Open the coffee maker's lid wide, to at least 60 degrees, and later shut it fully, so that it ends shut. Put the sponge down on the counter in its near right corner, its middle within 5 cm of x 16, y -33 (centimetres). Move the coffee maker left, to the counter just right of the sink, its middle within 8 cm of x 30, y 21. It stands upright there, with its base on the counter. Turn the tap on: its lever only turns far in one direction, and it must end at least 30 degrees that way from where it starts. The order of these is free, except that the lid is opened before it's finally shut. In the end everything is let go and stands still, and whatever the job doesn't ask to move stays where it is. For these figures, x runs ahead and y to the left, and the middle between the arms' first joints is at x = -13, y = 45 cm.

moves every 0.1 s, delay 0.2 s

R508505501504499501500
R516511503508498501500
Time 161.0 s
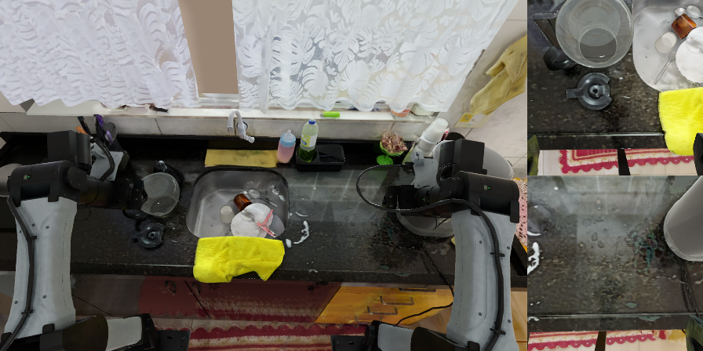C551 R589637339503587550600498496098 L417638345503587549600499497098

R524516503514496502500
R525518503518492503500
R515512501515491502500
R512513502515489503500
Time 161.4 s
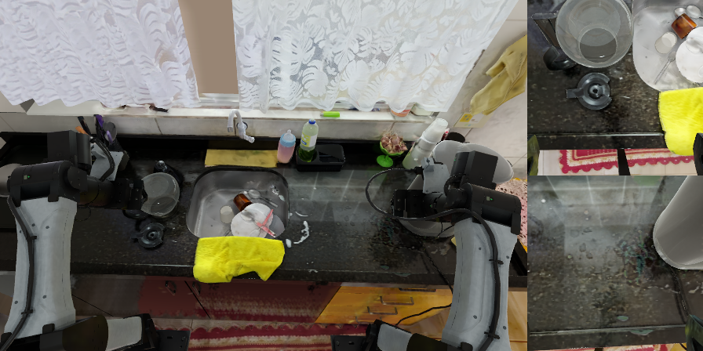C551 R597642341505581558600499493098 L417638345503587549600499497098

R516514505518488503500
R512511503515490503500
R511513504516488503500
R515511507520488503500
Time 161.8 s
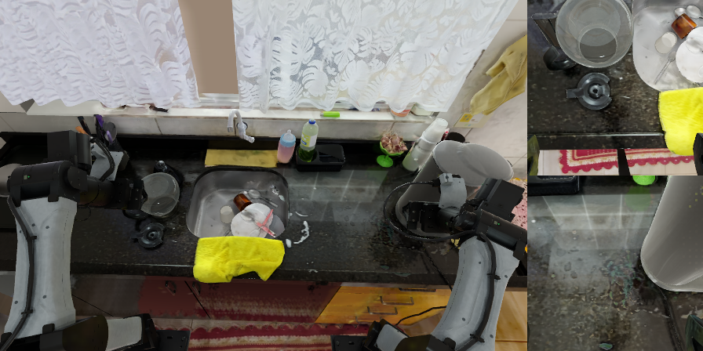C551 R607649341502571570600501496098 L417638345503587549600499497098

R512510504517490503500
R511513505517489504500
R516514507520489504500
R512514505515491504500
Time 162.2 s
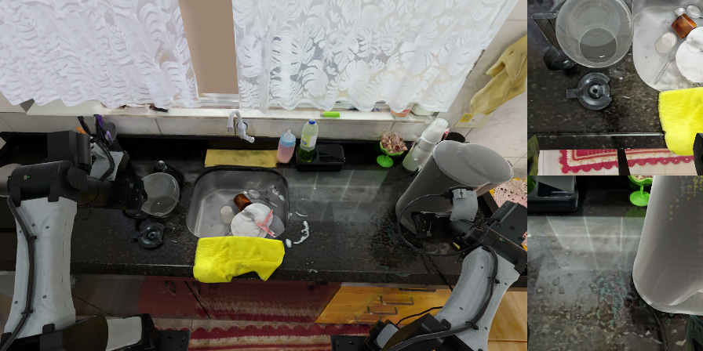C551 R615654342498558581600501501098 L417638345503587549600499497098

R511516504515490506500
R517513506519490504500
R514512503516491505500
R512517502516491507500
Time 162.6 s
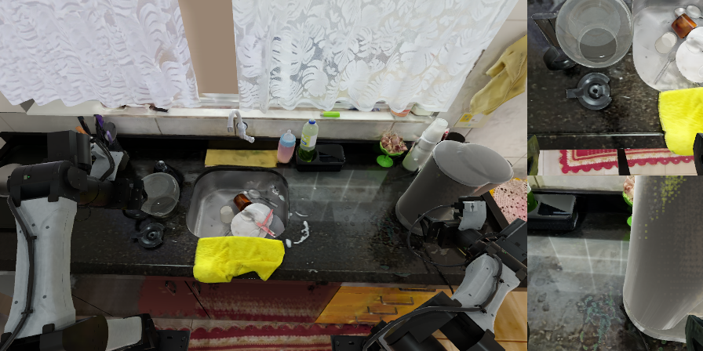C551 R624659344494543590600500507098 L417638345503587549600499497098

R515513504519491505500
R512514501515492507500
R508517499511492511500
R508511500511492509500
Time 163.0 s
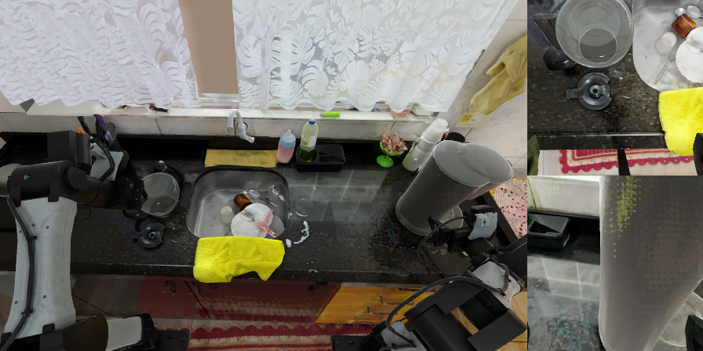C551 R633665346490526596599496512098 L417638345503587549600499497098

R509511500510493509500
R505512498507494511500
R502510497505495511500
R502509497504496510500
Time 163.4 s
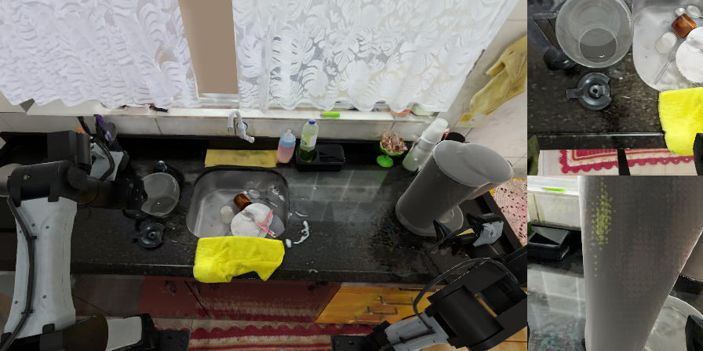C551 R639669347484513598598494517098 L417638345503587549600499497098

R502509498503496510500
R502510498502496510500
R503510498501497510500
R503510498501497509500
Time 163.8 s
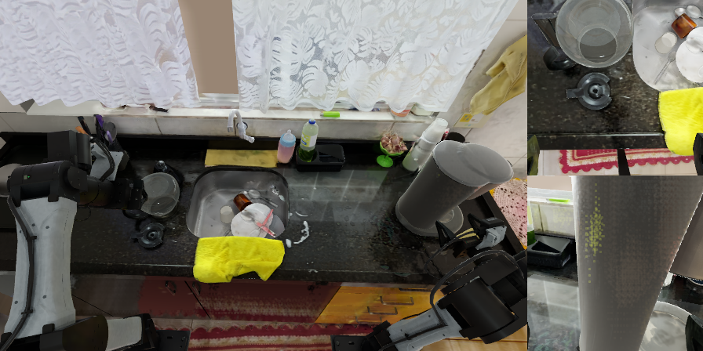C551 R641670347481505598598494519098 L417638345503587548600499497098

R503509498501498508500
R501508497500498508500
R499506497498498508500
R499505497498499507500
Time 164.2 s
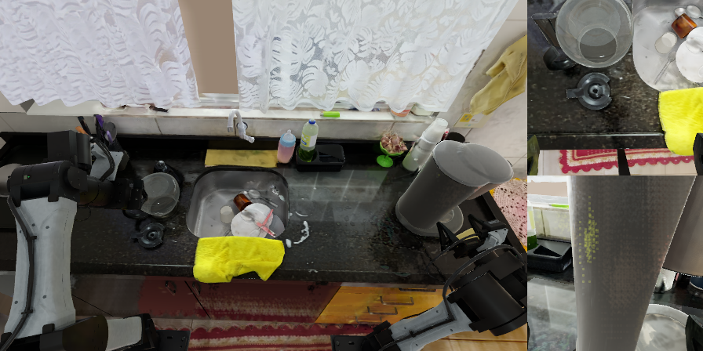C551 R642672347479501598598494521098 L417638345503587548600499497098

R499503498499499504500
R499502498
R499503498
R500503499
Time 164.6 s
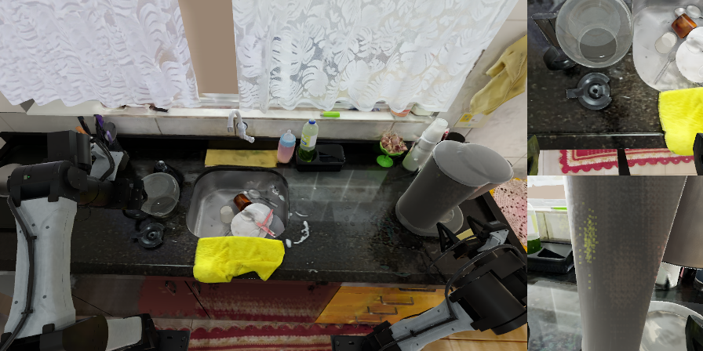C551 R642672347478501598598499522098 L417638345503587548600499497098

R500502499
hold
hold
hold
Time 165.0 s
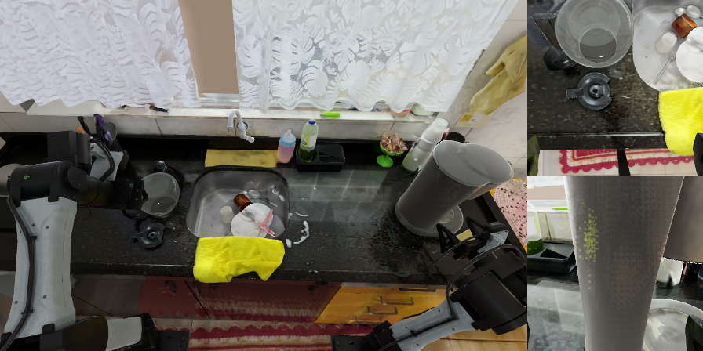C551 R642673346478501597597501522098 L417638345503587548600499497098

R501504506500496500500
R501507512500492500500
R500508523501488499500
R497504532503484498500
R490501537504486498500
R487500534501490503500
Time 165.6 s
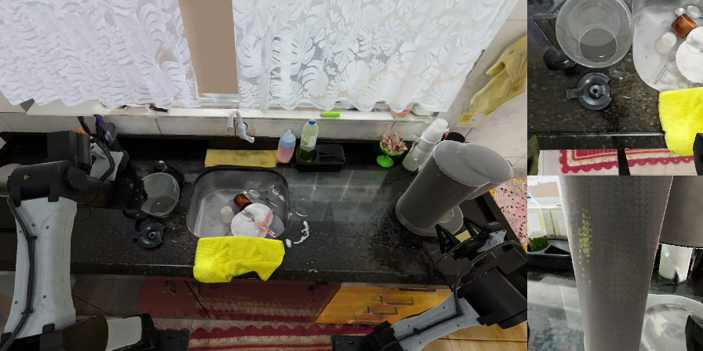C551 R643677350471501596596501529098 L417638345503587548600499497098

R488498530500493506500
R494494522501496503500
R497495519500498504492
R497495518501500503492
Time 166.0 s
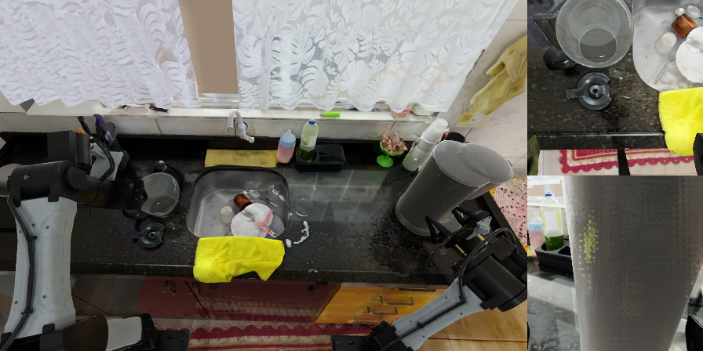C551 R639678359460498592592498540098 L417638345503587548600499497098

R497493519
R499494518502501501500
R501494517502502501500
R501494517503502501500
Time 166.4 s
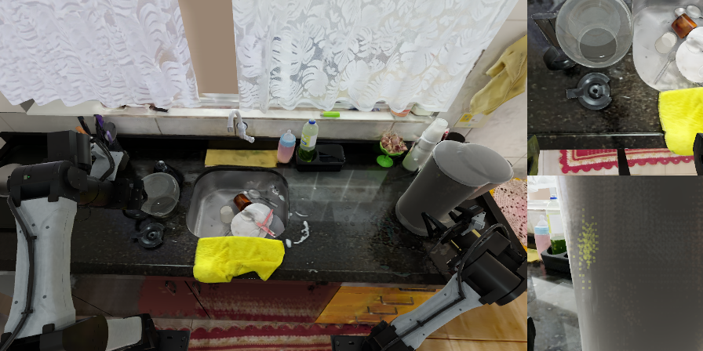C551 R637679362457497590590502543091 L417638345503587548600499497098

R500493517503502500500
R500494517503502501500
R502493514503502500500
R503494512502502501500
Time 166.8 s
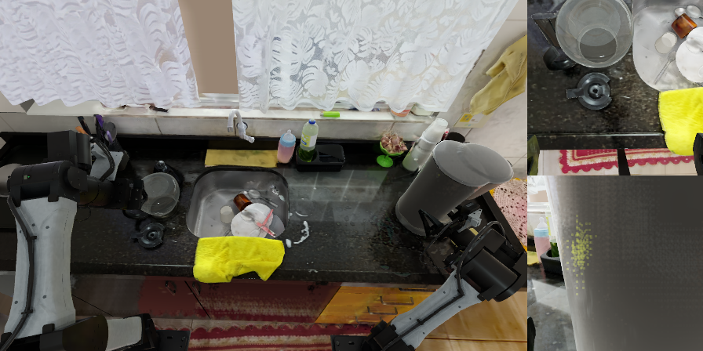C551 R636679365457496590590502543091 L417638345503587548600499497098

R504493510
R503492510502502499500
R503492509503502499500
R503492509503502498500
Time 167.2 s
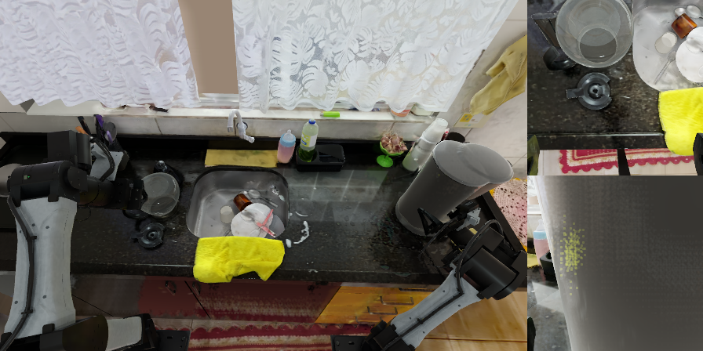C551 R636679366457495590590503543091 L417638345503587548600499497098

R503494507
R502497504
R501499502
hold
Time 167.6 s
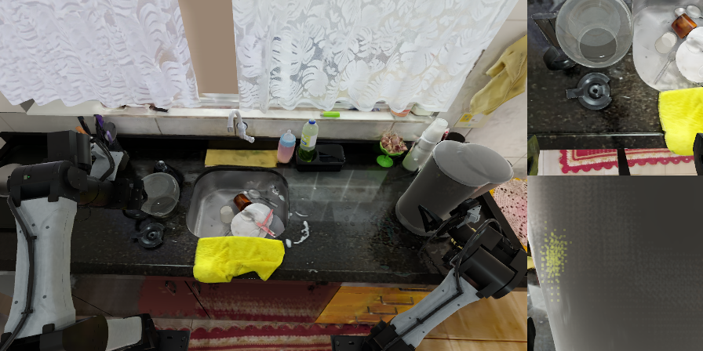C551 R636677368458494591591501542091 L417638345503587548600499497098

hold
hold
hold
R500500500500500500460
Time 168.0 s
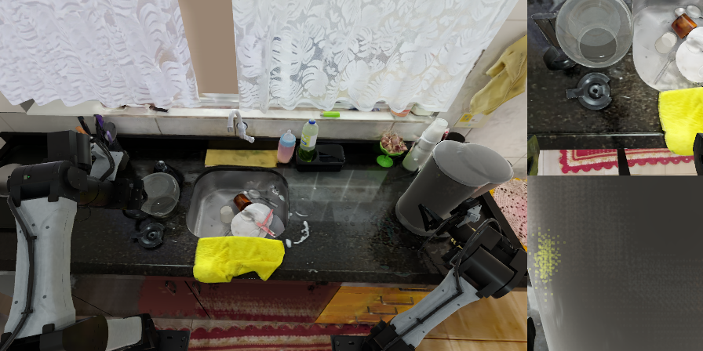C551 R637677368459494591591501541091 L417638345503587548600499497098

R500500500500500500460
R500500500500500500460
R504500500501502499460
R504500500501502499460
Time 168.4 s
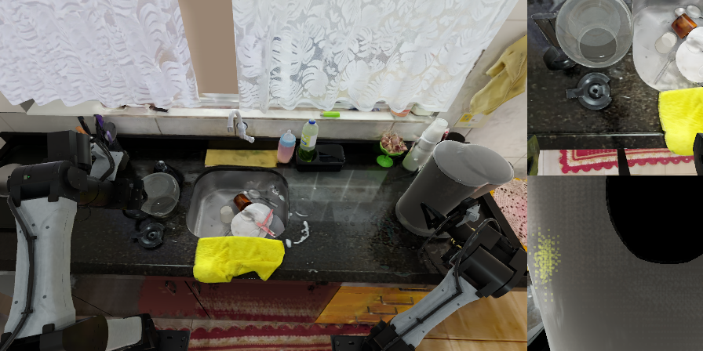C551 R636677368457494590590502543063 L417638345503587548600499497098

R504500500501502499460
R504500500
R503500500
R503489500
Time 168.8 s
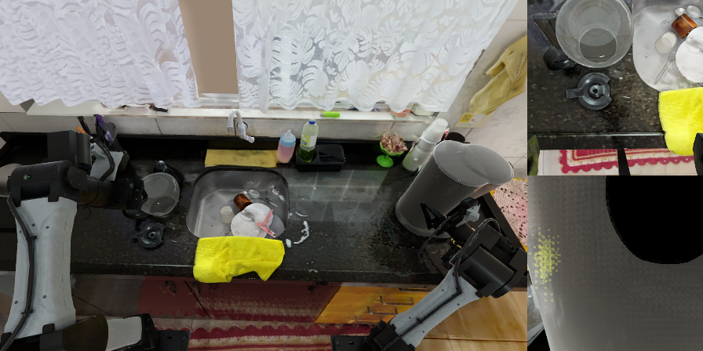C551 R636677368457494590590502543063 L417638345503587548600499497098

R503478500
R502468500
R501458500
R501460499
R502462498503501498490
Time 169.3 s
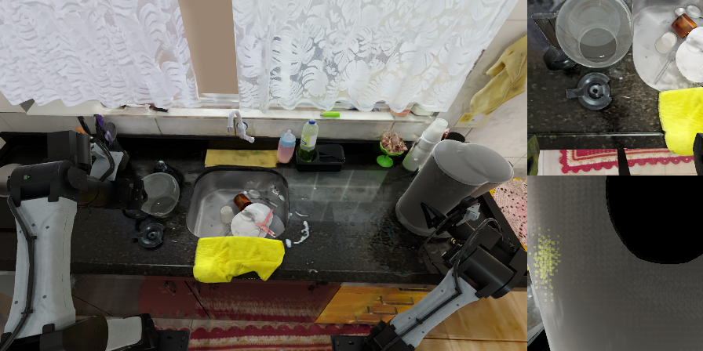C551 R636677369457495590590503543063 L417638345503587548600499497098

R503464496504502497460
R504464496504502496460
R504464496504502496460
R504464496504502496490
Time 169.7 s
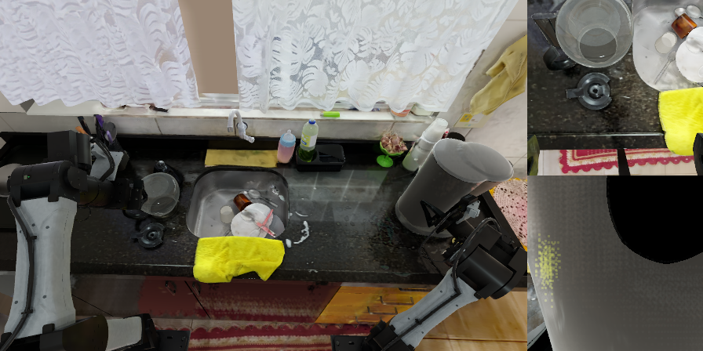C551 R635676369457496590590506544060 L417638345503587548600499497098

R504466496505502495460
R502469496506501494460
R500472498506501492460
R497476500506500491490
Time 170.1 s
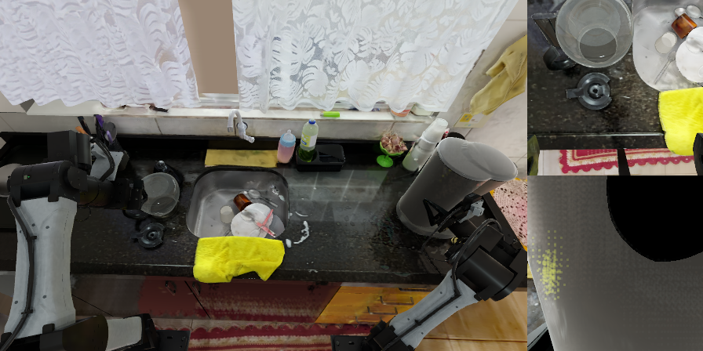C551 R636674369458496591590512542059 L417638345503587548600499497098

R495479501507499490490
R495485501506499490490
R497493502503499494490
R499498502501500497490
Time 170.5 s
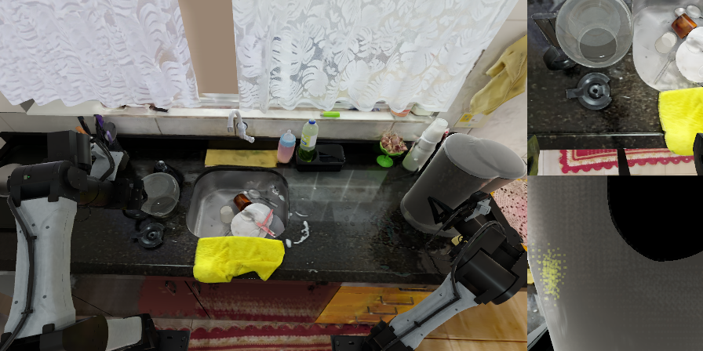C551 R637669368459494591591507541059 L417638345503587548600499497098

R499500502
R499500502
hold
hold
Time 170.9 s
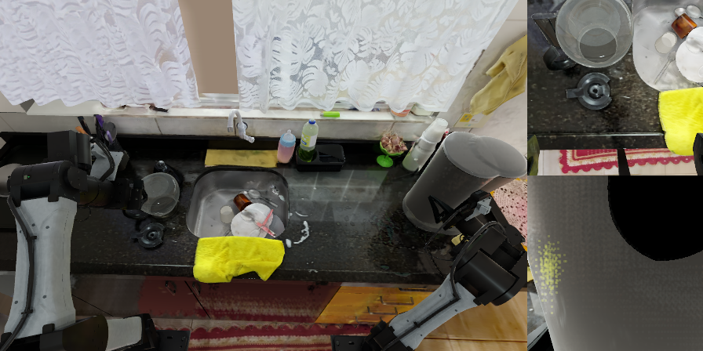C551 R637668368459494591591504541059 L417638345503587548600499497098

hold
hold
hold
hold
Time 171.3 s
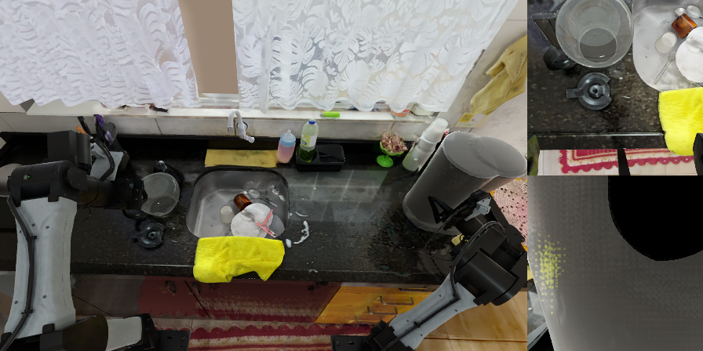C551 R637668368459494591591503541059 L417638345503587548600499497098

hold
hold
hold
hold
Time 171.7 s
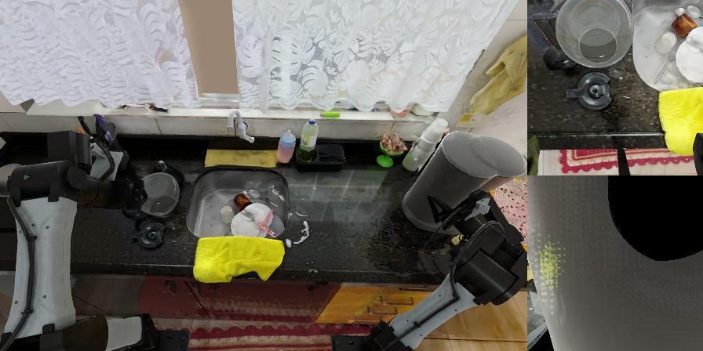C551 R636668368459494591591503542059 L417638345503587548600499497098

hold
hold
hold
hold
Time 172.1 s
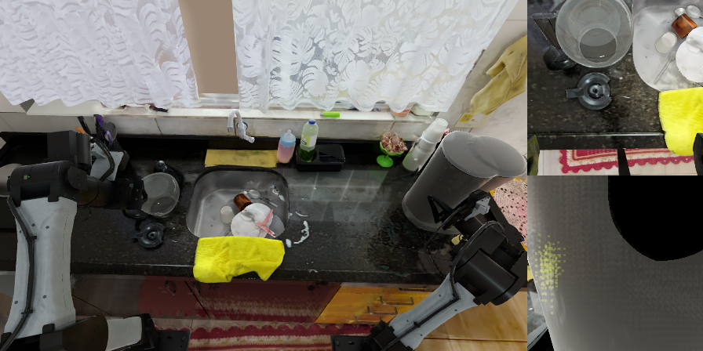C551 R636668368459494591591503542059 L417638345503587548600499497098

hold
hold
hold
hold
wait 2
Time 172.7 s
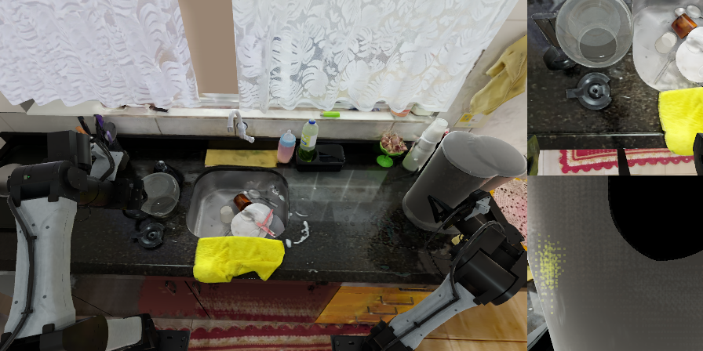C551 R636668368459494591591503542059 L417638345503587548600499497098

hold
hold
hold
hold
hold
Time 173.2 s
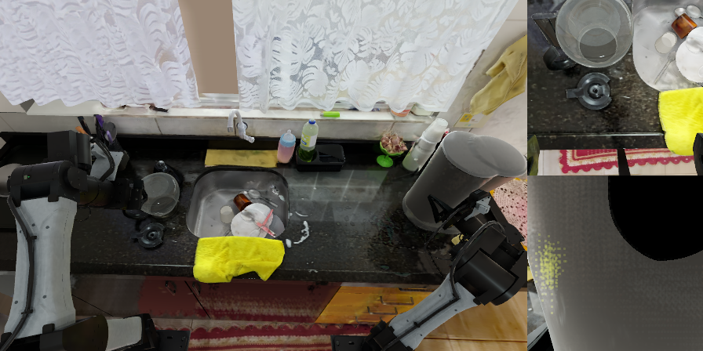C551 R637668368459494591591503541059 L417638345503587548600499497098

R489500500500498500490
R479500500
R464500500500496500490
R452501497500495500490
R455504496499494500490
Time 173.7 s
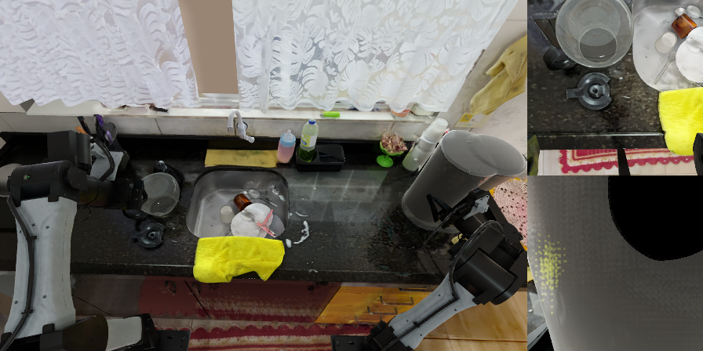C551 R635667369458494591591502542059 L417638345503587548600499497098

R455507495499495501490
R456508495499496501490
R460509494498496501490
R457508495499496501490
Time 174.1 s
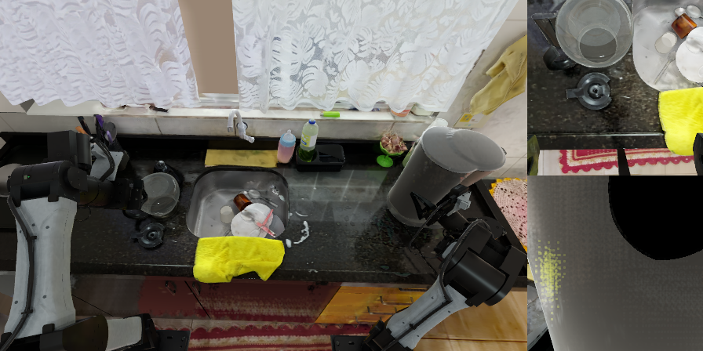C551 R621665370453494588588502547059 L417638345503587548600499497098

R456508495499496500490
R459509495499497501490
R457510495498496501490
R456511494498496501490
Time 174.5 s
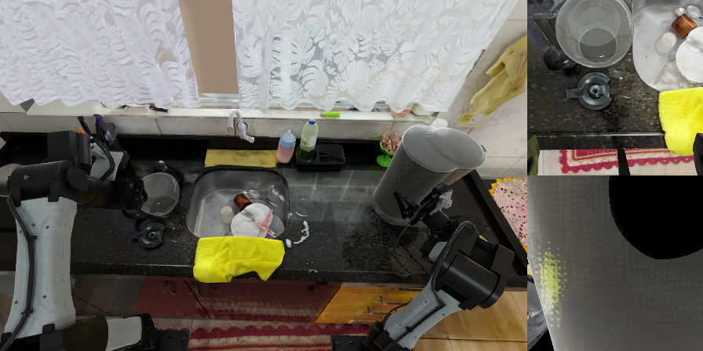C551 R607664370449493585586501552059 L417638345503587548600499497098

R460511494498496501490
R459511494498496500490
R457512494497496500490
R460512493497496500490
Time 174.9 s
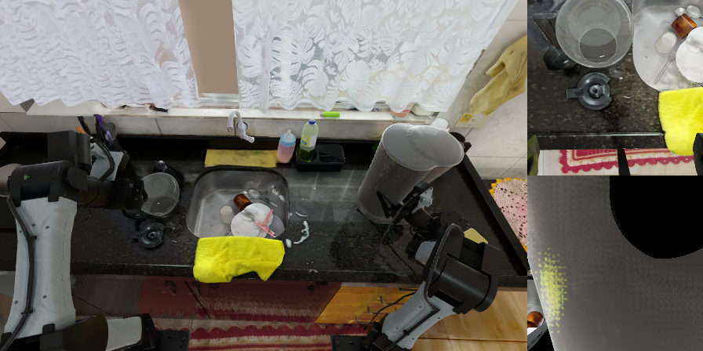C551 R594663371445493583583501556059 L417638345503587548600499497098

R458512492498495500490
R457512492498495500490
R461512492498495500490
R459512492498494500490
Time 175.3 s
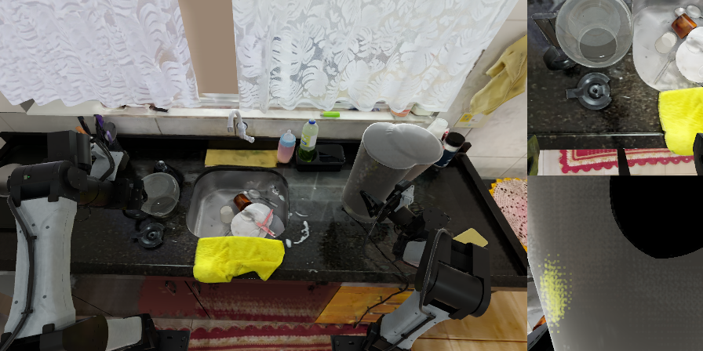C551 R581663371441493581581501559059 L417638345503587548600499497098

R457512492498494500490
R460512492497495500490
R458513491497495500490
R459513491498495499490
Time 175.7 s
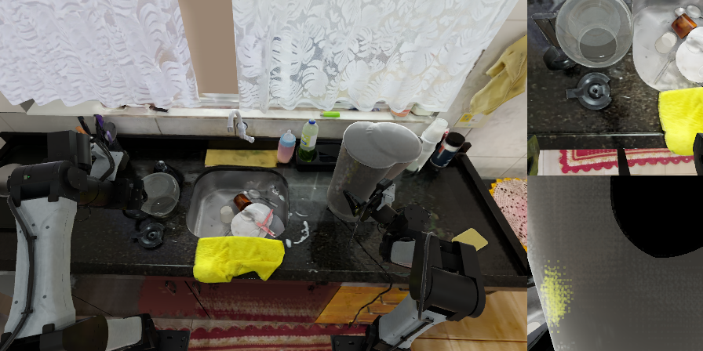C551 R568663372438493578578501563059 L417638345503587548600499497098

R464513492499495499490
R472520491498495499490
R481526491498496499490
R486532492498497499490
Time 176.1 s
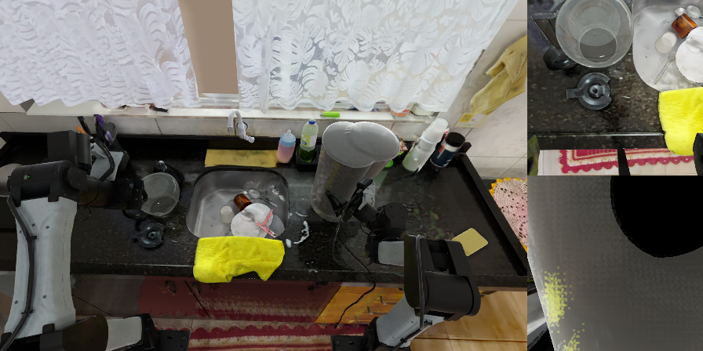C551 R555664372434493575575502566059 L417638345503587548600499497098

R490534494496497499490
R493540493493497499490
R494540492492497499490
R495538491493496499490
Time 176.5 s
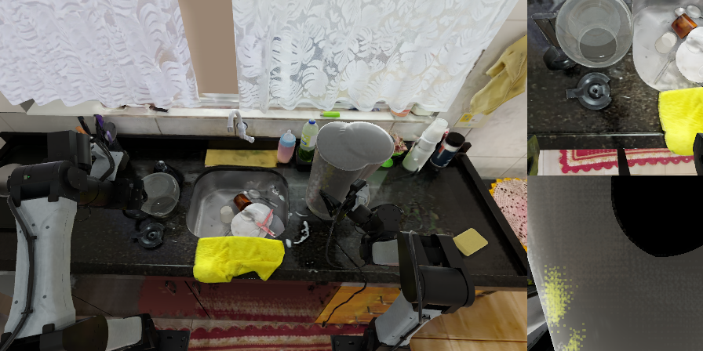C551 R552664372434490575575498566059 L417638345503587548600499497098

R494536490494496499490
R493535489495495499490
R493535489494495499490
R493535489494495499490
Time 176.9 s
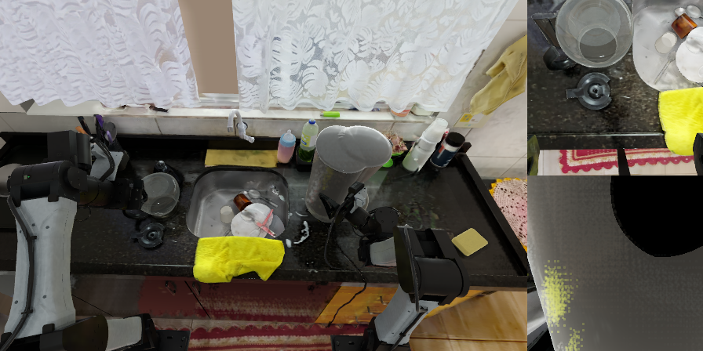C551 R552668373435491576576499565059 L417638345503587548600499497098

R493533488494495499490
R493530488494495499490
R493527487494495499490
R493524487495495499490
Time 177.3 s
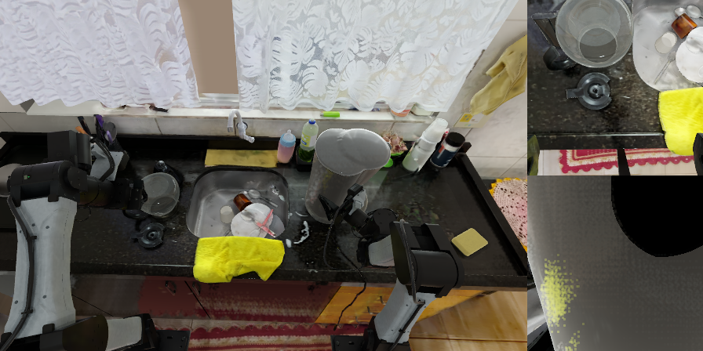C551 R552671373436491576576499565059 L417638345503587548600499497098

R493524487495494499490
R493524487495494499490
R493521488495494500490
R494512490498495500490
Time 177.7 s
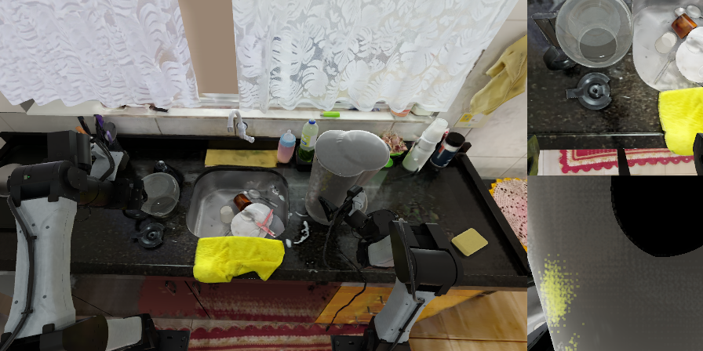C551 R552673373436493576576500564059 L417638345503587548600499497098

R495502493501496500490
R495502493500496500490
R496502494500496500490
R496502494500497501490
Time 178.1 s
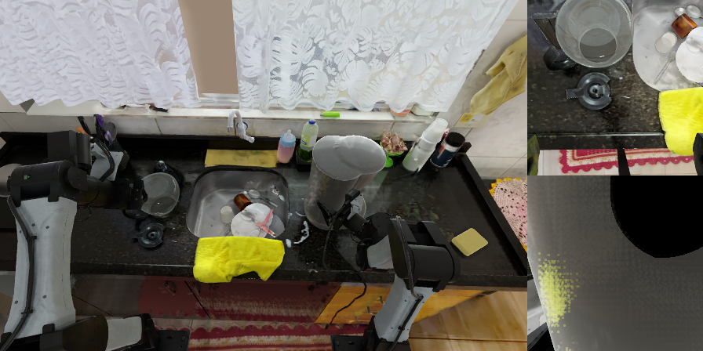C551 R552677372435495576576501565059 L417638345503587548600499497098

R497501495
R498501496
R498501497
R498501497
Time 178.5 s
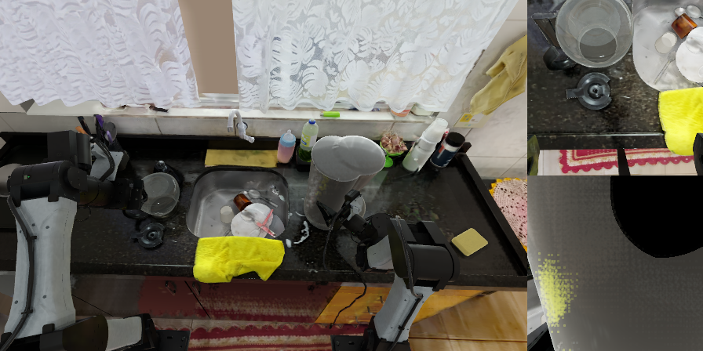C551 R551677371434495575575500566059 L417638345503587548600499497098

R498501497
R498501497
R498501498
R498500498
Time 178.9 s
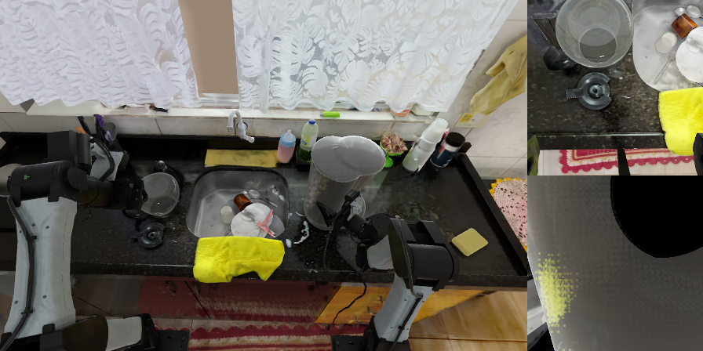C551 R551677371434495574575500567059 L417638345503587548600499497098

R498500498
R498500498
R498500498
R498500499
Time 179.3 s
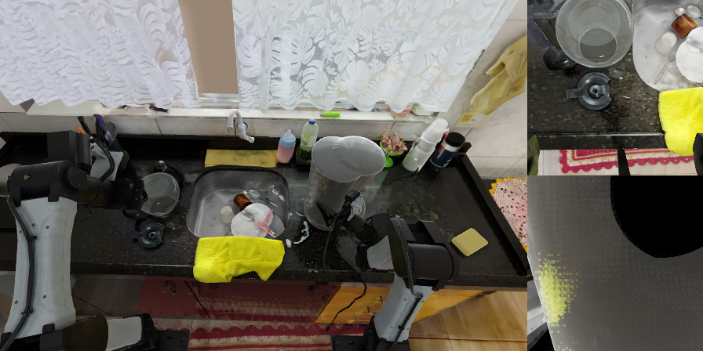C551 R551677371433494574574501567059 L417638345503587548600499497098

hold
hold
hold
hold
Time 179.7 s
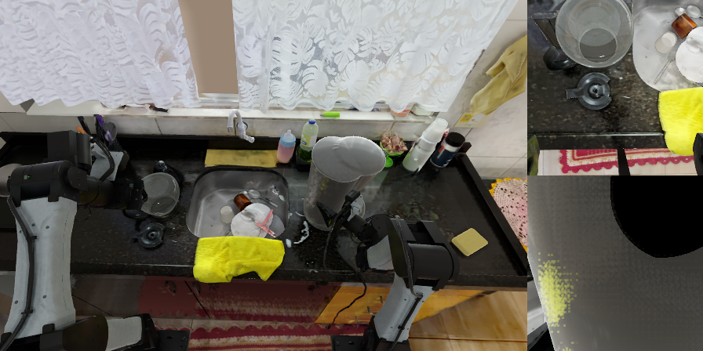C551 R551677371433494574574501567059 L417638345503587548600499497098

hold
hold
hold
hold
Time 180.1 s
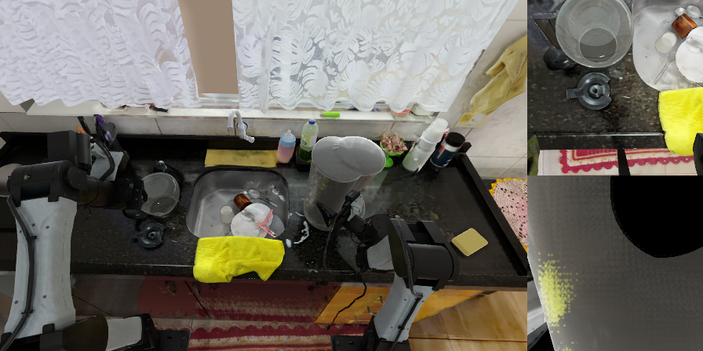C551 R551677371433494574574501567059 L417638345503587548600499497098

hold
hold
hold
hold
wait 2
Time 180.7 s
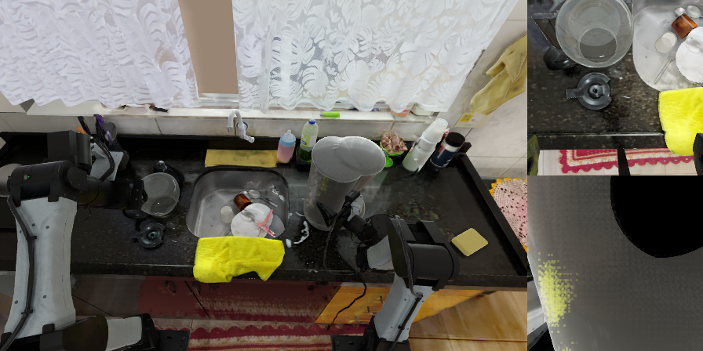C551 R551677371433494574574501567059 L417638345503587548600499497098

hold
R500500500500500500530
R501500501500501500530
R502500502500501500523
R507501505499504500500
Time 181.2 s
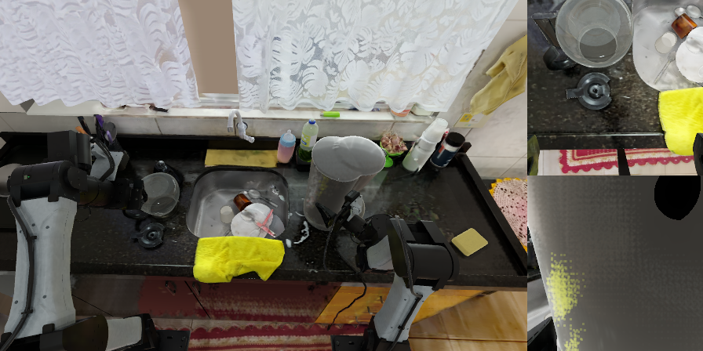C551 R550677370432494573573501568075 L417638345503587548600499497098

R516502498498504498500
R524502490496504496500
R533501480495504496500
R540503475493505496500
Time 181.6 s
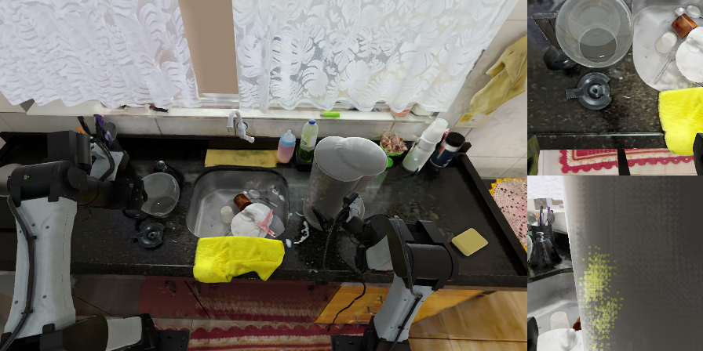C551 R549676368430494572572500570087 L417638345503587548600499497098

R537510482491506498500
R539510486485506503500
R543510487479506509500
R538511491478506510500
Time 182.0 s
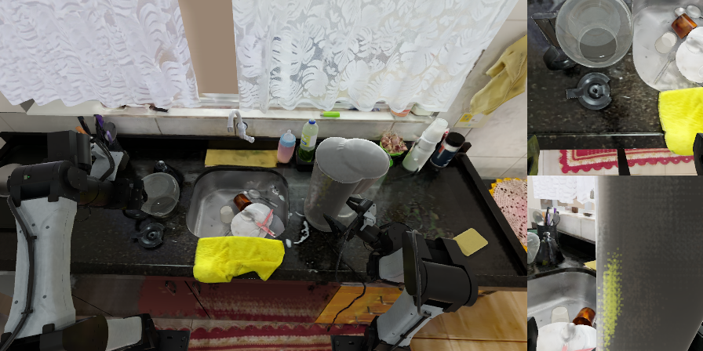C551 R557671359430492571571492570088 L417638345503587548600499497098

R533512500472506516494
R535513511466508522494
R540506518464511526494
R542499523465512527500
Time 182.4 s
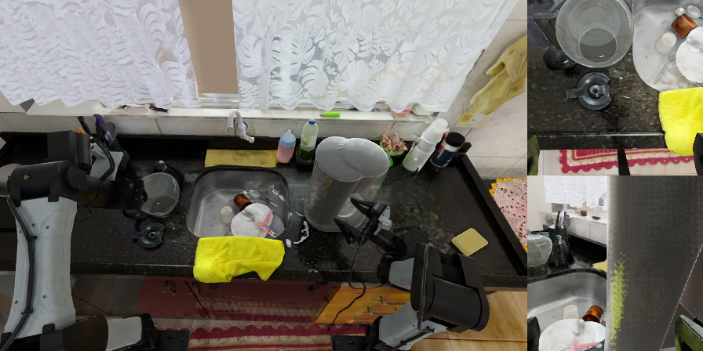C551 R562667354426493567568497574084 L417638345503587548600499497098

R543497524465513529494
R544496524464513530495
R544497525463514531494
R545495525464514531500
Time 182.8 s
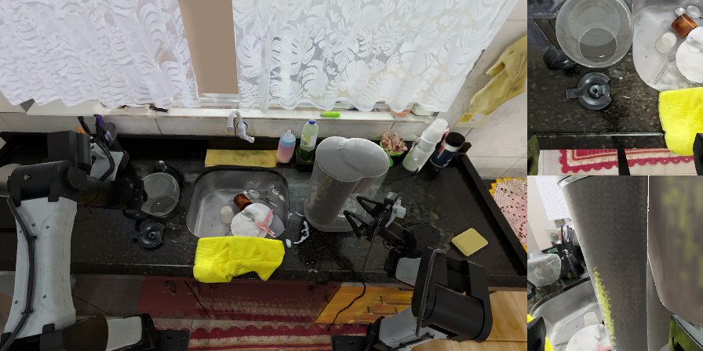C551 R567662356427493568565522572077 L417638345503587548600499497098

R545493524465514530495
R546493524465514531500
R546492523466514530494
R546492523466514531500
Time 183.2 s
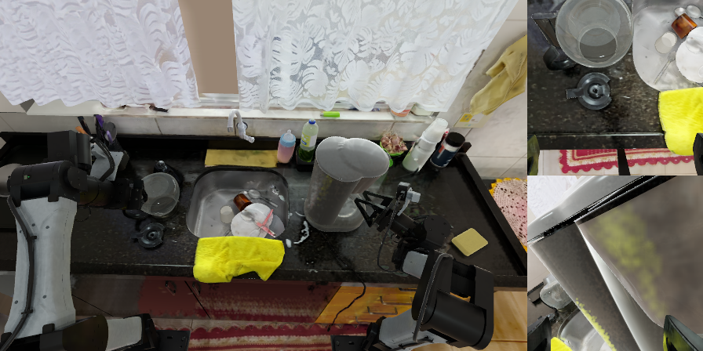C551 R573657359429494570559549564070 L417638345503587548600499497098

R546492522466515531495
R546491521466515531500
R547490520467515531494
R547489520468515530495
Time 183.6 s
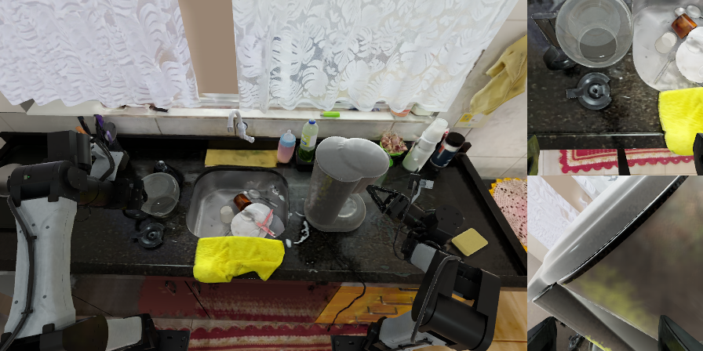C551 R579651363431494572547572551064 L417638345503587548600499497098

R547490519468515531494
R547490518468515531500
R547490518468515531495
R547491518468515531500
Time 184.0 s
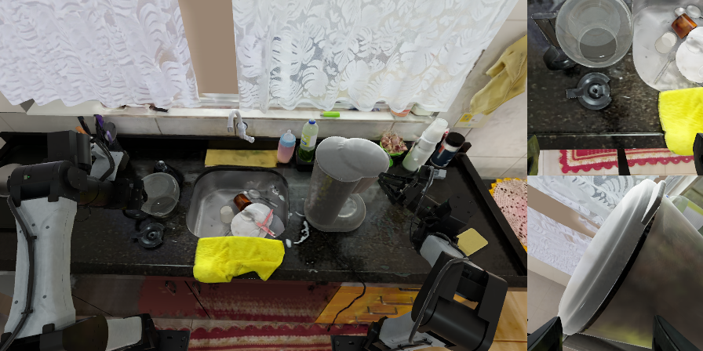C551 R585644367434495575532588534056 L417638345503587548600499497098

R544495516470514528500
R542500514472514526500
R538508512476514521500
R534513510480514517500
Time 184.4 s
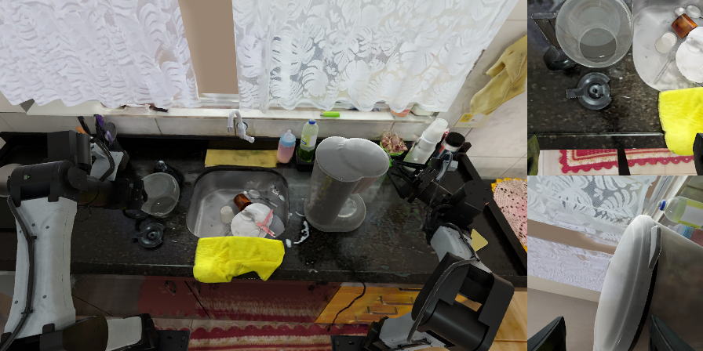C551 R591637370436496576515597518053 L417638345503587548600499497098

R532516509482514514500
R532517509483514513500
R532517509483514512500
R532517509483513512500
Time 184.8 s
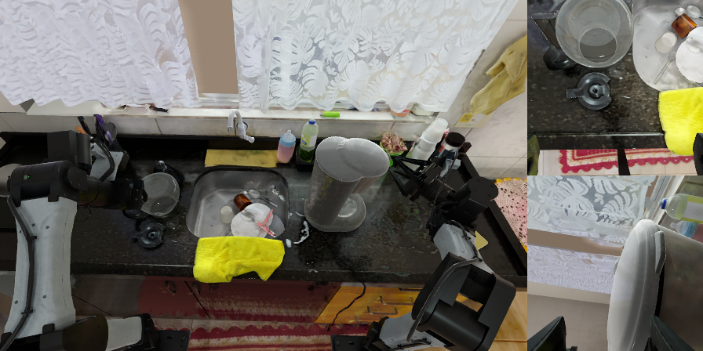C551 R592635370436496577510599513053 L417638345503587548600499497098

R527516509485512511500
R519516508487510510500
R512517507487507509500
R508516505488505509500
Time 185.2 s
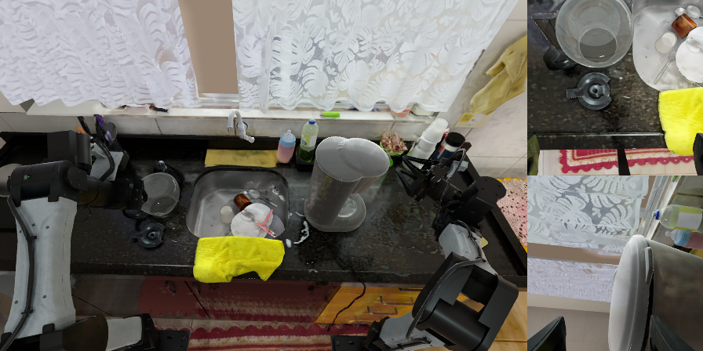C551 R597635371441497580507599509053 L417638345503587548600499497098

R505514503491503507500
R502511501493501505500
R501511500493500505500
R499509499495499504500
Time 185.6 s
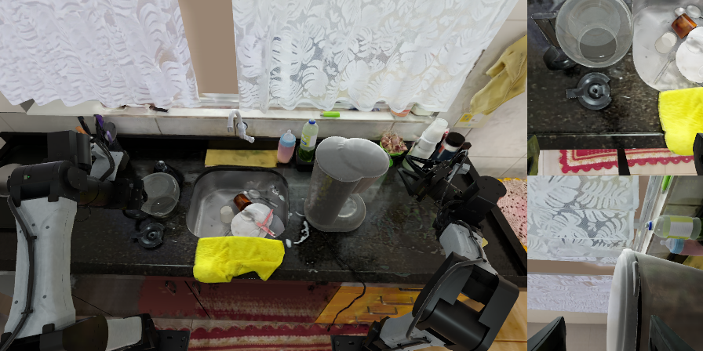C551 R600637372445499584503600503053 L417638345503587548600499497098

R499504499497499502500
R498503499
R498502499
hold
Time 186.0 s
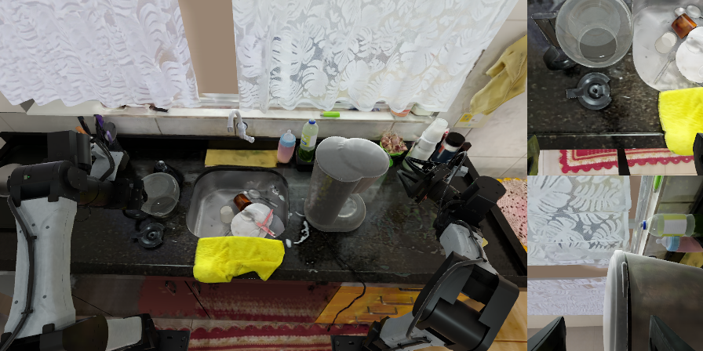C551 R600639372446501584500600499053 L417638345503587548600499497098

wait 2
R490500509500504499500
R483499520500508499500
R481499529500510498500
R483498532501510498500
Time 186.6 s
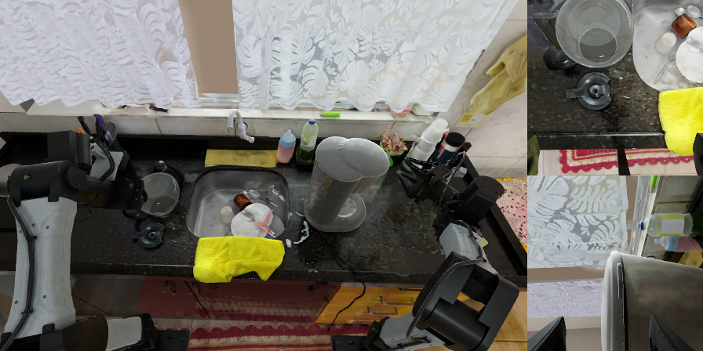C551 R599640374447502585499600497053 L417638345503587548600499497098

R493495531501508498500
R498494531501506498500
R496489521501503498500
R496485512501502498500
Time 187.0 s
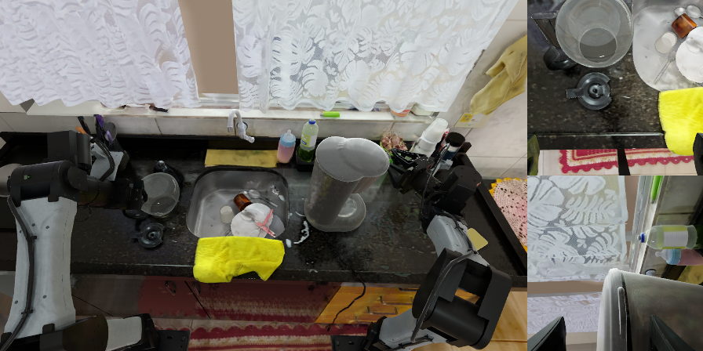C551 R594640383452503588500600497053 L417638345503587548600499497098

R494479505502501495500
R492476503503500492500
R488469501505500486500
R483459499507499481500
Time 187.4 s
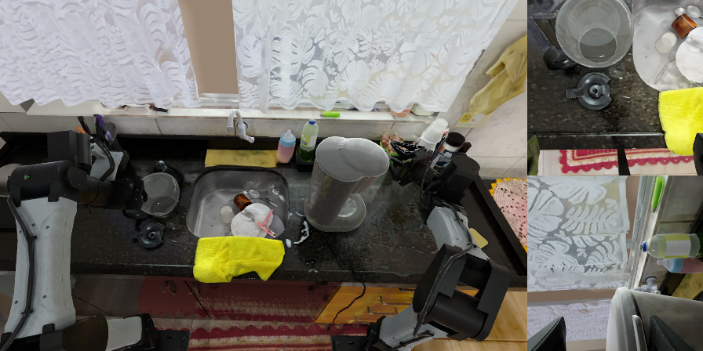C551 R595638387455506589501600494053 L417638345503587548600499497098

R478448496510498475500
R473438494513497471500
R468433493516497468500
R470436493516500468500
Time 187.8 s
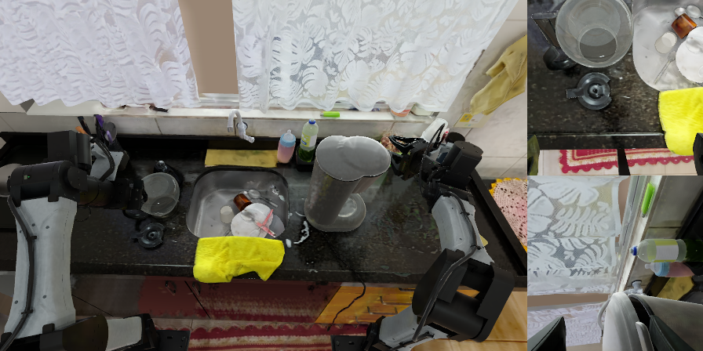C551 R593633388457517588514598488053 L417638345503587548600499497098

R470444493515502468500
R471449493514503469500
R470452493514504470500
R470453493514505470500
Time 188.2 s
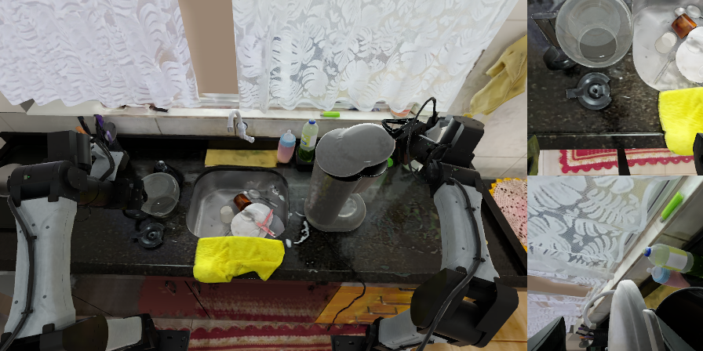C551 R583617387461523589542591496053 L417638345503587548600499497098

R468456492513505471500
R467460492512505472500
R466466493512505473500
R468473494511505475500
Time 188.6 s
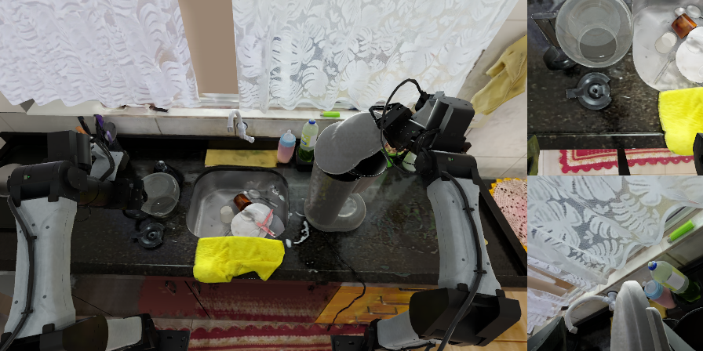C551 R573605386469524592567574502053 L417638345503587548600499497098

R478482495508505481500
R482487495506505484500
R483490495505504486500
R481491495504502487500
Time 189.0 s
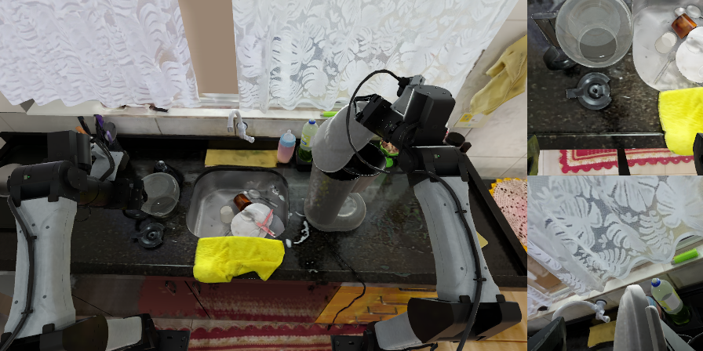C551 R563597386477522595583556507053 L417638345503587548600499497098

R482494496503502489500
R485496498502501491500
R486499499501501493500
R488500500501501494500
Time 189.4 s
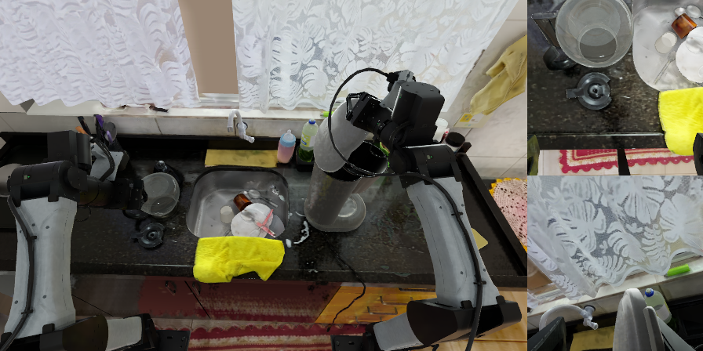C551 R558594384483520596589544507053 L417638345503587548600499497098

R487500500501500495500
R486500500501500495500
R486500500502500495500
R488501501501500496500
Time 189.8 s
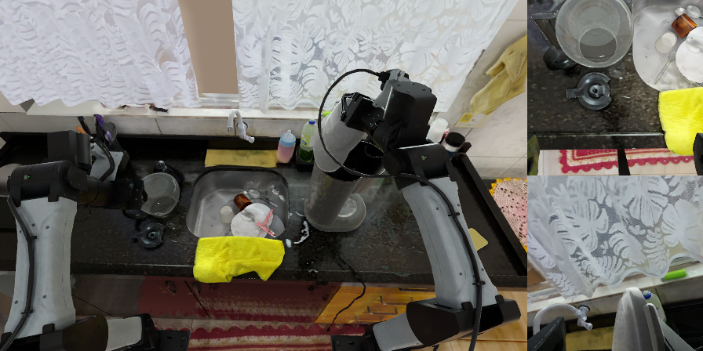C551 R555593384485520597592538507053 L417638345503587548600499497098

R491502501
R493502502
R493502502
R493502501
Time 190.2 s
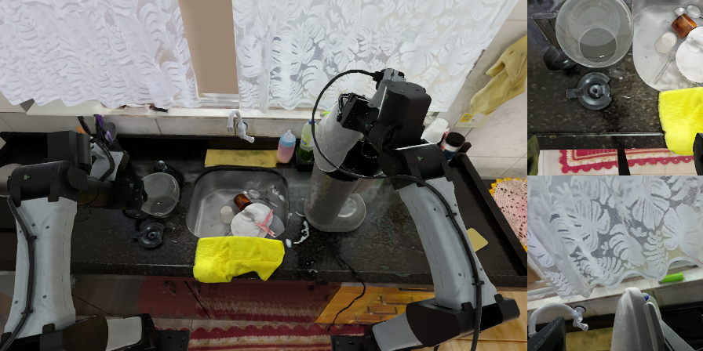C551 R554593383487519597594534506053 L417638345503587548600499497098

R493502501
R493502502
R494502502
R496503502
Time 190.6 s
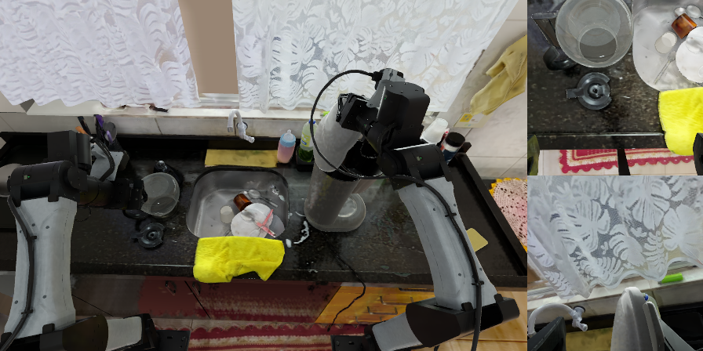C551 R553593383487519597594533506053 L417638345503587548600499497098

R498504502
R498504502
R499504502
R499504502
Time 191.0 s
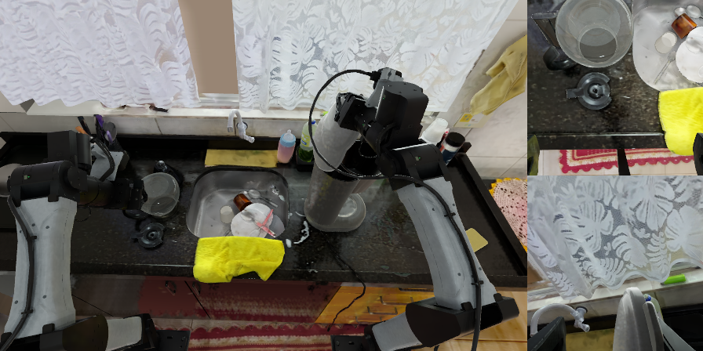C551 R552592383486518597594533507053 L417638345503587548600499497098

R500503501
R500502500
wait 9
R511508502499500504500
R522514503498500507500
R533518504497499510500
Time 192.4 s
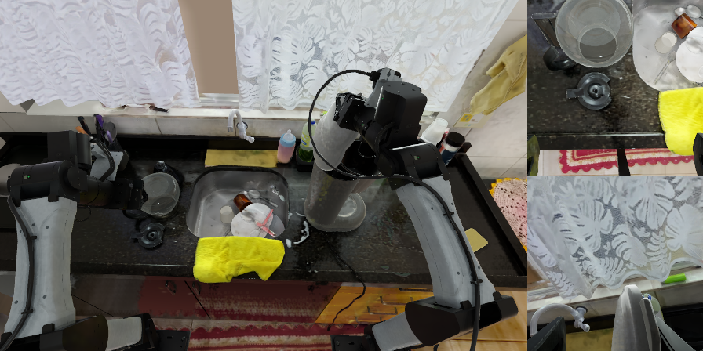C551 R552593384486519597594534507053 L417638345503587548600499497098

R539514502498499512500
R531505498500498510500
R530505496499497511500
R532506496499497511500
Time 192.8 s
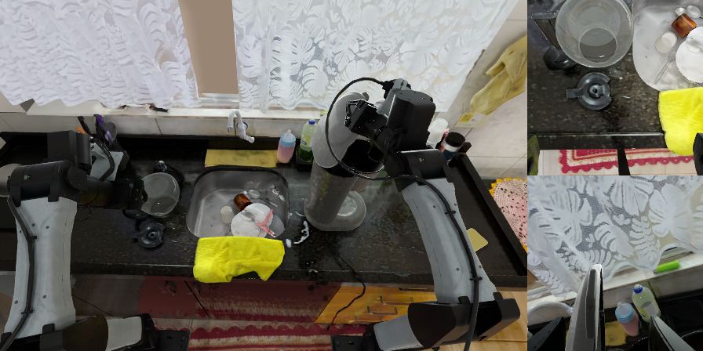C551 R562602387485523596590544504053 L417638345503587548600499497098

R529503496500498509500
R528505496500498510500
R528507495501497511500
R526506495501498509500
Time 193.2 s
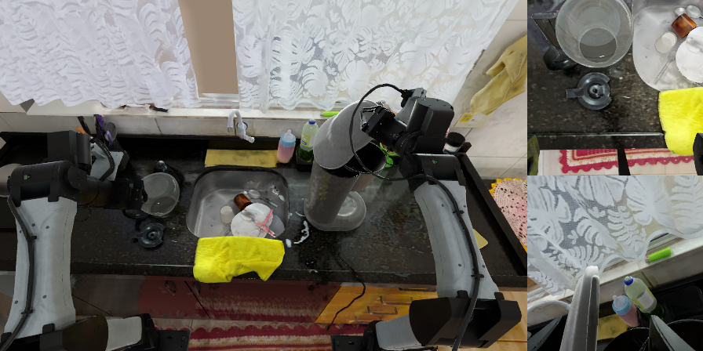C551 R571608388481526595584554503053 L417638345503587548600499497098

R525510494500498509500
R525511495501497510500
R523509495501498508500
R521513495500498509500
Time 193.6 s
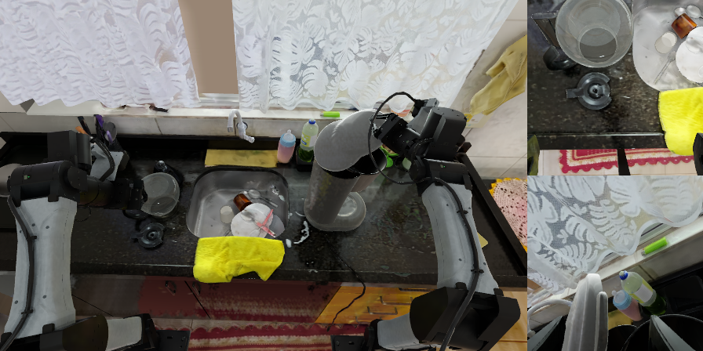C551 R580615388476526594577563502053 L417638345503587548600499497098

R520518496499497510500
R517517496499497509500
R518522497498497509500
R517524497499497510500
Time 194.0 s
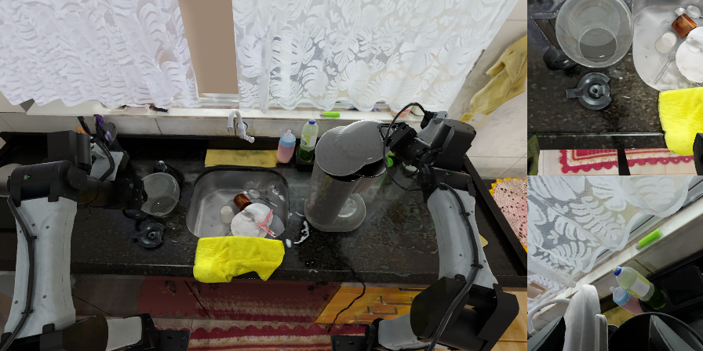C551 R586623388472525593570571502053 L417638345503587548600499497098

R515518497500497508500
R513520496499498508500
R511518496500498507500
R509512496500499505500
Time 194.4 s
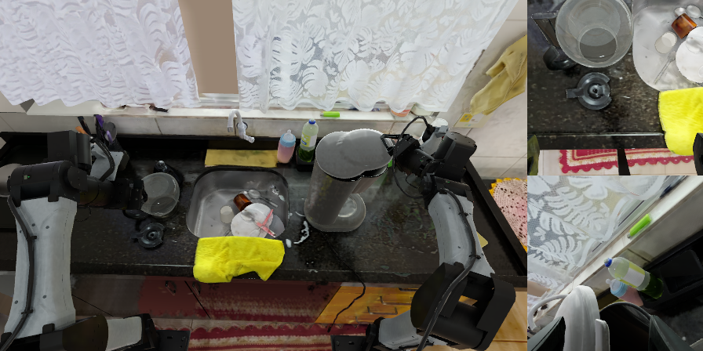C551 R591633388467525591562579501053 L417638345503587548600499497098

R509512497500499505500
R509510497502500505500
R509507496502500504500
R508508496500501504500
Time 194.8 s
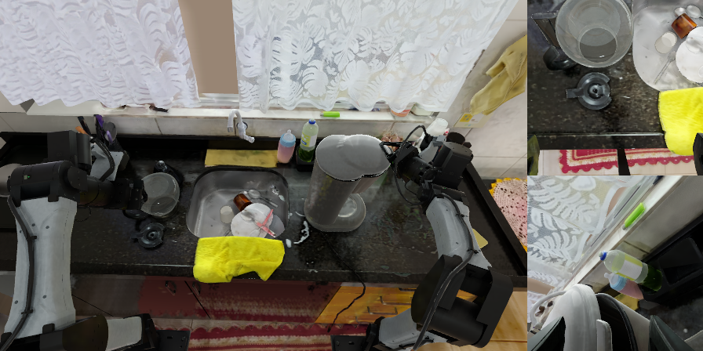C551 R592639388464523590556583501053 L417638345503587548600499497098

R508505497
R508503497502501502500
R508501497
R508502497
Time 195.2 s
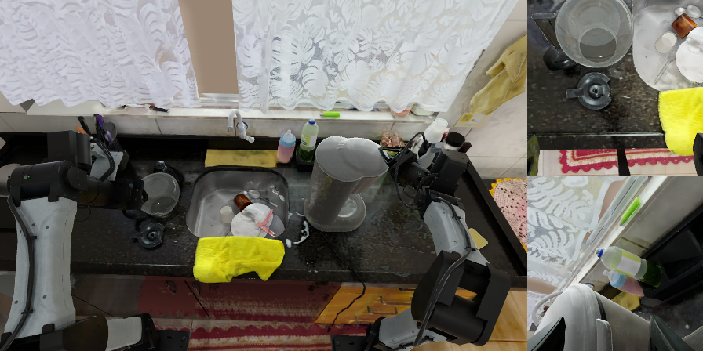C551 R592644388462522590552586501053 L417638345503587548600499497098

R509505497
R509508497
R509511497500501500500
R509511497
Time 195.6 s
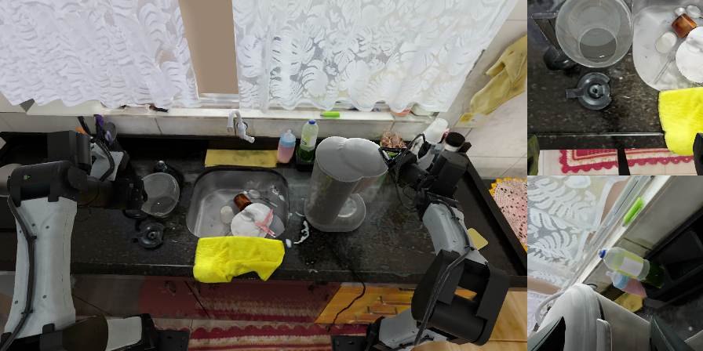C551 R592644388462520590551586502053 L417638345503587548600499497098

R509511497
R509511497
R509511497
R508510498
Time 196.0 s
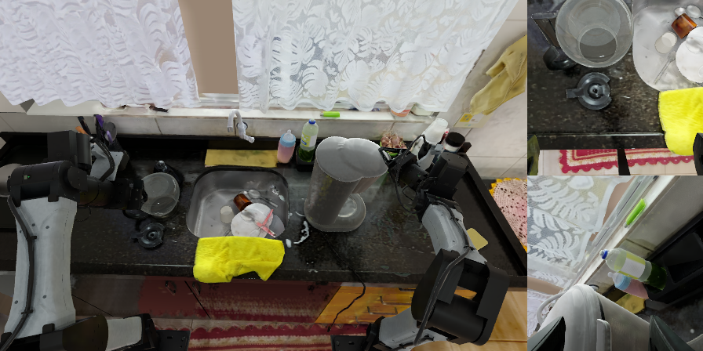C551 R592644388461518590550586504053 L417638345503587548600499497098

R506510499
R504509499
R503509500
R503509500
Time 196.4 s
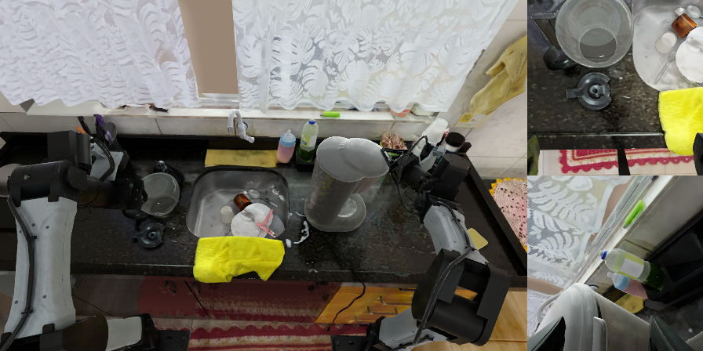C551 R593644387461518590550587504053 L417638345503587548600499497098

R503509500
R503509500
R503509500
R503509500
R503509500
R502509500
R502509500
R506501500
R511492499
R525489498
R536487498
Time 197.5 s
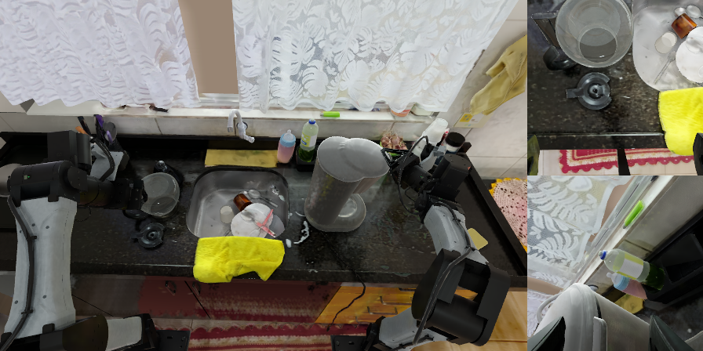C551 R594644387462519590550587503053 L417638345503587548600499497098

R541484498502501497500
R539480495502502494500
R540482493500505491500
R534476493502503488500
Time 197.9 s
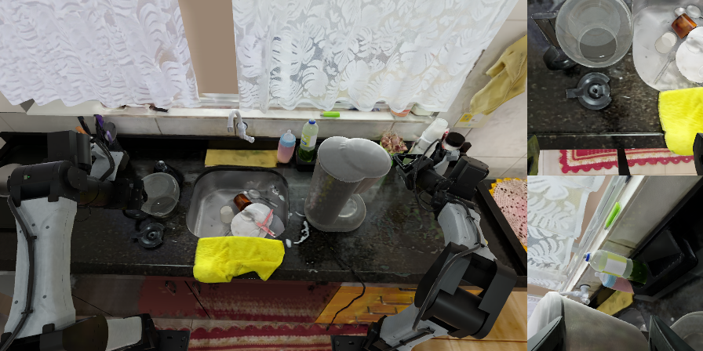C551 R606649384463526589546589493053 L417638345503587548600499497098

R532476493501504484505
R532482491498506482505
R525482496500505483500
R529484496499506482505
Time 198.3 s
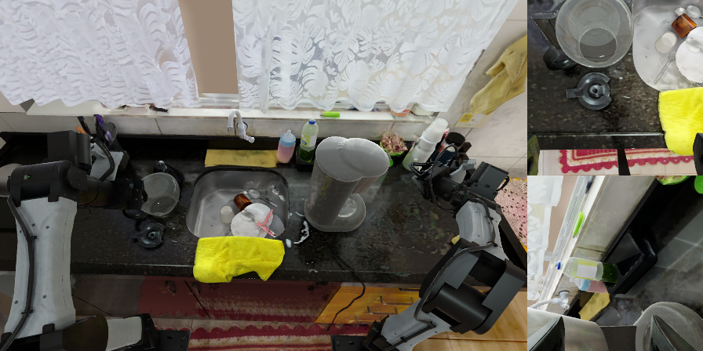C551 R617655379469538587546586479055 L417638345503587548600499497098

R533488494496508482505
R530485496498507483500
R533486496497508482505
R535489494494508482505
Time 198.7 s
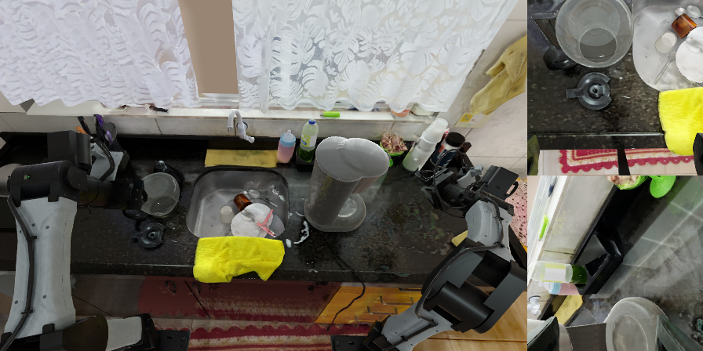C551 R624660374477551583551579466061 L417638345503587548600499497098

R531486496496507484500
R535488495495508482505
R537490493493509482505
R533486496496508484500
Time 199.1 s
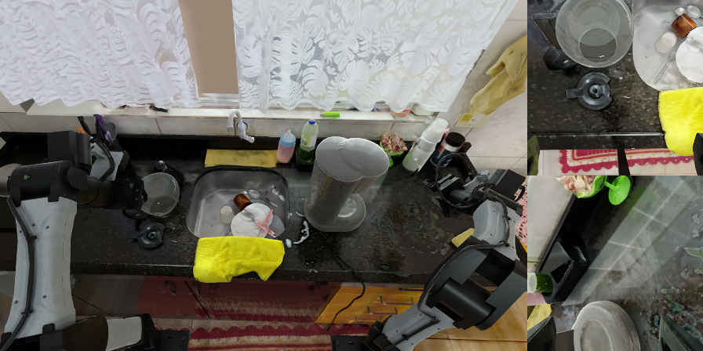C551 R631666370487562577555569453066 L417638345503587548600499497098

R536488495495509483505
R538491492492509483505
R534487495494508485500
R537489494493509484505
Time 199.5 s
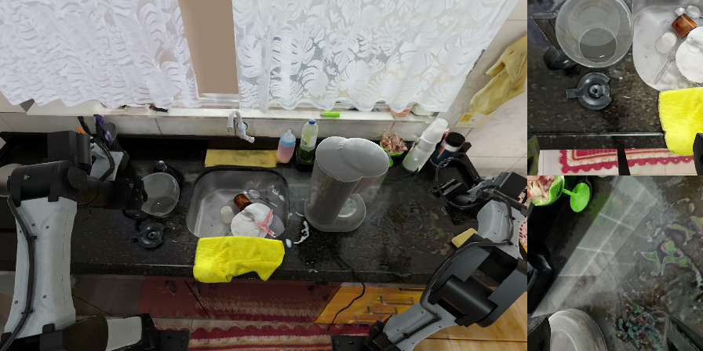C551 R639672365498572569556558441073 L417638345503587548600499497098

R540490492492510483505
R535486495494508484500
R538489493493509484505
R541490492491510483505
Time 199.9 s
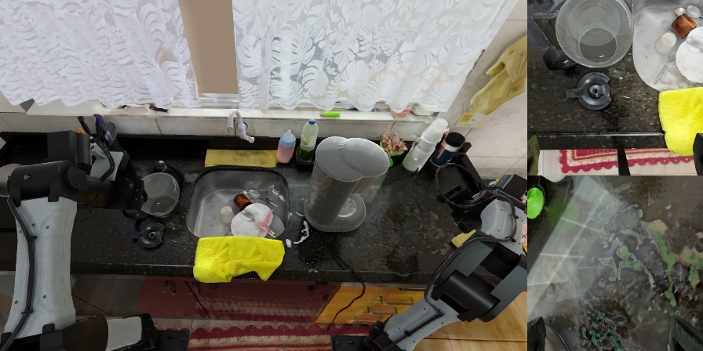C551 R647678360508581558556544430078 L417638345503587548600499497098

R536486495494508484500
R539489493492509484505
R540489492491510483505
R537486494493509484500
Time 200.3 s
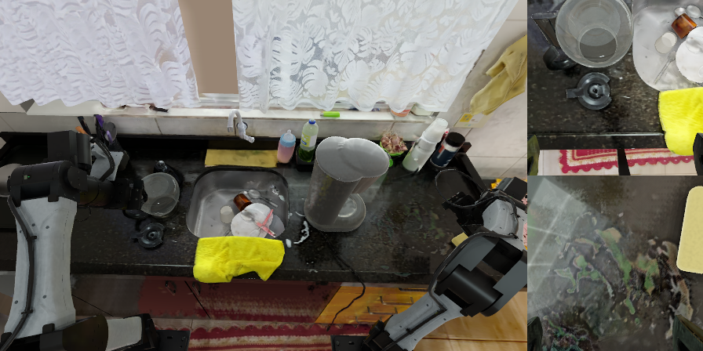C551 R654684356518587546553531421083 L417638345503587548600499497098

R536486494494509485505
R535482496495508485505
R534481498496507486500
R531480500497507486500
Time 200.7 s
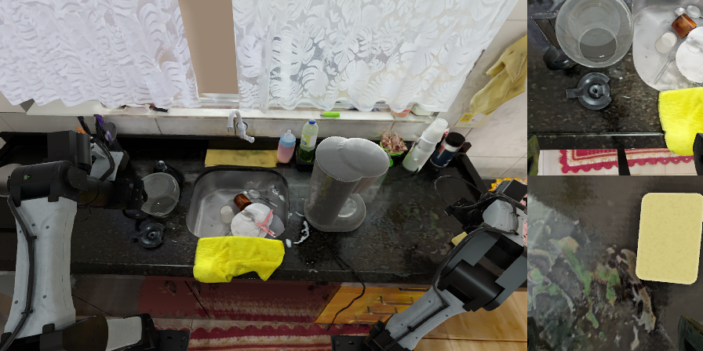C551 R661690351527591533549516415090 L417638345503587548600499497098

R527478501499506487500
R525476503500505488500
R524474505501504488500
R524474506501504488500
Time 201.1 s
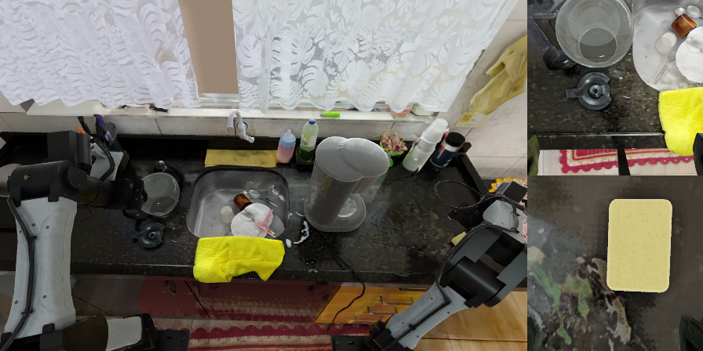C551 R665693348532592524546507412091 L417638345503587548600499497098

R524475506501504489500
R524475506502504489500
R522474506502504489500
R519472507503503490500
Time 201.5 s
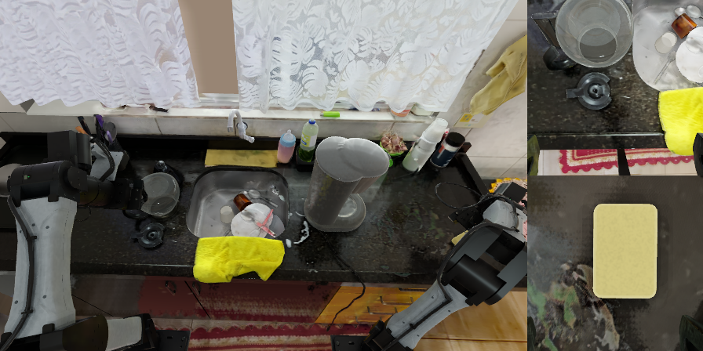C551 R668695347535592519544502410091 L417638345503587548600499497098

R518471509504503490500
R517470511505502491500
R516471511505502491500
R516471511505502491500
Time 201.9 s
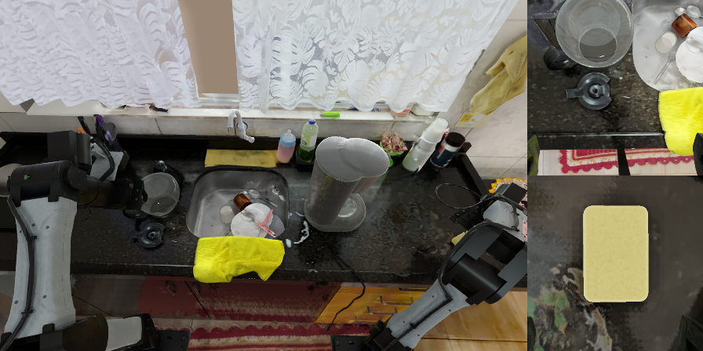C551 R669695346536592517543499410091 L417638345503587548600499497098

R512475508505502492500
R508482506504501495500
R503487504502501497500
R501489503502500498500
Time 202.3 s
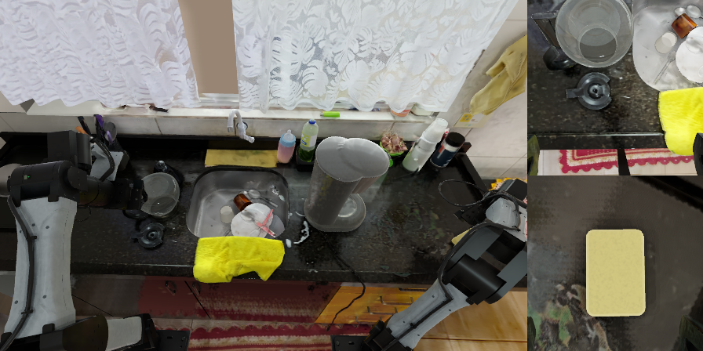C551 R673691348542589518542499409091 L417638345503587548600499497098

R500493501
R499495500
R498495500
R498495500
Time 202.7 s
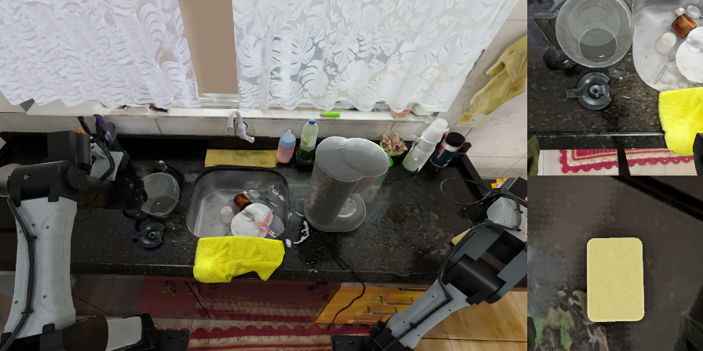C551 R674689348543588519542499409091 L417638345503587548600499497098

R499495500
R499498500
hold
hold
hold
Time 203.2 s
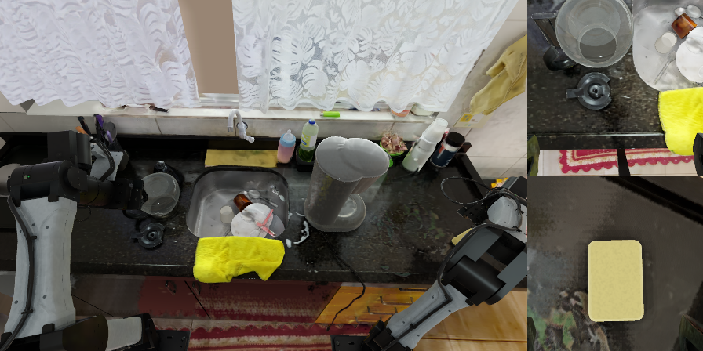C551 R674688348544588520542499409091 L417638345503587548600499497098

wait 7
R501514499
R503528499
R505543498500500501505
R505552496498499502505
R505556494497499504500
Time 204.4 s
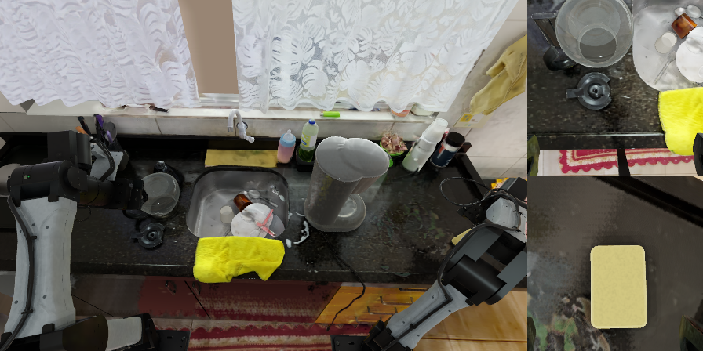C551 R675690349546586522542501409092 L417638345503587548600499497098

R502552493495499505500
R502548495495499505500
R504541498496499503500
R505539498496499503500
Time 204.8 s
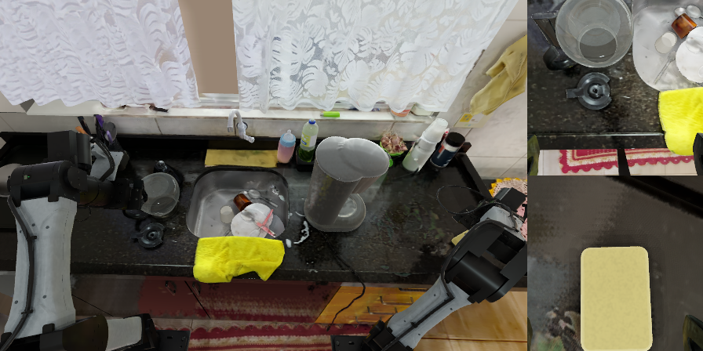C551 R677699349547586523541501409095 L417638345503587548600499497098

R504538496496499504500
R504534496496499503500
R504530498497499502491
R504527499497499502491
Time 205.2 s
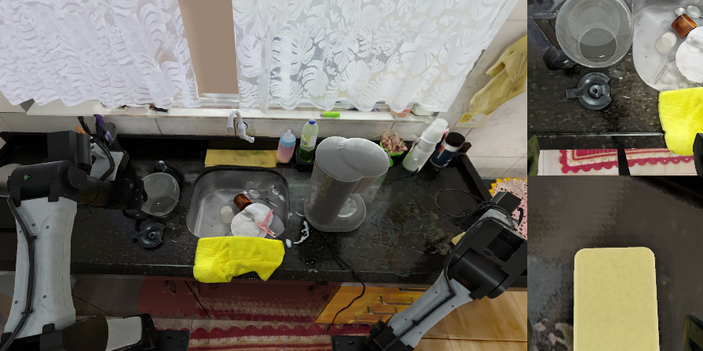C551 R679705350546586522542501409095 L417638345503587548600499497098

R504527499497499502495
R505527499497499502500
R506524500
R506520500
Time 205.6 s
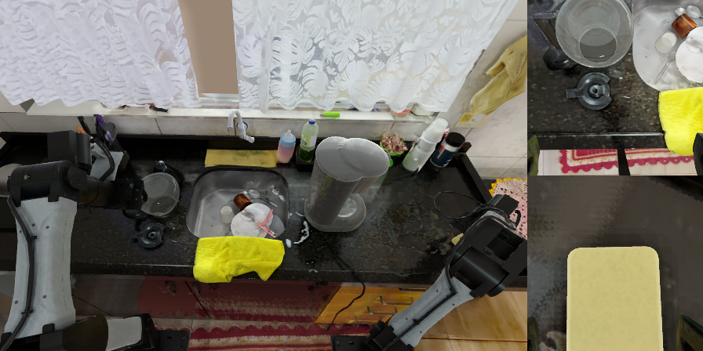C551 R679709350545587521542501409087 L417638345503587548600499497098

R506516500
R506514500
R505514500
R505514500
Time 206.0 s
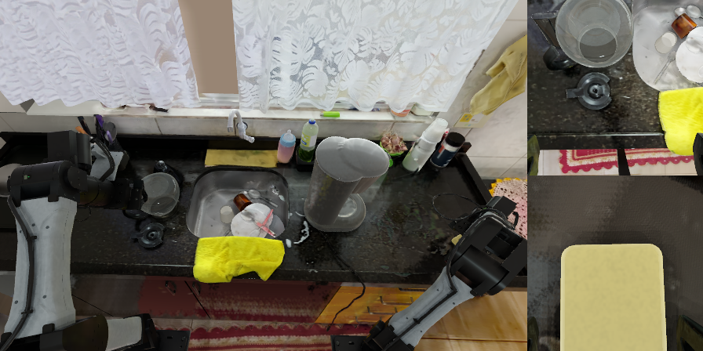C551 R679711350544587521542500409087 L417638345503587548600499497098

R505514500
R503512499
R501507499
hold
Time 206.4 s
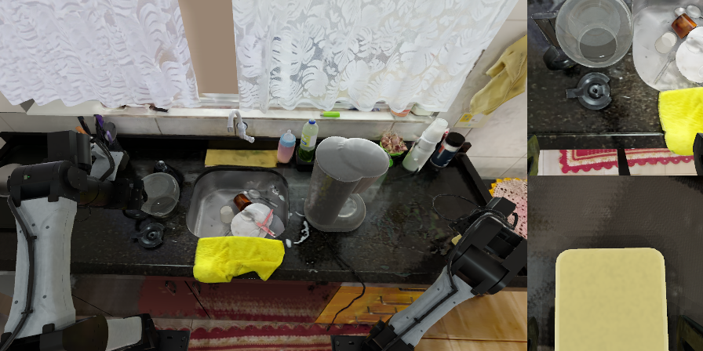C551 R680713350544587520542500409087 L417638345503587548600499497098

R501499501
hold
hold
hold
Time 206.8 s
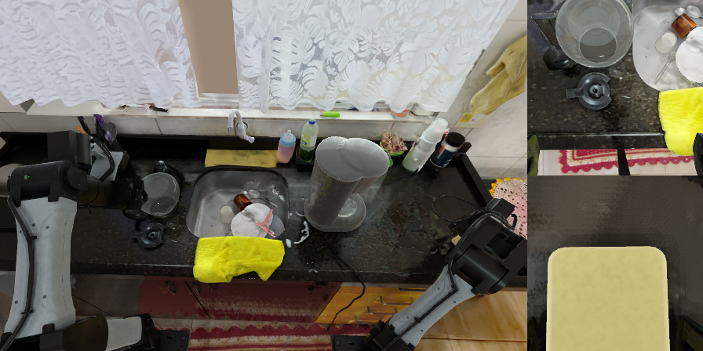C551 R681714350544588520543499410087 L417638345503587548600499497098

R500500500501500500466
R500500500501500500466
R499501499500500501484
hold
hold
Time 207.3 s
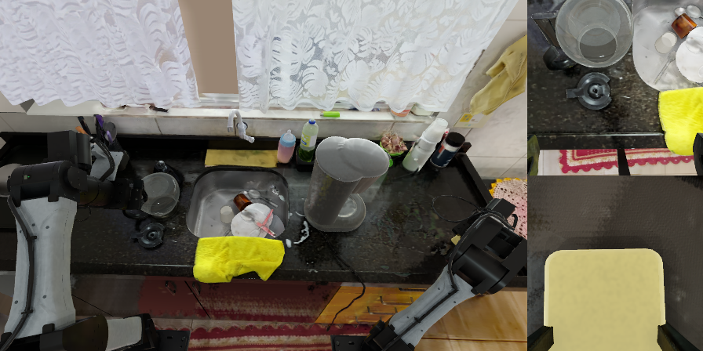C551 R681714350544587521543500410056 L417638345503587548600499497098

hold
R499489499499501500507
R499476499
R509464495
R521454492502501498500
R534457487504502496500
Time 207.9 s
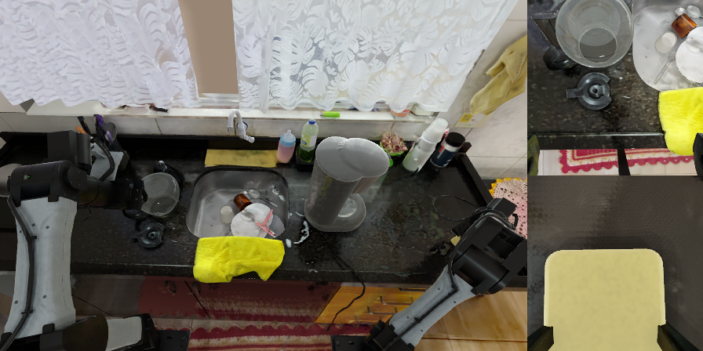C551 R680714349541589518543499410056 L417638345503587548600499497098

R540468483504502495500
R532481484502501497500
R522501489
R513516494500499500500
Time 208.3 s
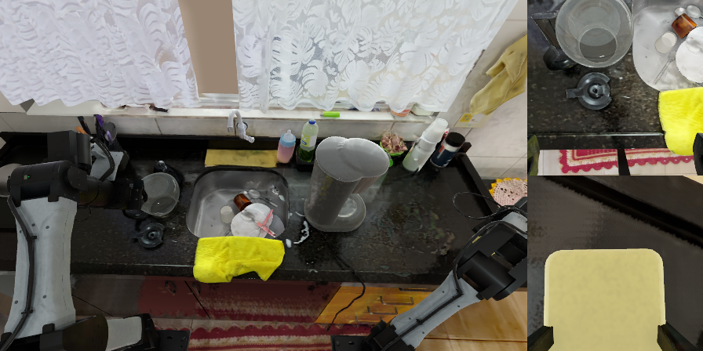C551 R691703343544588519539500408056 L417638345503587548600499497098

R508523496
R505516498
R500515498
R498515500
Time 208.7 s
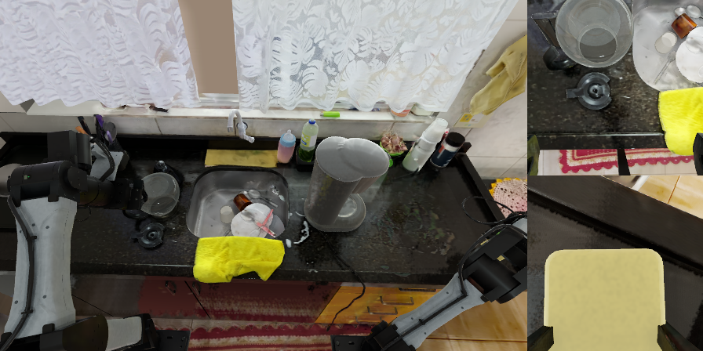C551 R696705340545587519538500408056 L417638345503587548600499497098

R497517500
R494520498498499503500
R493522497498500503500
R494521498
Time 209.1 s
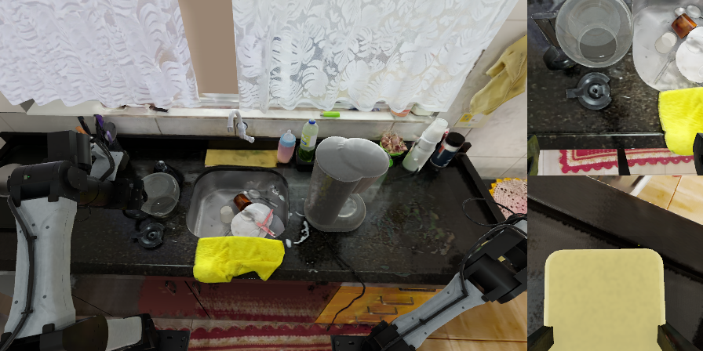C551 R698707340547586520538500408056 L417638345503587548600499497098

R494519498
R494518498
R493515497
R494513498
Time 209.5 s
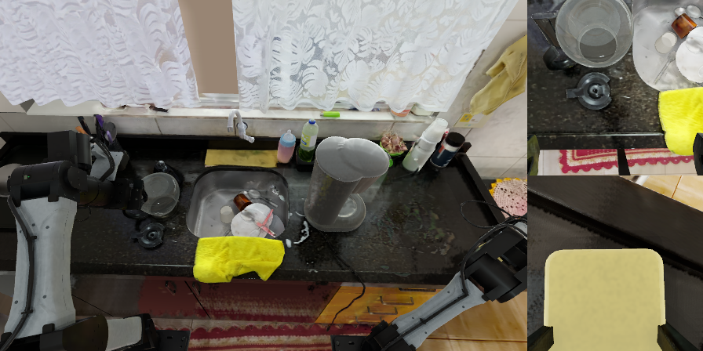C551 R698710340546586520538500408056 L417638345503587548600499497098

R494511498
R495510498
R495510498
R495510498
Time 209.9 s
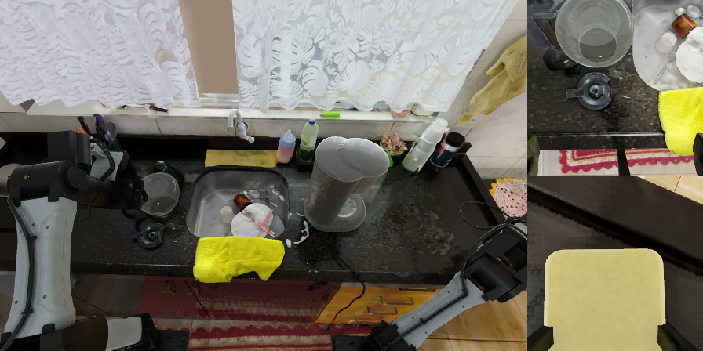C551 R698711340546587519538500408056 L417638345503587548600499497098

R495509498
R496505499
R498502500
hold
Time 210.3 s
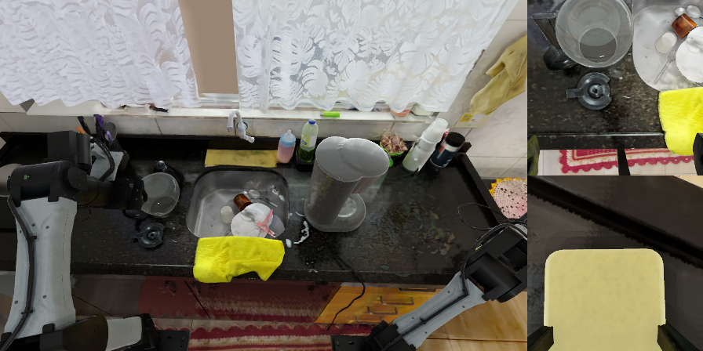C551 R696714340545588519538500408056 L417638345503587548600499497098

hold
hold
R500499501500500500532
R500499501500500500532
R500499500500500500516
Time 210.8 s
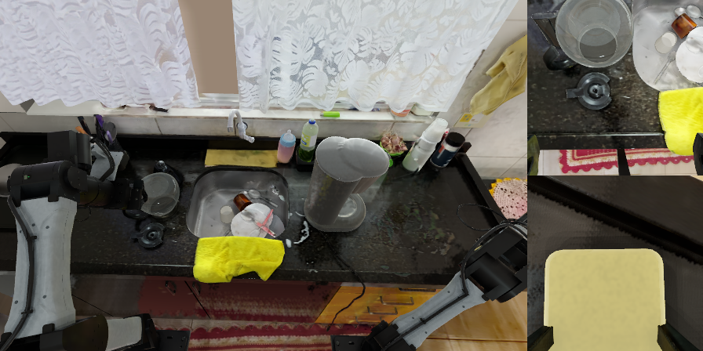C551 R696714340544588518538500408064 L417638345503587548600499497098

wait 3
R496490499
R492480497
R486464493500499499500
R482446492
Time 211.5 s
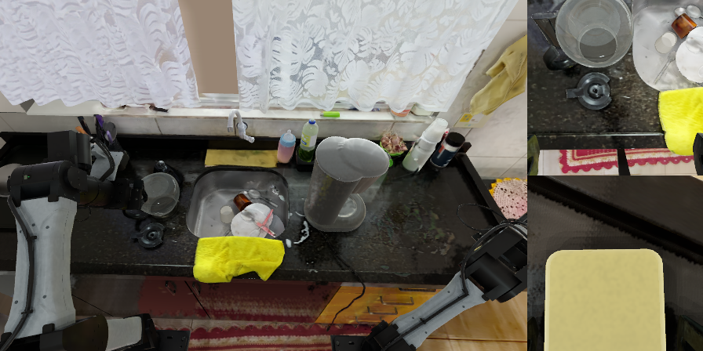C551 R696714339544588518538500408087 L417638345503587548600499497098

R483427494503499495500
R483420496504499494500
R484433497503499495500
R485449498502499496500
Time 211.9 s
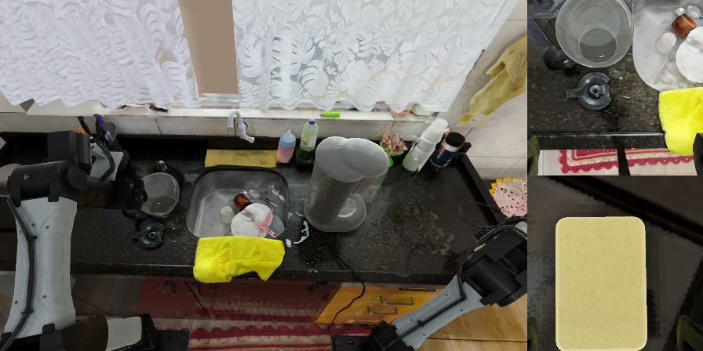C551 R690704336542589517538499408087 L417638345503587548600499497098

R490468501502499497500
R494478503502499498500
R496481503
R497481503502500497500
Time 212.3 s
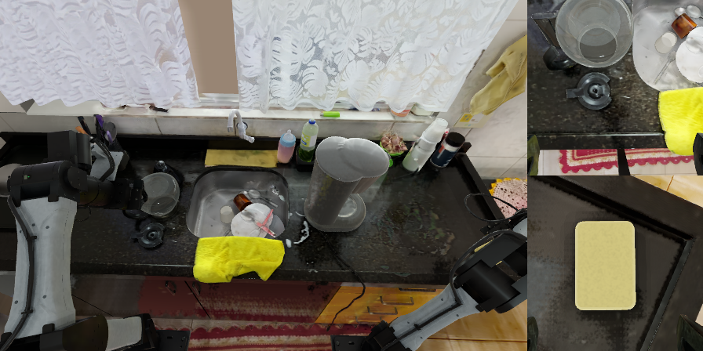C551 R686693334543589518539500408087 L417638345503587548600499497098

R498481503502500497500
R498481504502500497500
R498482503502500497500
R500485503502500497500
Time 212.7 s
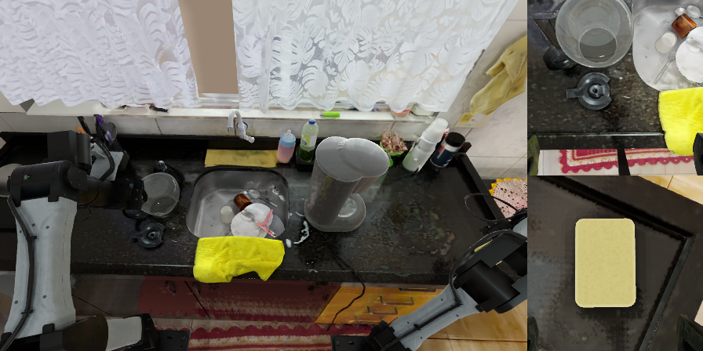C551 R686692334542589518539500408087 L417638345503587548600499497098

R501491501
R501497500
hold
hold
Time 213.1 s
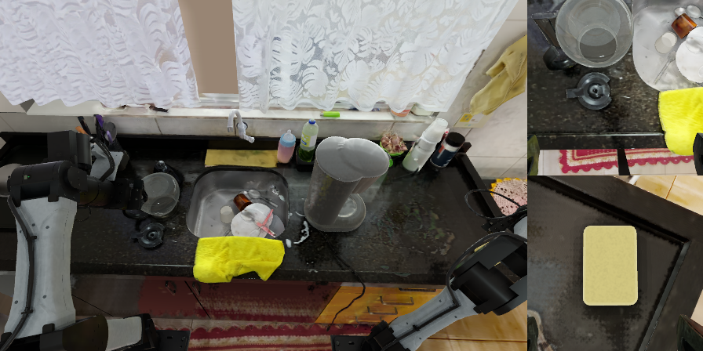C551 R685688335545587519539500408087 L417638345503587548600499497098

L511505508503501500492
L521511516507501499492
L530517519508501499483
L531519516508499499486
L530518516508498499493
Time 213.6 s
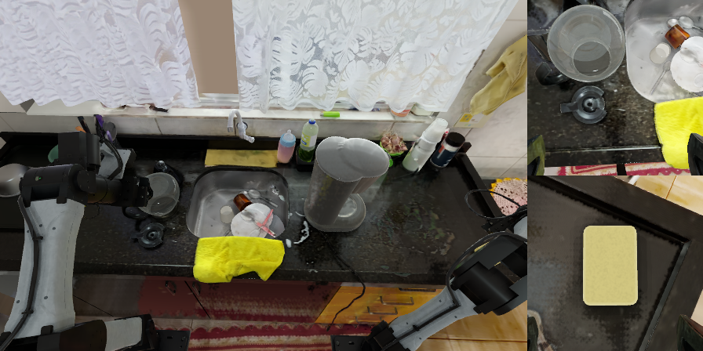C551 R685688335545587519539500408087 L421640350505584554600499493088

L518513509504496499500
L517514510504496499486
L521514515508497500486
L528519518509498500494
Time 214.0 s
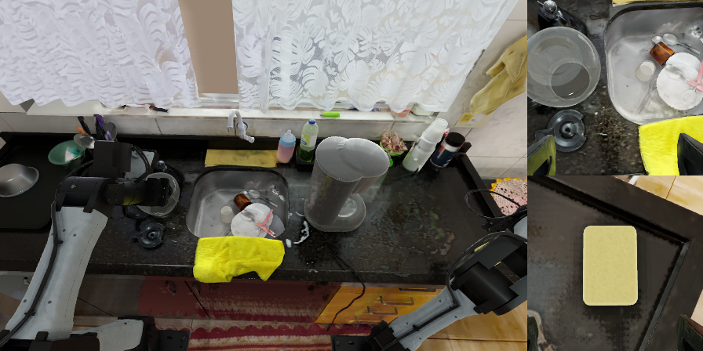C551 R685688335545587519539500408087 L432645356508579561599498490074

L517515509505497500500
L516514510505497500487
L519514516507497500487
L527518518508498500493
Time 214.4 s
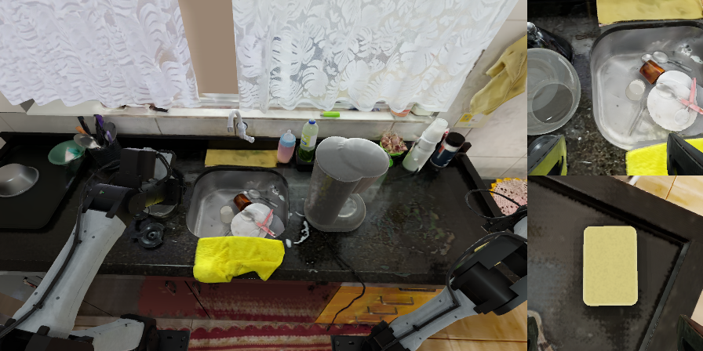C551 R685688335545587519539500408087 L441649362510572569599497488061

L517519511504497501500
L516522513503497501486
L520521517506497501487
L527524521507499501494
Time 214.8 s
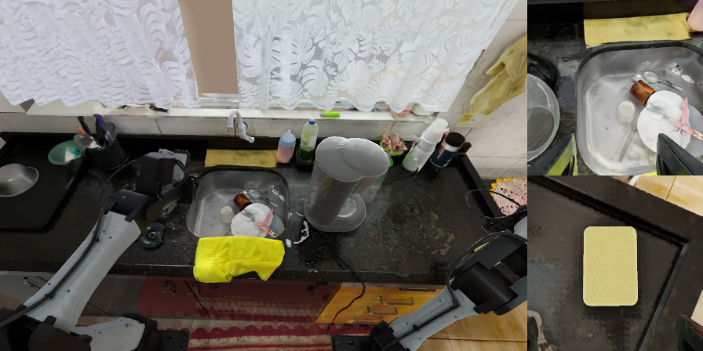C551 R685688335545587519539500408087 L449652368512564576599497487048

L517524512502498502500
L516523512503498502486
L520520517507498501486
L527524520507499501494
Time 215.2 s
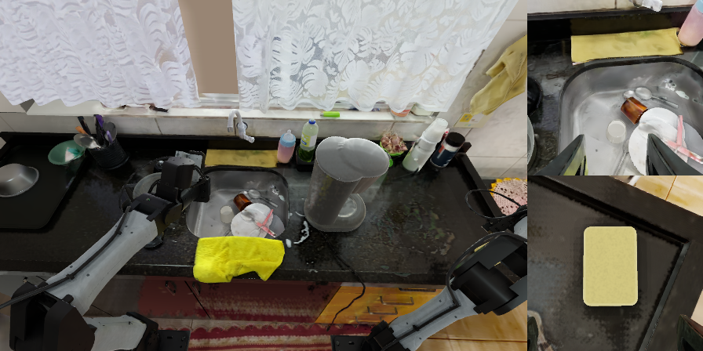C551 R685688335545587519539500408087 L458657374514557581599497485036

L517526512502498502500
L516524514503497502489
L519519519506497501489
L525523523507498502494
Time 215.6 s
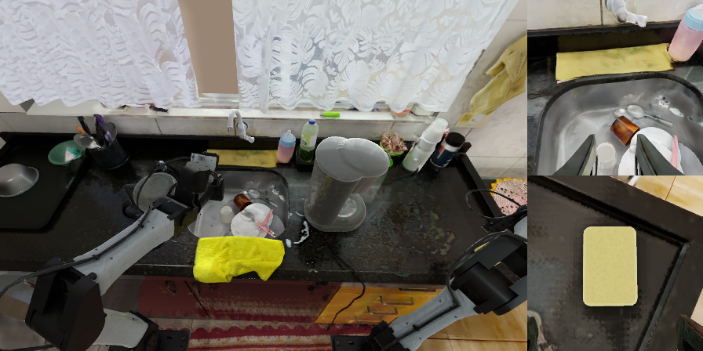C551 R685688335545587519539500408087 L467661381516549586599497484023

L516524515503498503500
L514521517504498503493
L516515523507497502493
L522519529507498503500
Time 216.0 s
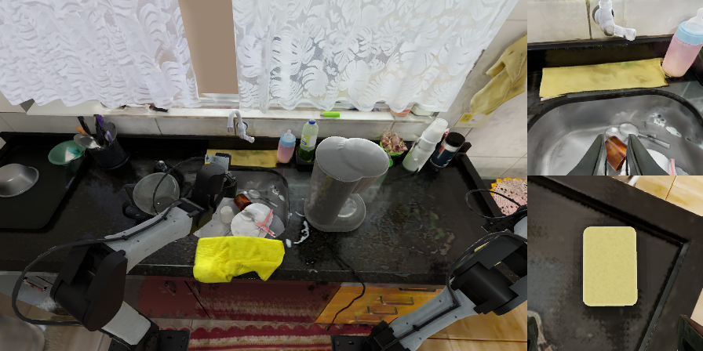C551 R685688335545587519539500408087 L474665388516541590599497484013

L516514521504498503500
L515504525506498502500
L517497532510497500500
L521501538511497501500
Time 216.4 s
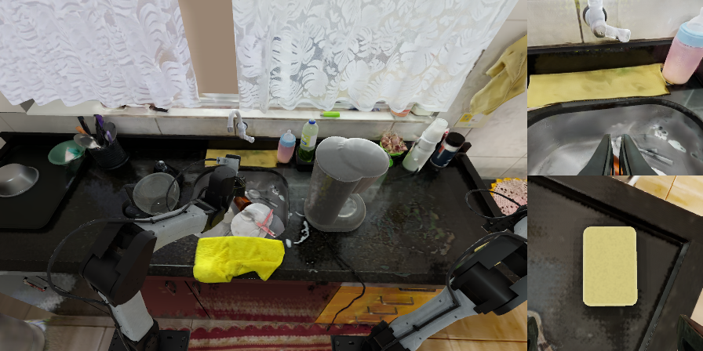C551 R685688335545587519539500408087 L480673395515536592599499484008

L515508525506497503500
L513507525505497503492
L512499528507497501492
L513497531507497500500
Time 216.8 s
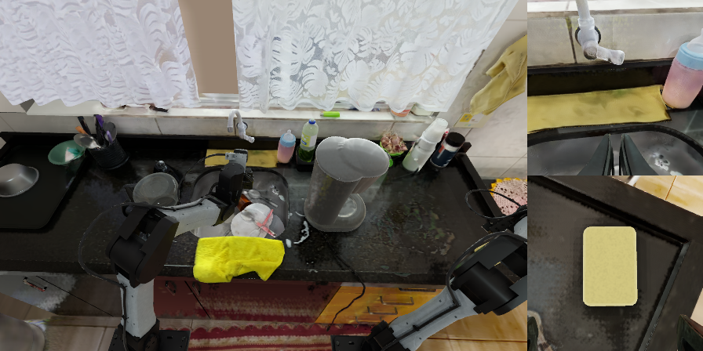C551 R685688335545587519539500408087 L485674405514528595599499486004

L510503526505497501500
L506503521504497501500
L504501518504497501500
L502499516504497501500
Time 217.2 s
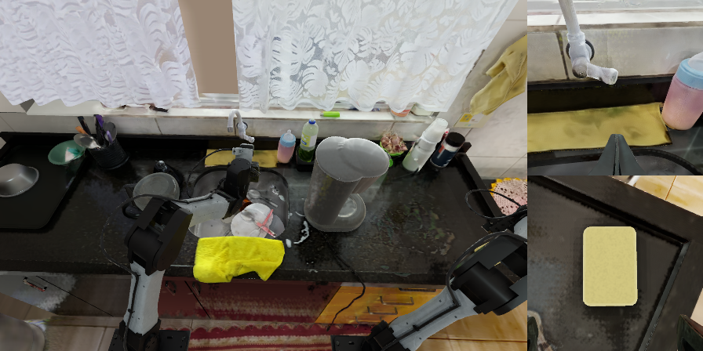C551 R685688335545587519539500408087 L490675414513522597599499487000

L502499514504497501500
L501500513503497501500
L501501512502497501500
L501501512502497501500
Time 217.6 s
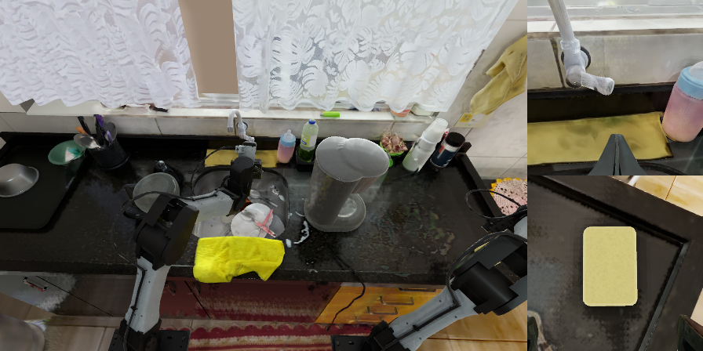C551 R685688335545587519539500408087 L492675418512519598599499488000

L501501512502497501500
L500502510502498502500
L500502507501498502500
L499501505
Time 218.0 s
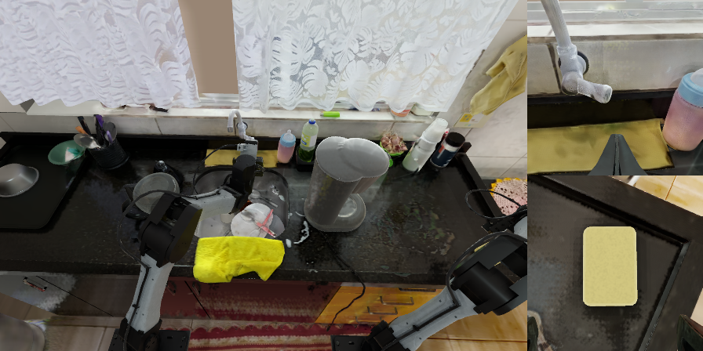C551 R685688335545587519539500408087 L493675420511517598599499489000

L499500504
L499501504
L499501504
L499501503
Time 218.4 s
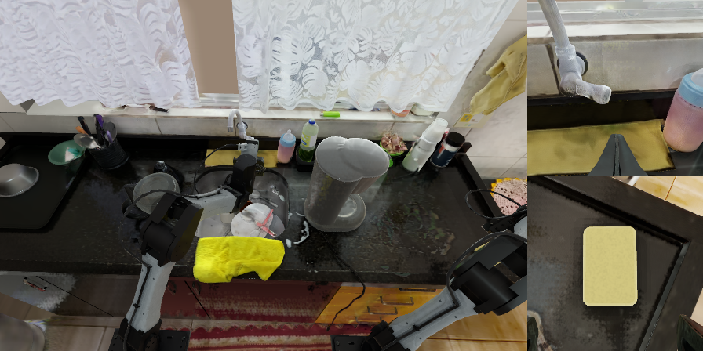C551 R685688335545587519539500408087 L493675421511517598599500489000

L499501501
hold
hold
hold
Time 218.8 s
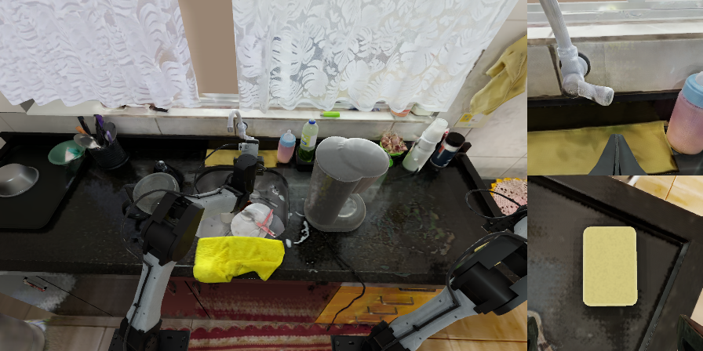C551 R685688335545587519539500408087 L493675422509516598600501490000

hold
L499499512
L497498523
L494498534
L490498540
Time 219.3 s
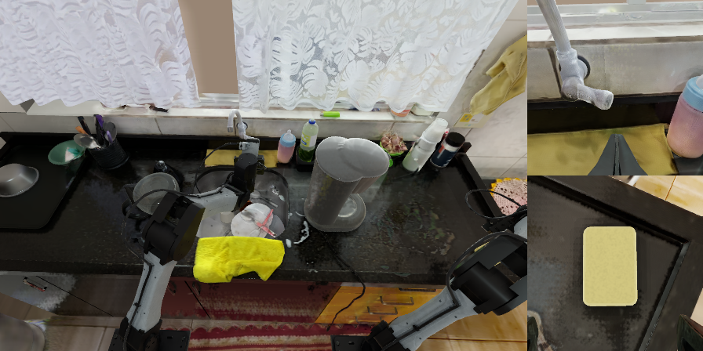C551 R685688335545587519539500408087 L493675424509516598600501491000

L493498529
L496497529
L499497533500504499500
L500498526501504499500
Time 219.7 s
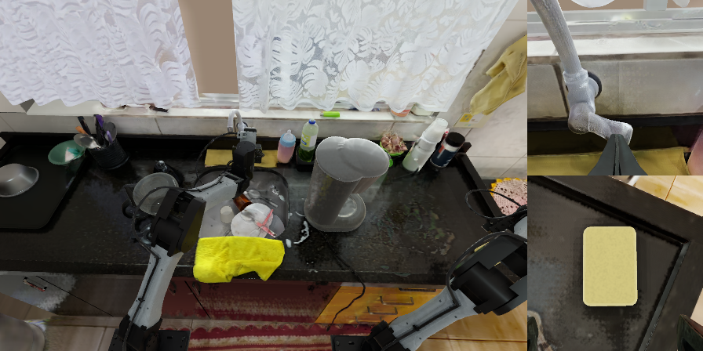C551 R685688335545587519539500408087 L490674436505516599600501494000

L496508521500503499500
L498516519
L503522513499503500500
L505527507499503500500
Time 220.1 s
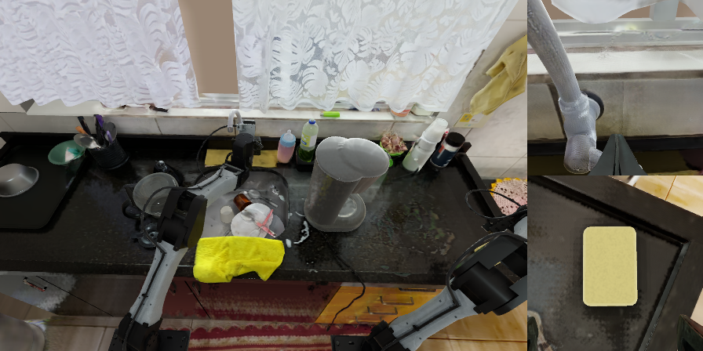C551 R685688335545587519539500408087 L490673444506515599600500494000

L504520502499503500500
L503517501
L503518500
L503522500498503501500
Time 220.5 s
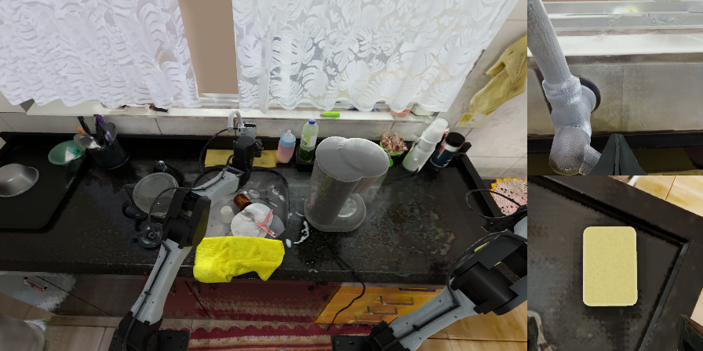C551 R685688335545587519539500408087 L490679447506515599600500494000

L503523499497503501500
L501525499497503501500
L500525499497503501500
L499527498496503501500
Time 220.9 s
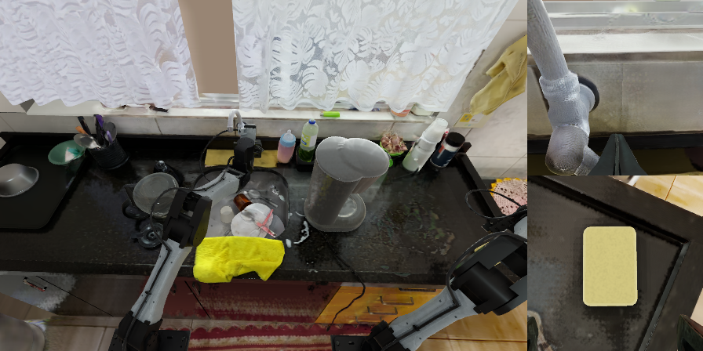C551 R685688335545587519539500408087 L490680447507513599600500493000

L498530498496502502500
L496532498495502502500
L496532498494502502500
L496531498494502502500
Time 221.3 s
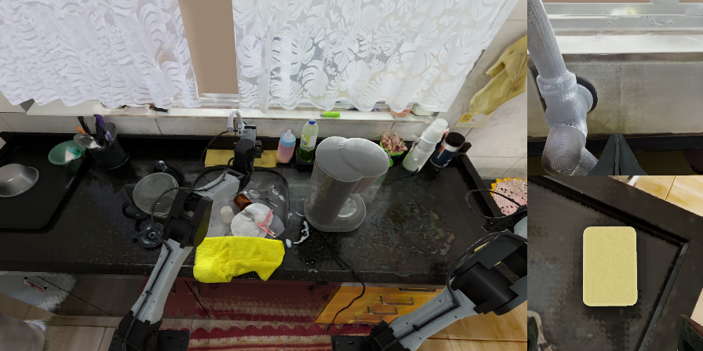C551 R685688335545587519539500408087 L491680447507511599600499493000

L496528498495502502500
L496527498495502502500
L496527498495502502500
L496527498495502502500
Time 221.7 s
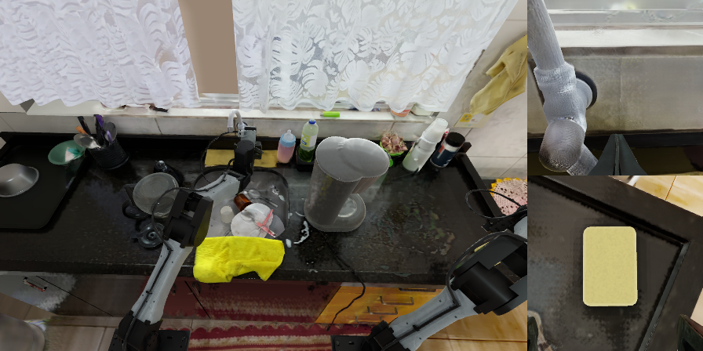C551 R685688335545587519539500408087 L491682447507511599600499493000

L496522499495501502500
L497513500497501501500
L498503500
L499496500
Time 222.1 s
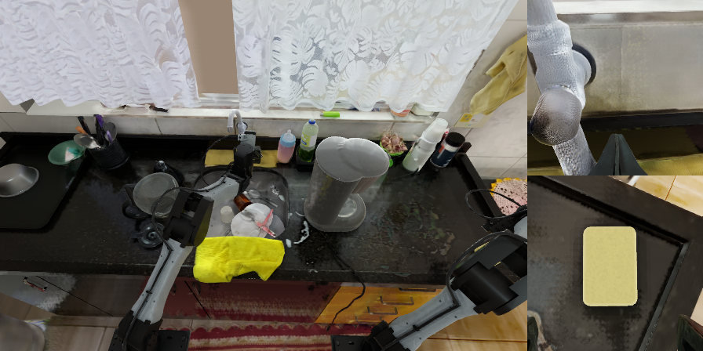C551 R685688335545587519539500408087 L490688447509515598600500491000

L499495500
L500493500
L500494500
L500494500
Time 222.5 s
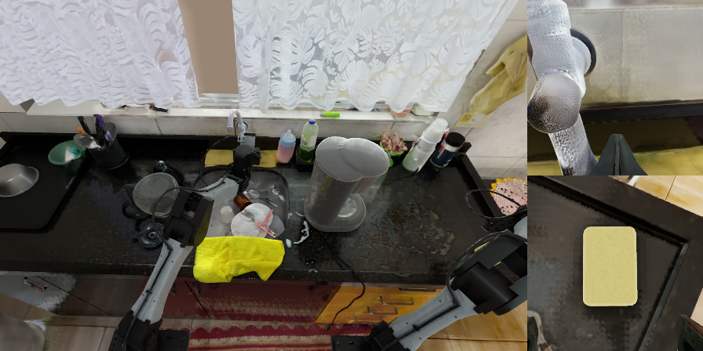C551 R685688335545587519539500408087 L490690447509516598600501490000

L500494500
L500494500
L500494500
L500494500
L506490492
L513486483
L515479470502500499514
L515464462504499498509
L518457460505499497505
L516457462506499497531
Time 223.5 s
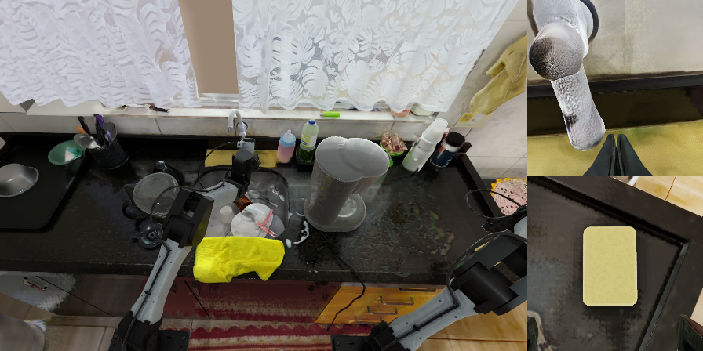C551 R685688335545587519539500408087 L489695441509521597600503491007

L512464466505499497533
L508474470503499497516
L507478475503499497500
L508477479504499497500
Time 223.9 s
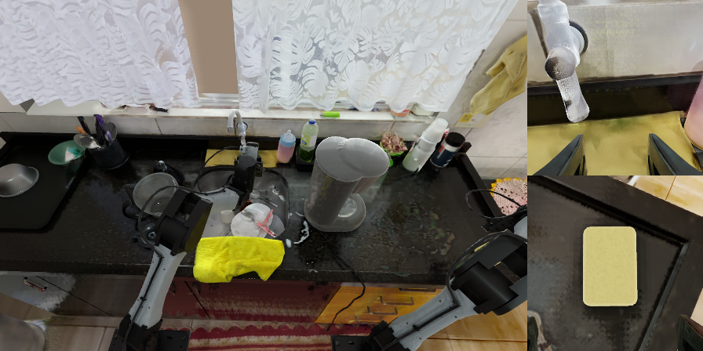C551 R685688335545587519539500408088 L492688429509519598599503490040

L509476482504499497519
L509476484504499497519
L509476486504499496509
L508477487504499496500
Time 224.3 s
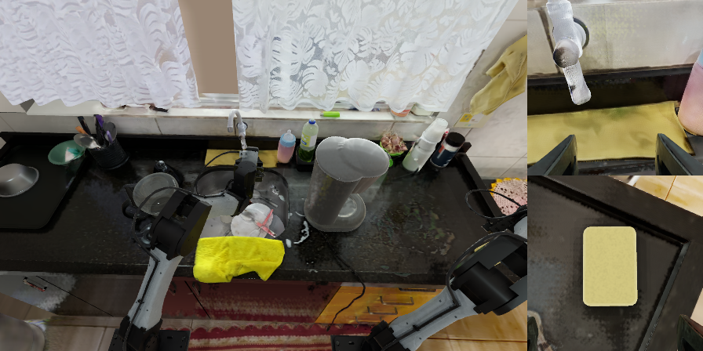C551 R685688335545587519539500408088 L492687423509519598599504490055

L508477487503499496500
L508478487503499497500
L509477488504500497500
L508480491504500497500
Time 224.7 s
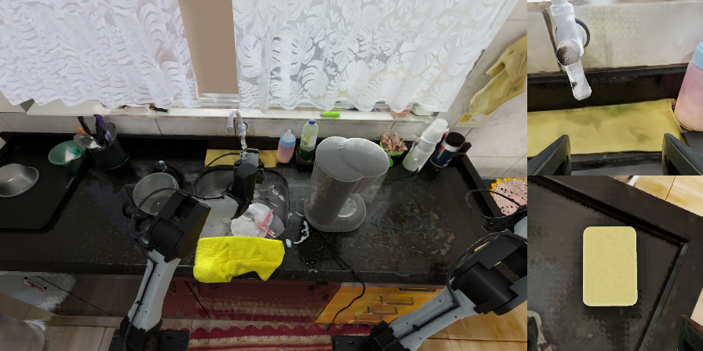C551 R685688335545587519539500408088 L492686420508519598600503491059

L508481494503500497500
L507482495503500497500
L507481495503500497500
L507481495503500497500
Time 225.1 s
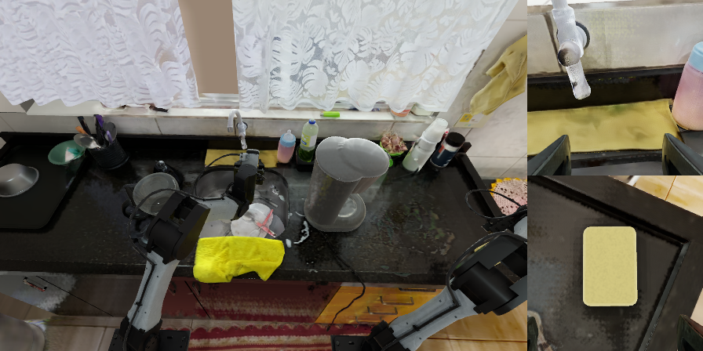C551 R685688335545587519539500408088 L492685419508519598600503491059

L507484496503500497500
L504491497
L502498499
hold
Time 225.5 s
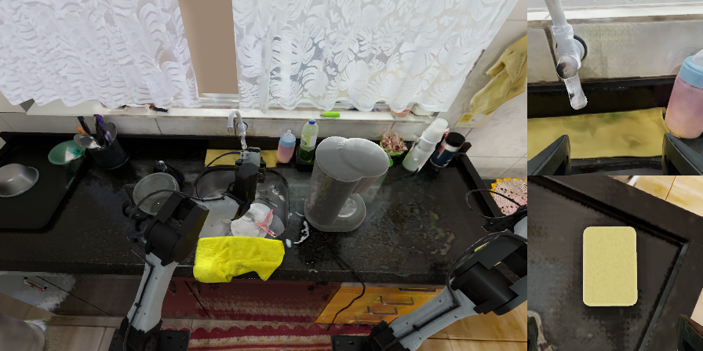C551 R685688335545587519539500408088 L494681418509516598600501491059

hold
hold
hold
hold
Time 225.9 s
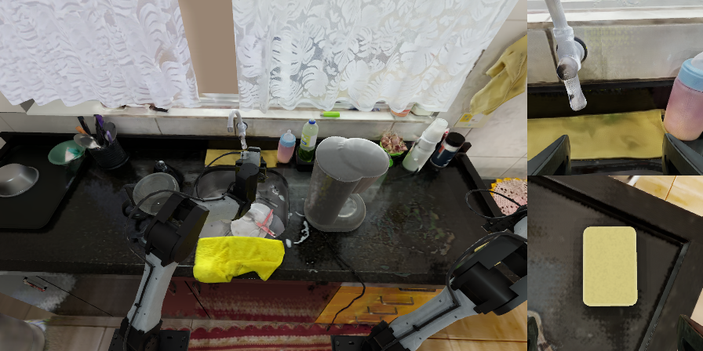C551 R685688335545587519539500408088 L494680418509516598600501491059

hold
hold
hold
hold
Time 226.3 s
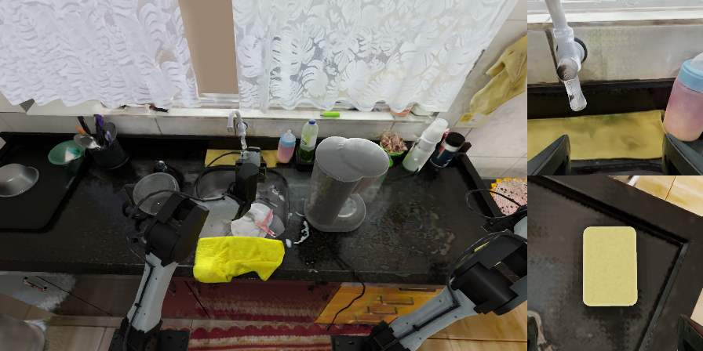C551 R685688335545587519539500408088 L494680418509515598600501491059

hold
hold
hold
hold
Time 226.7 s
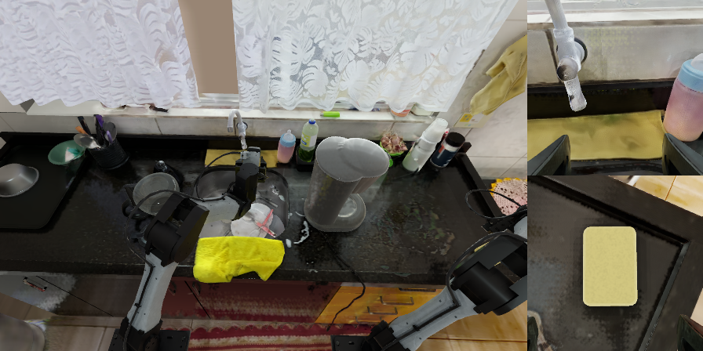C551 R685688335545587519539500408088 L494680418509515598600501491059

hold
hold
hold
hold
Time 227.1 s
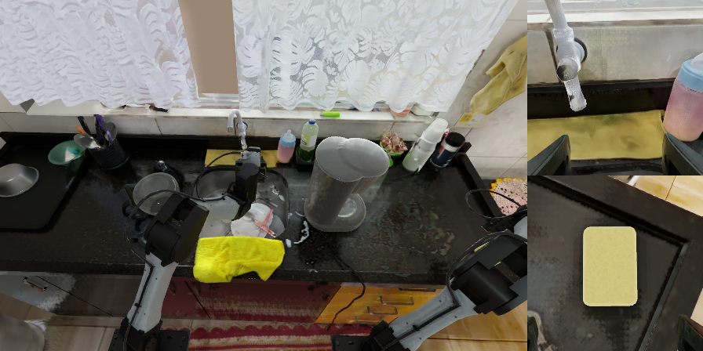C551 R685688335545587519539500408088 L494680418509515598600501491059

done
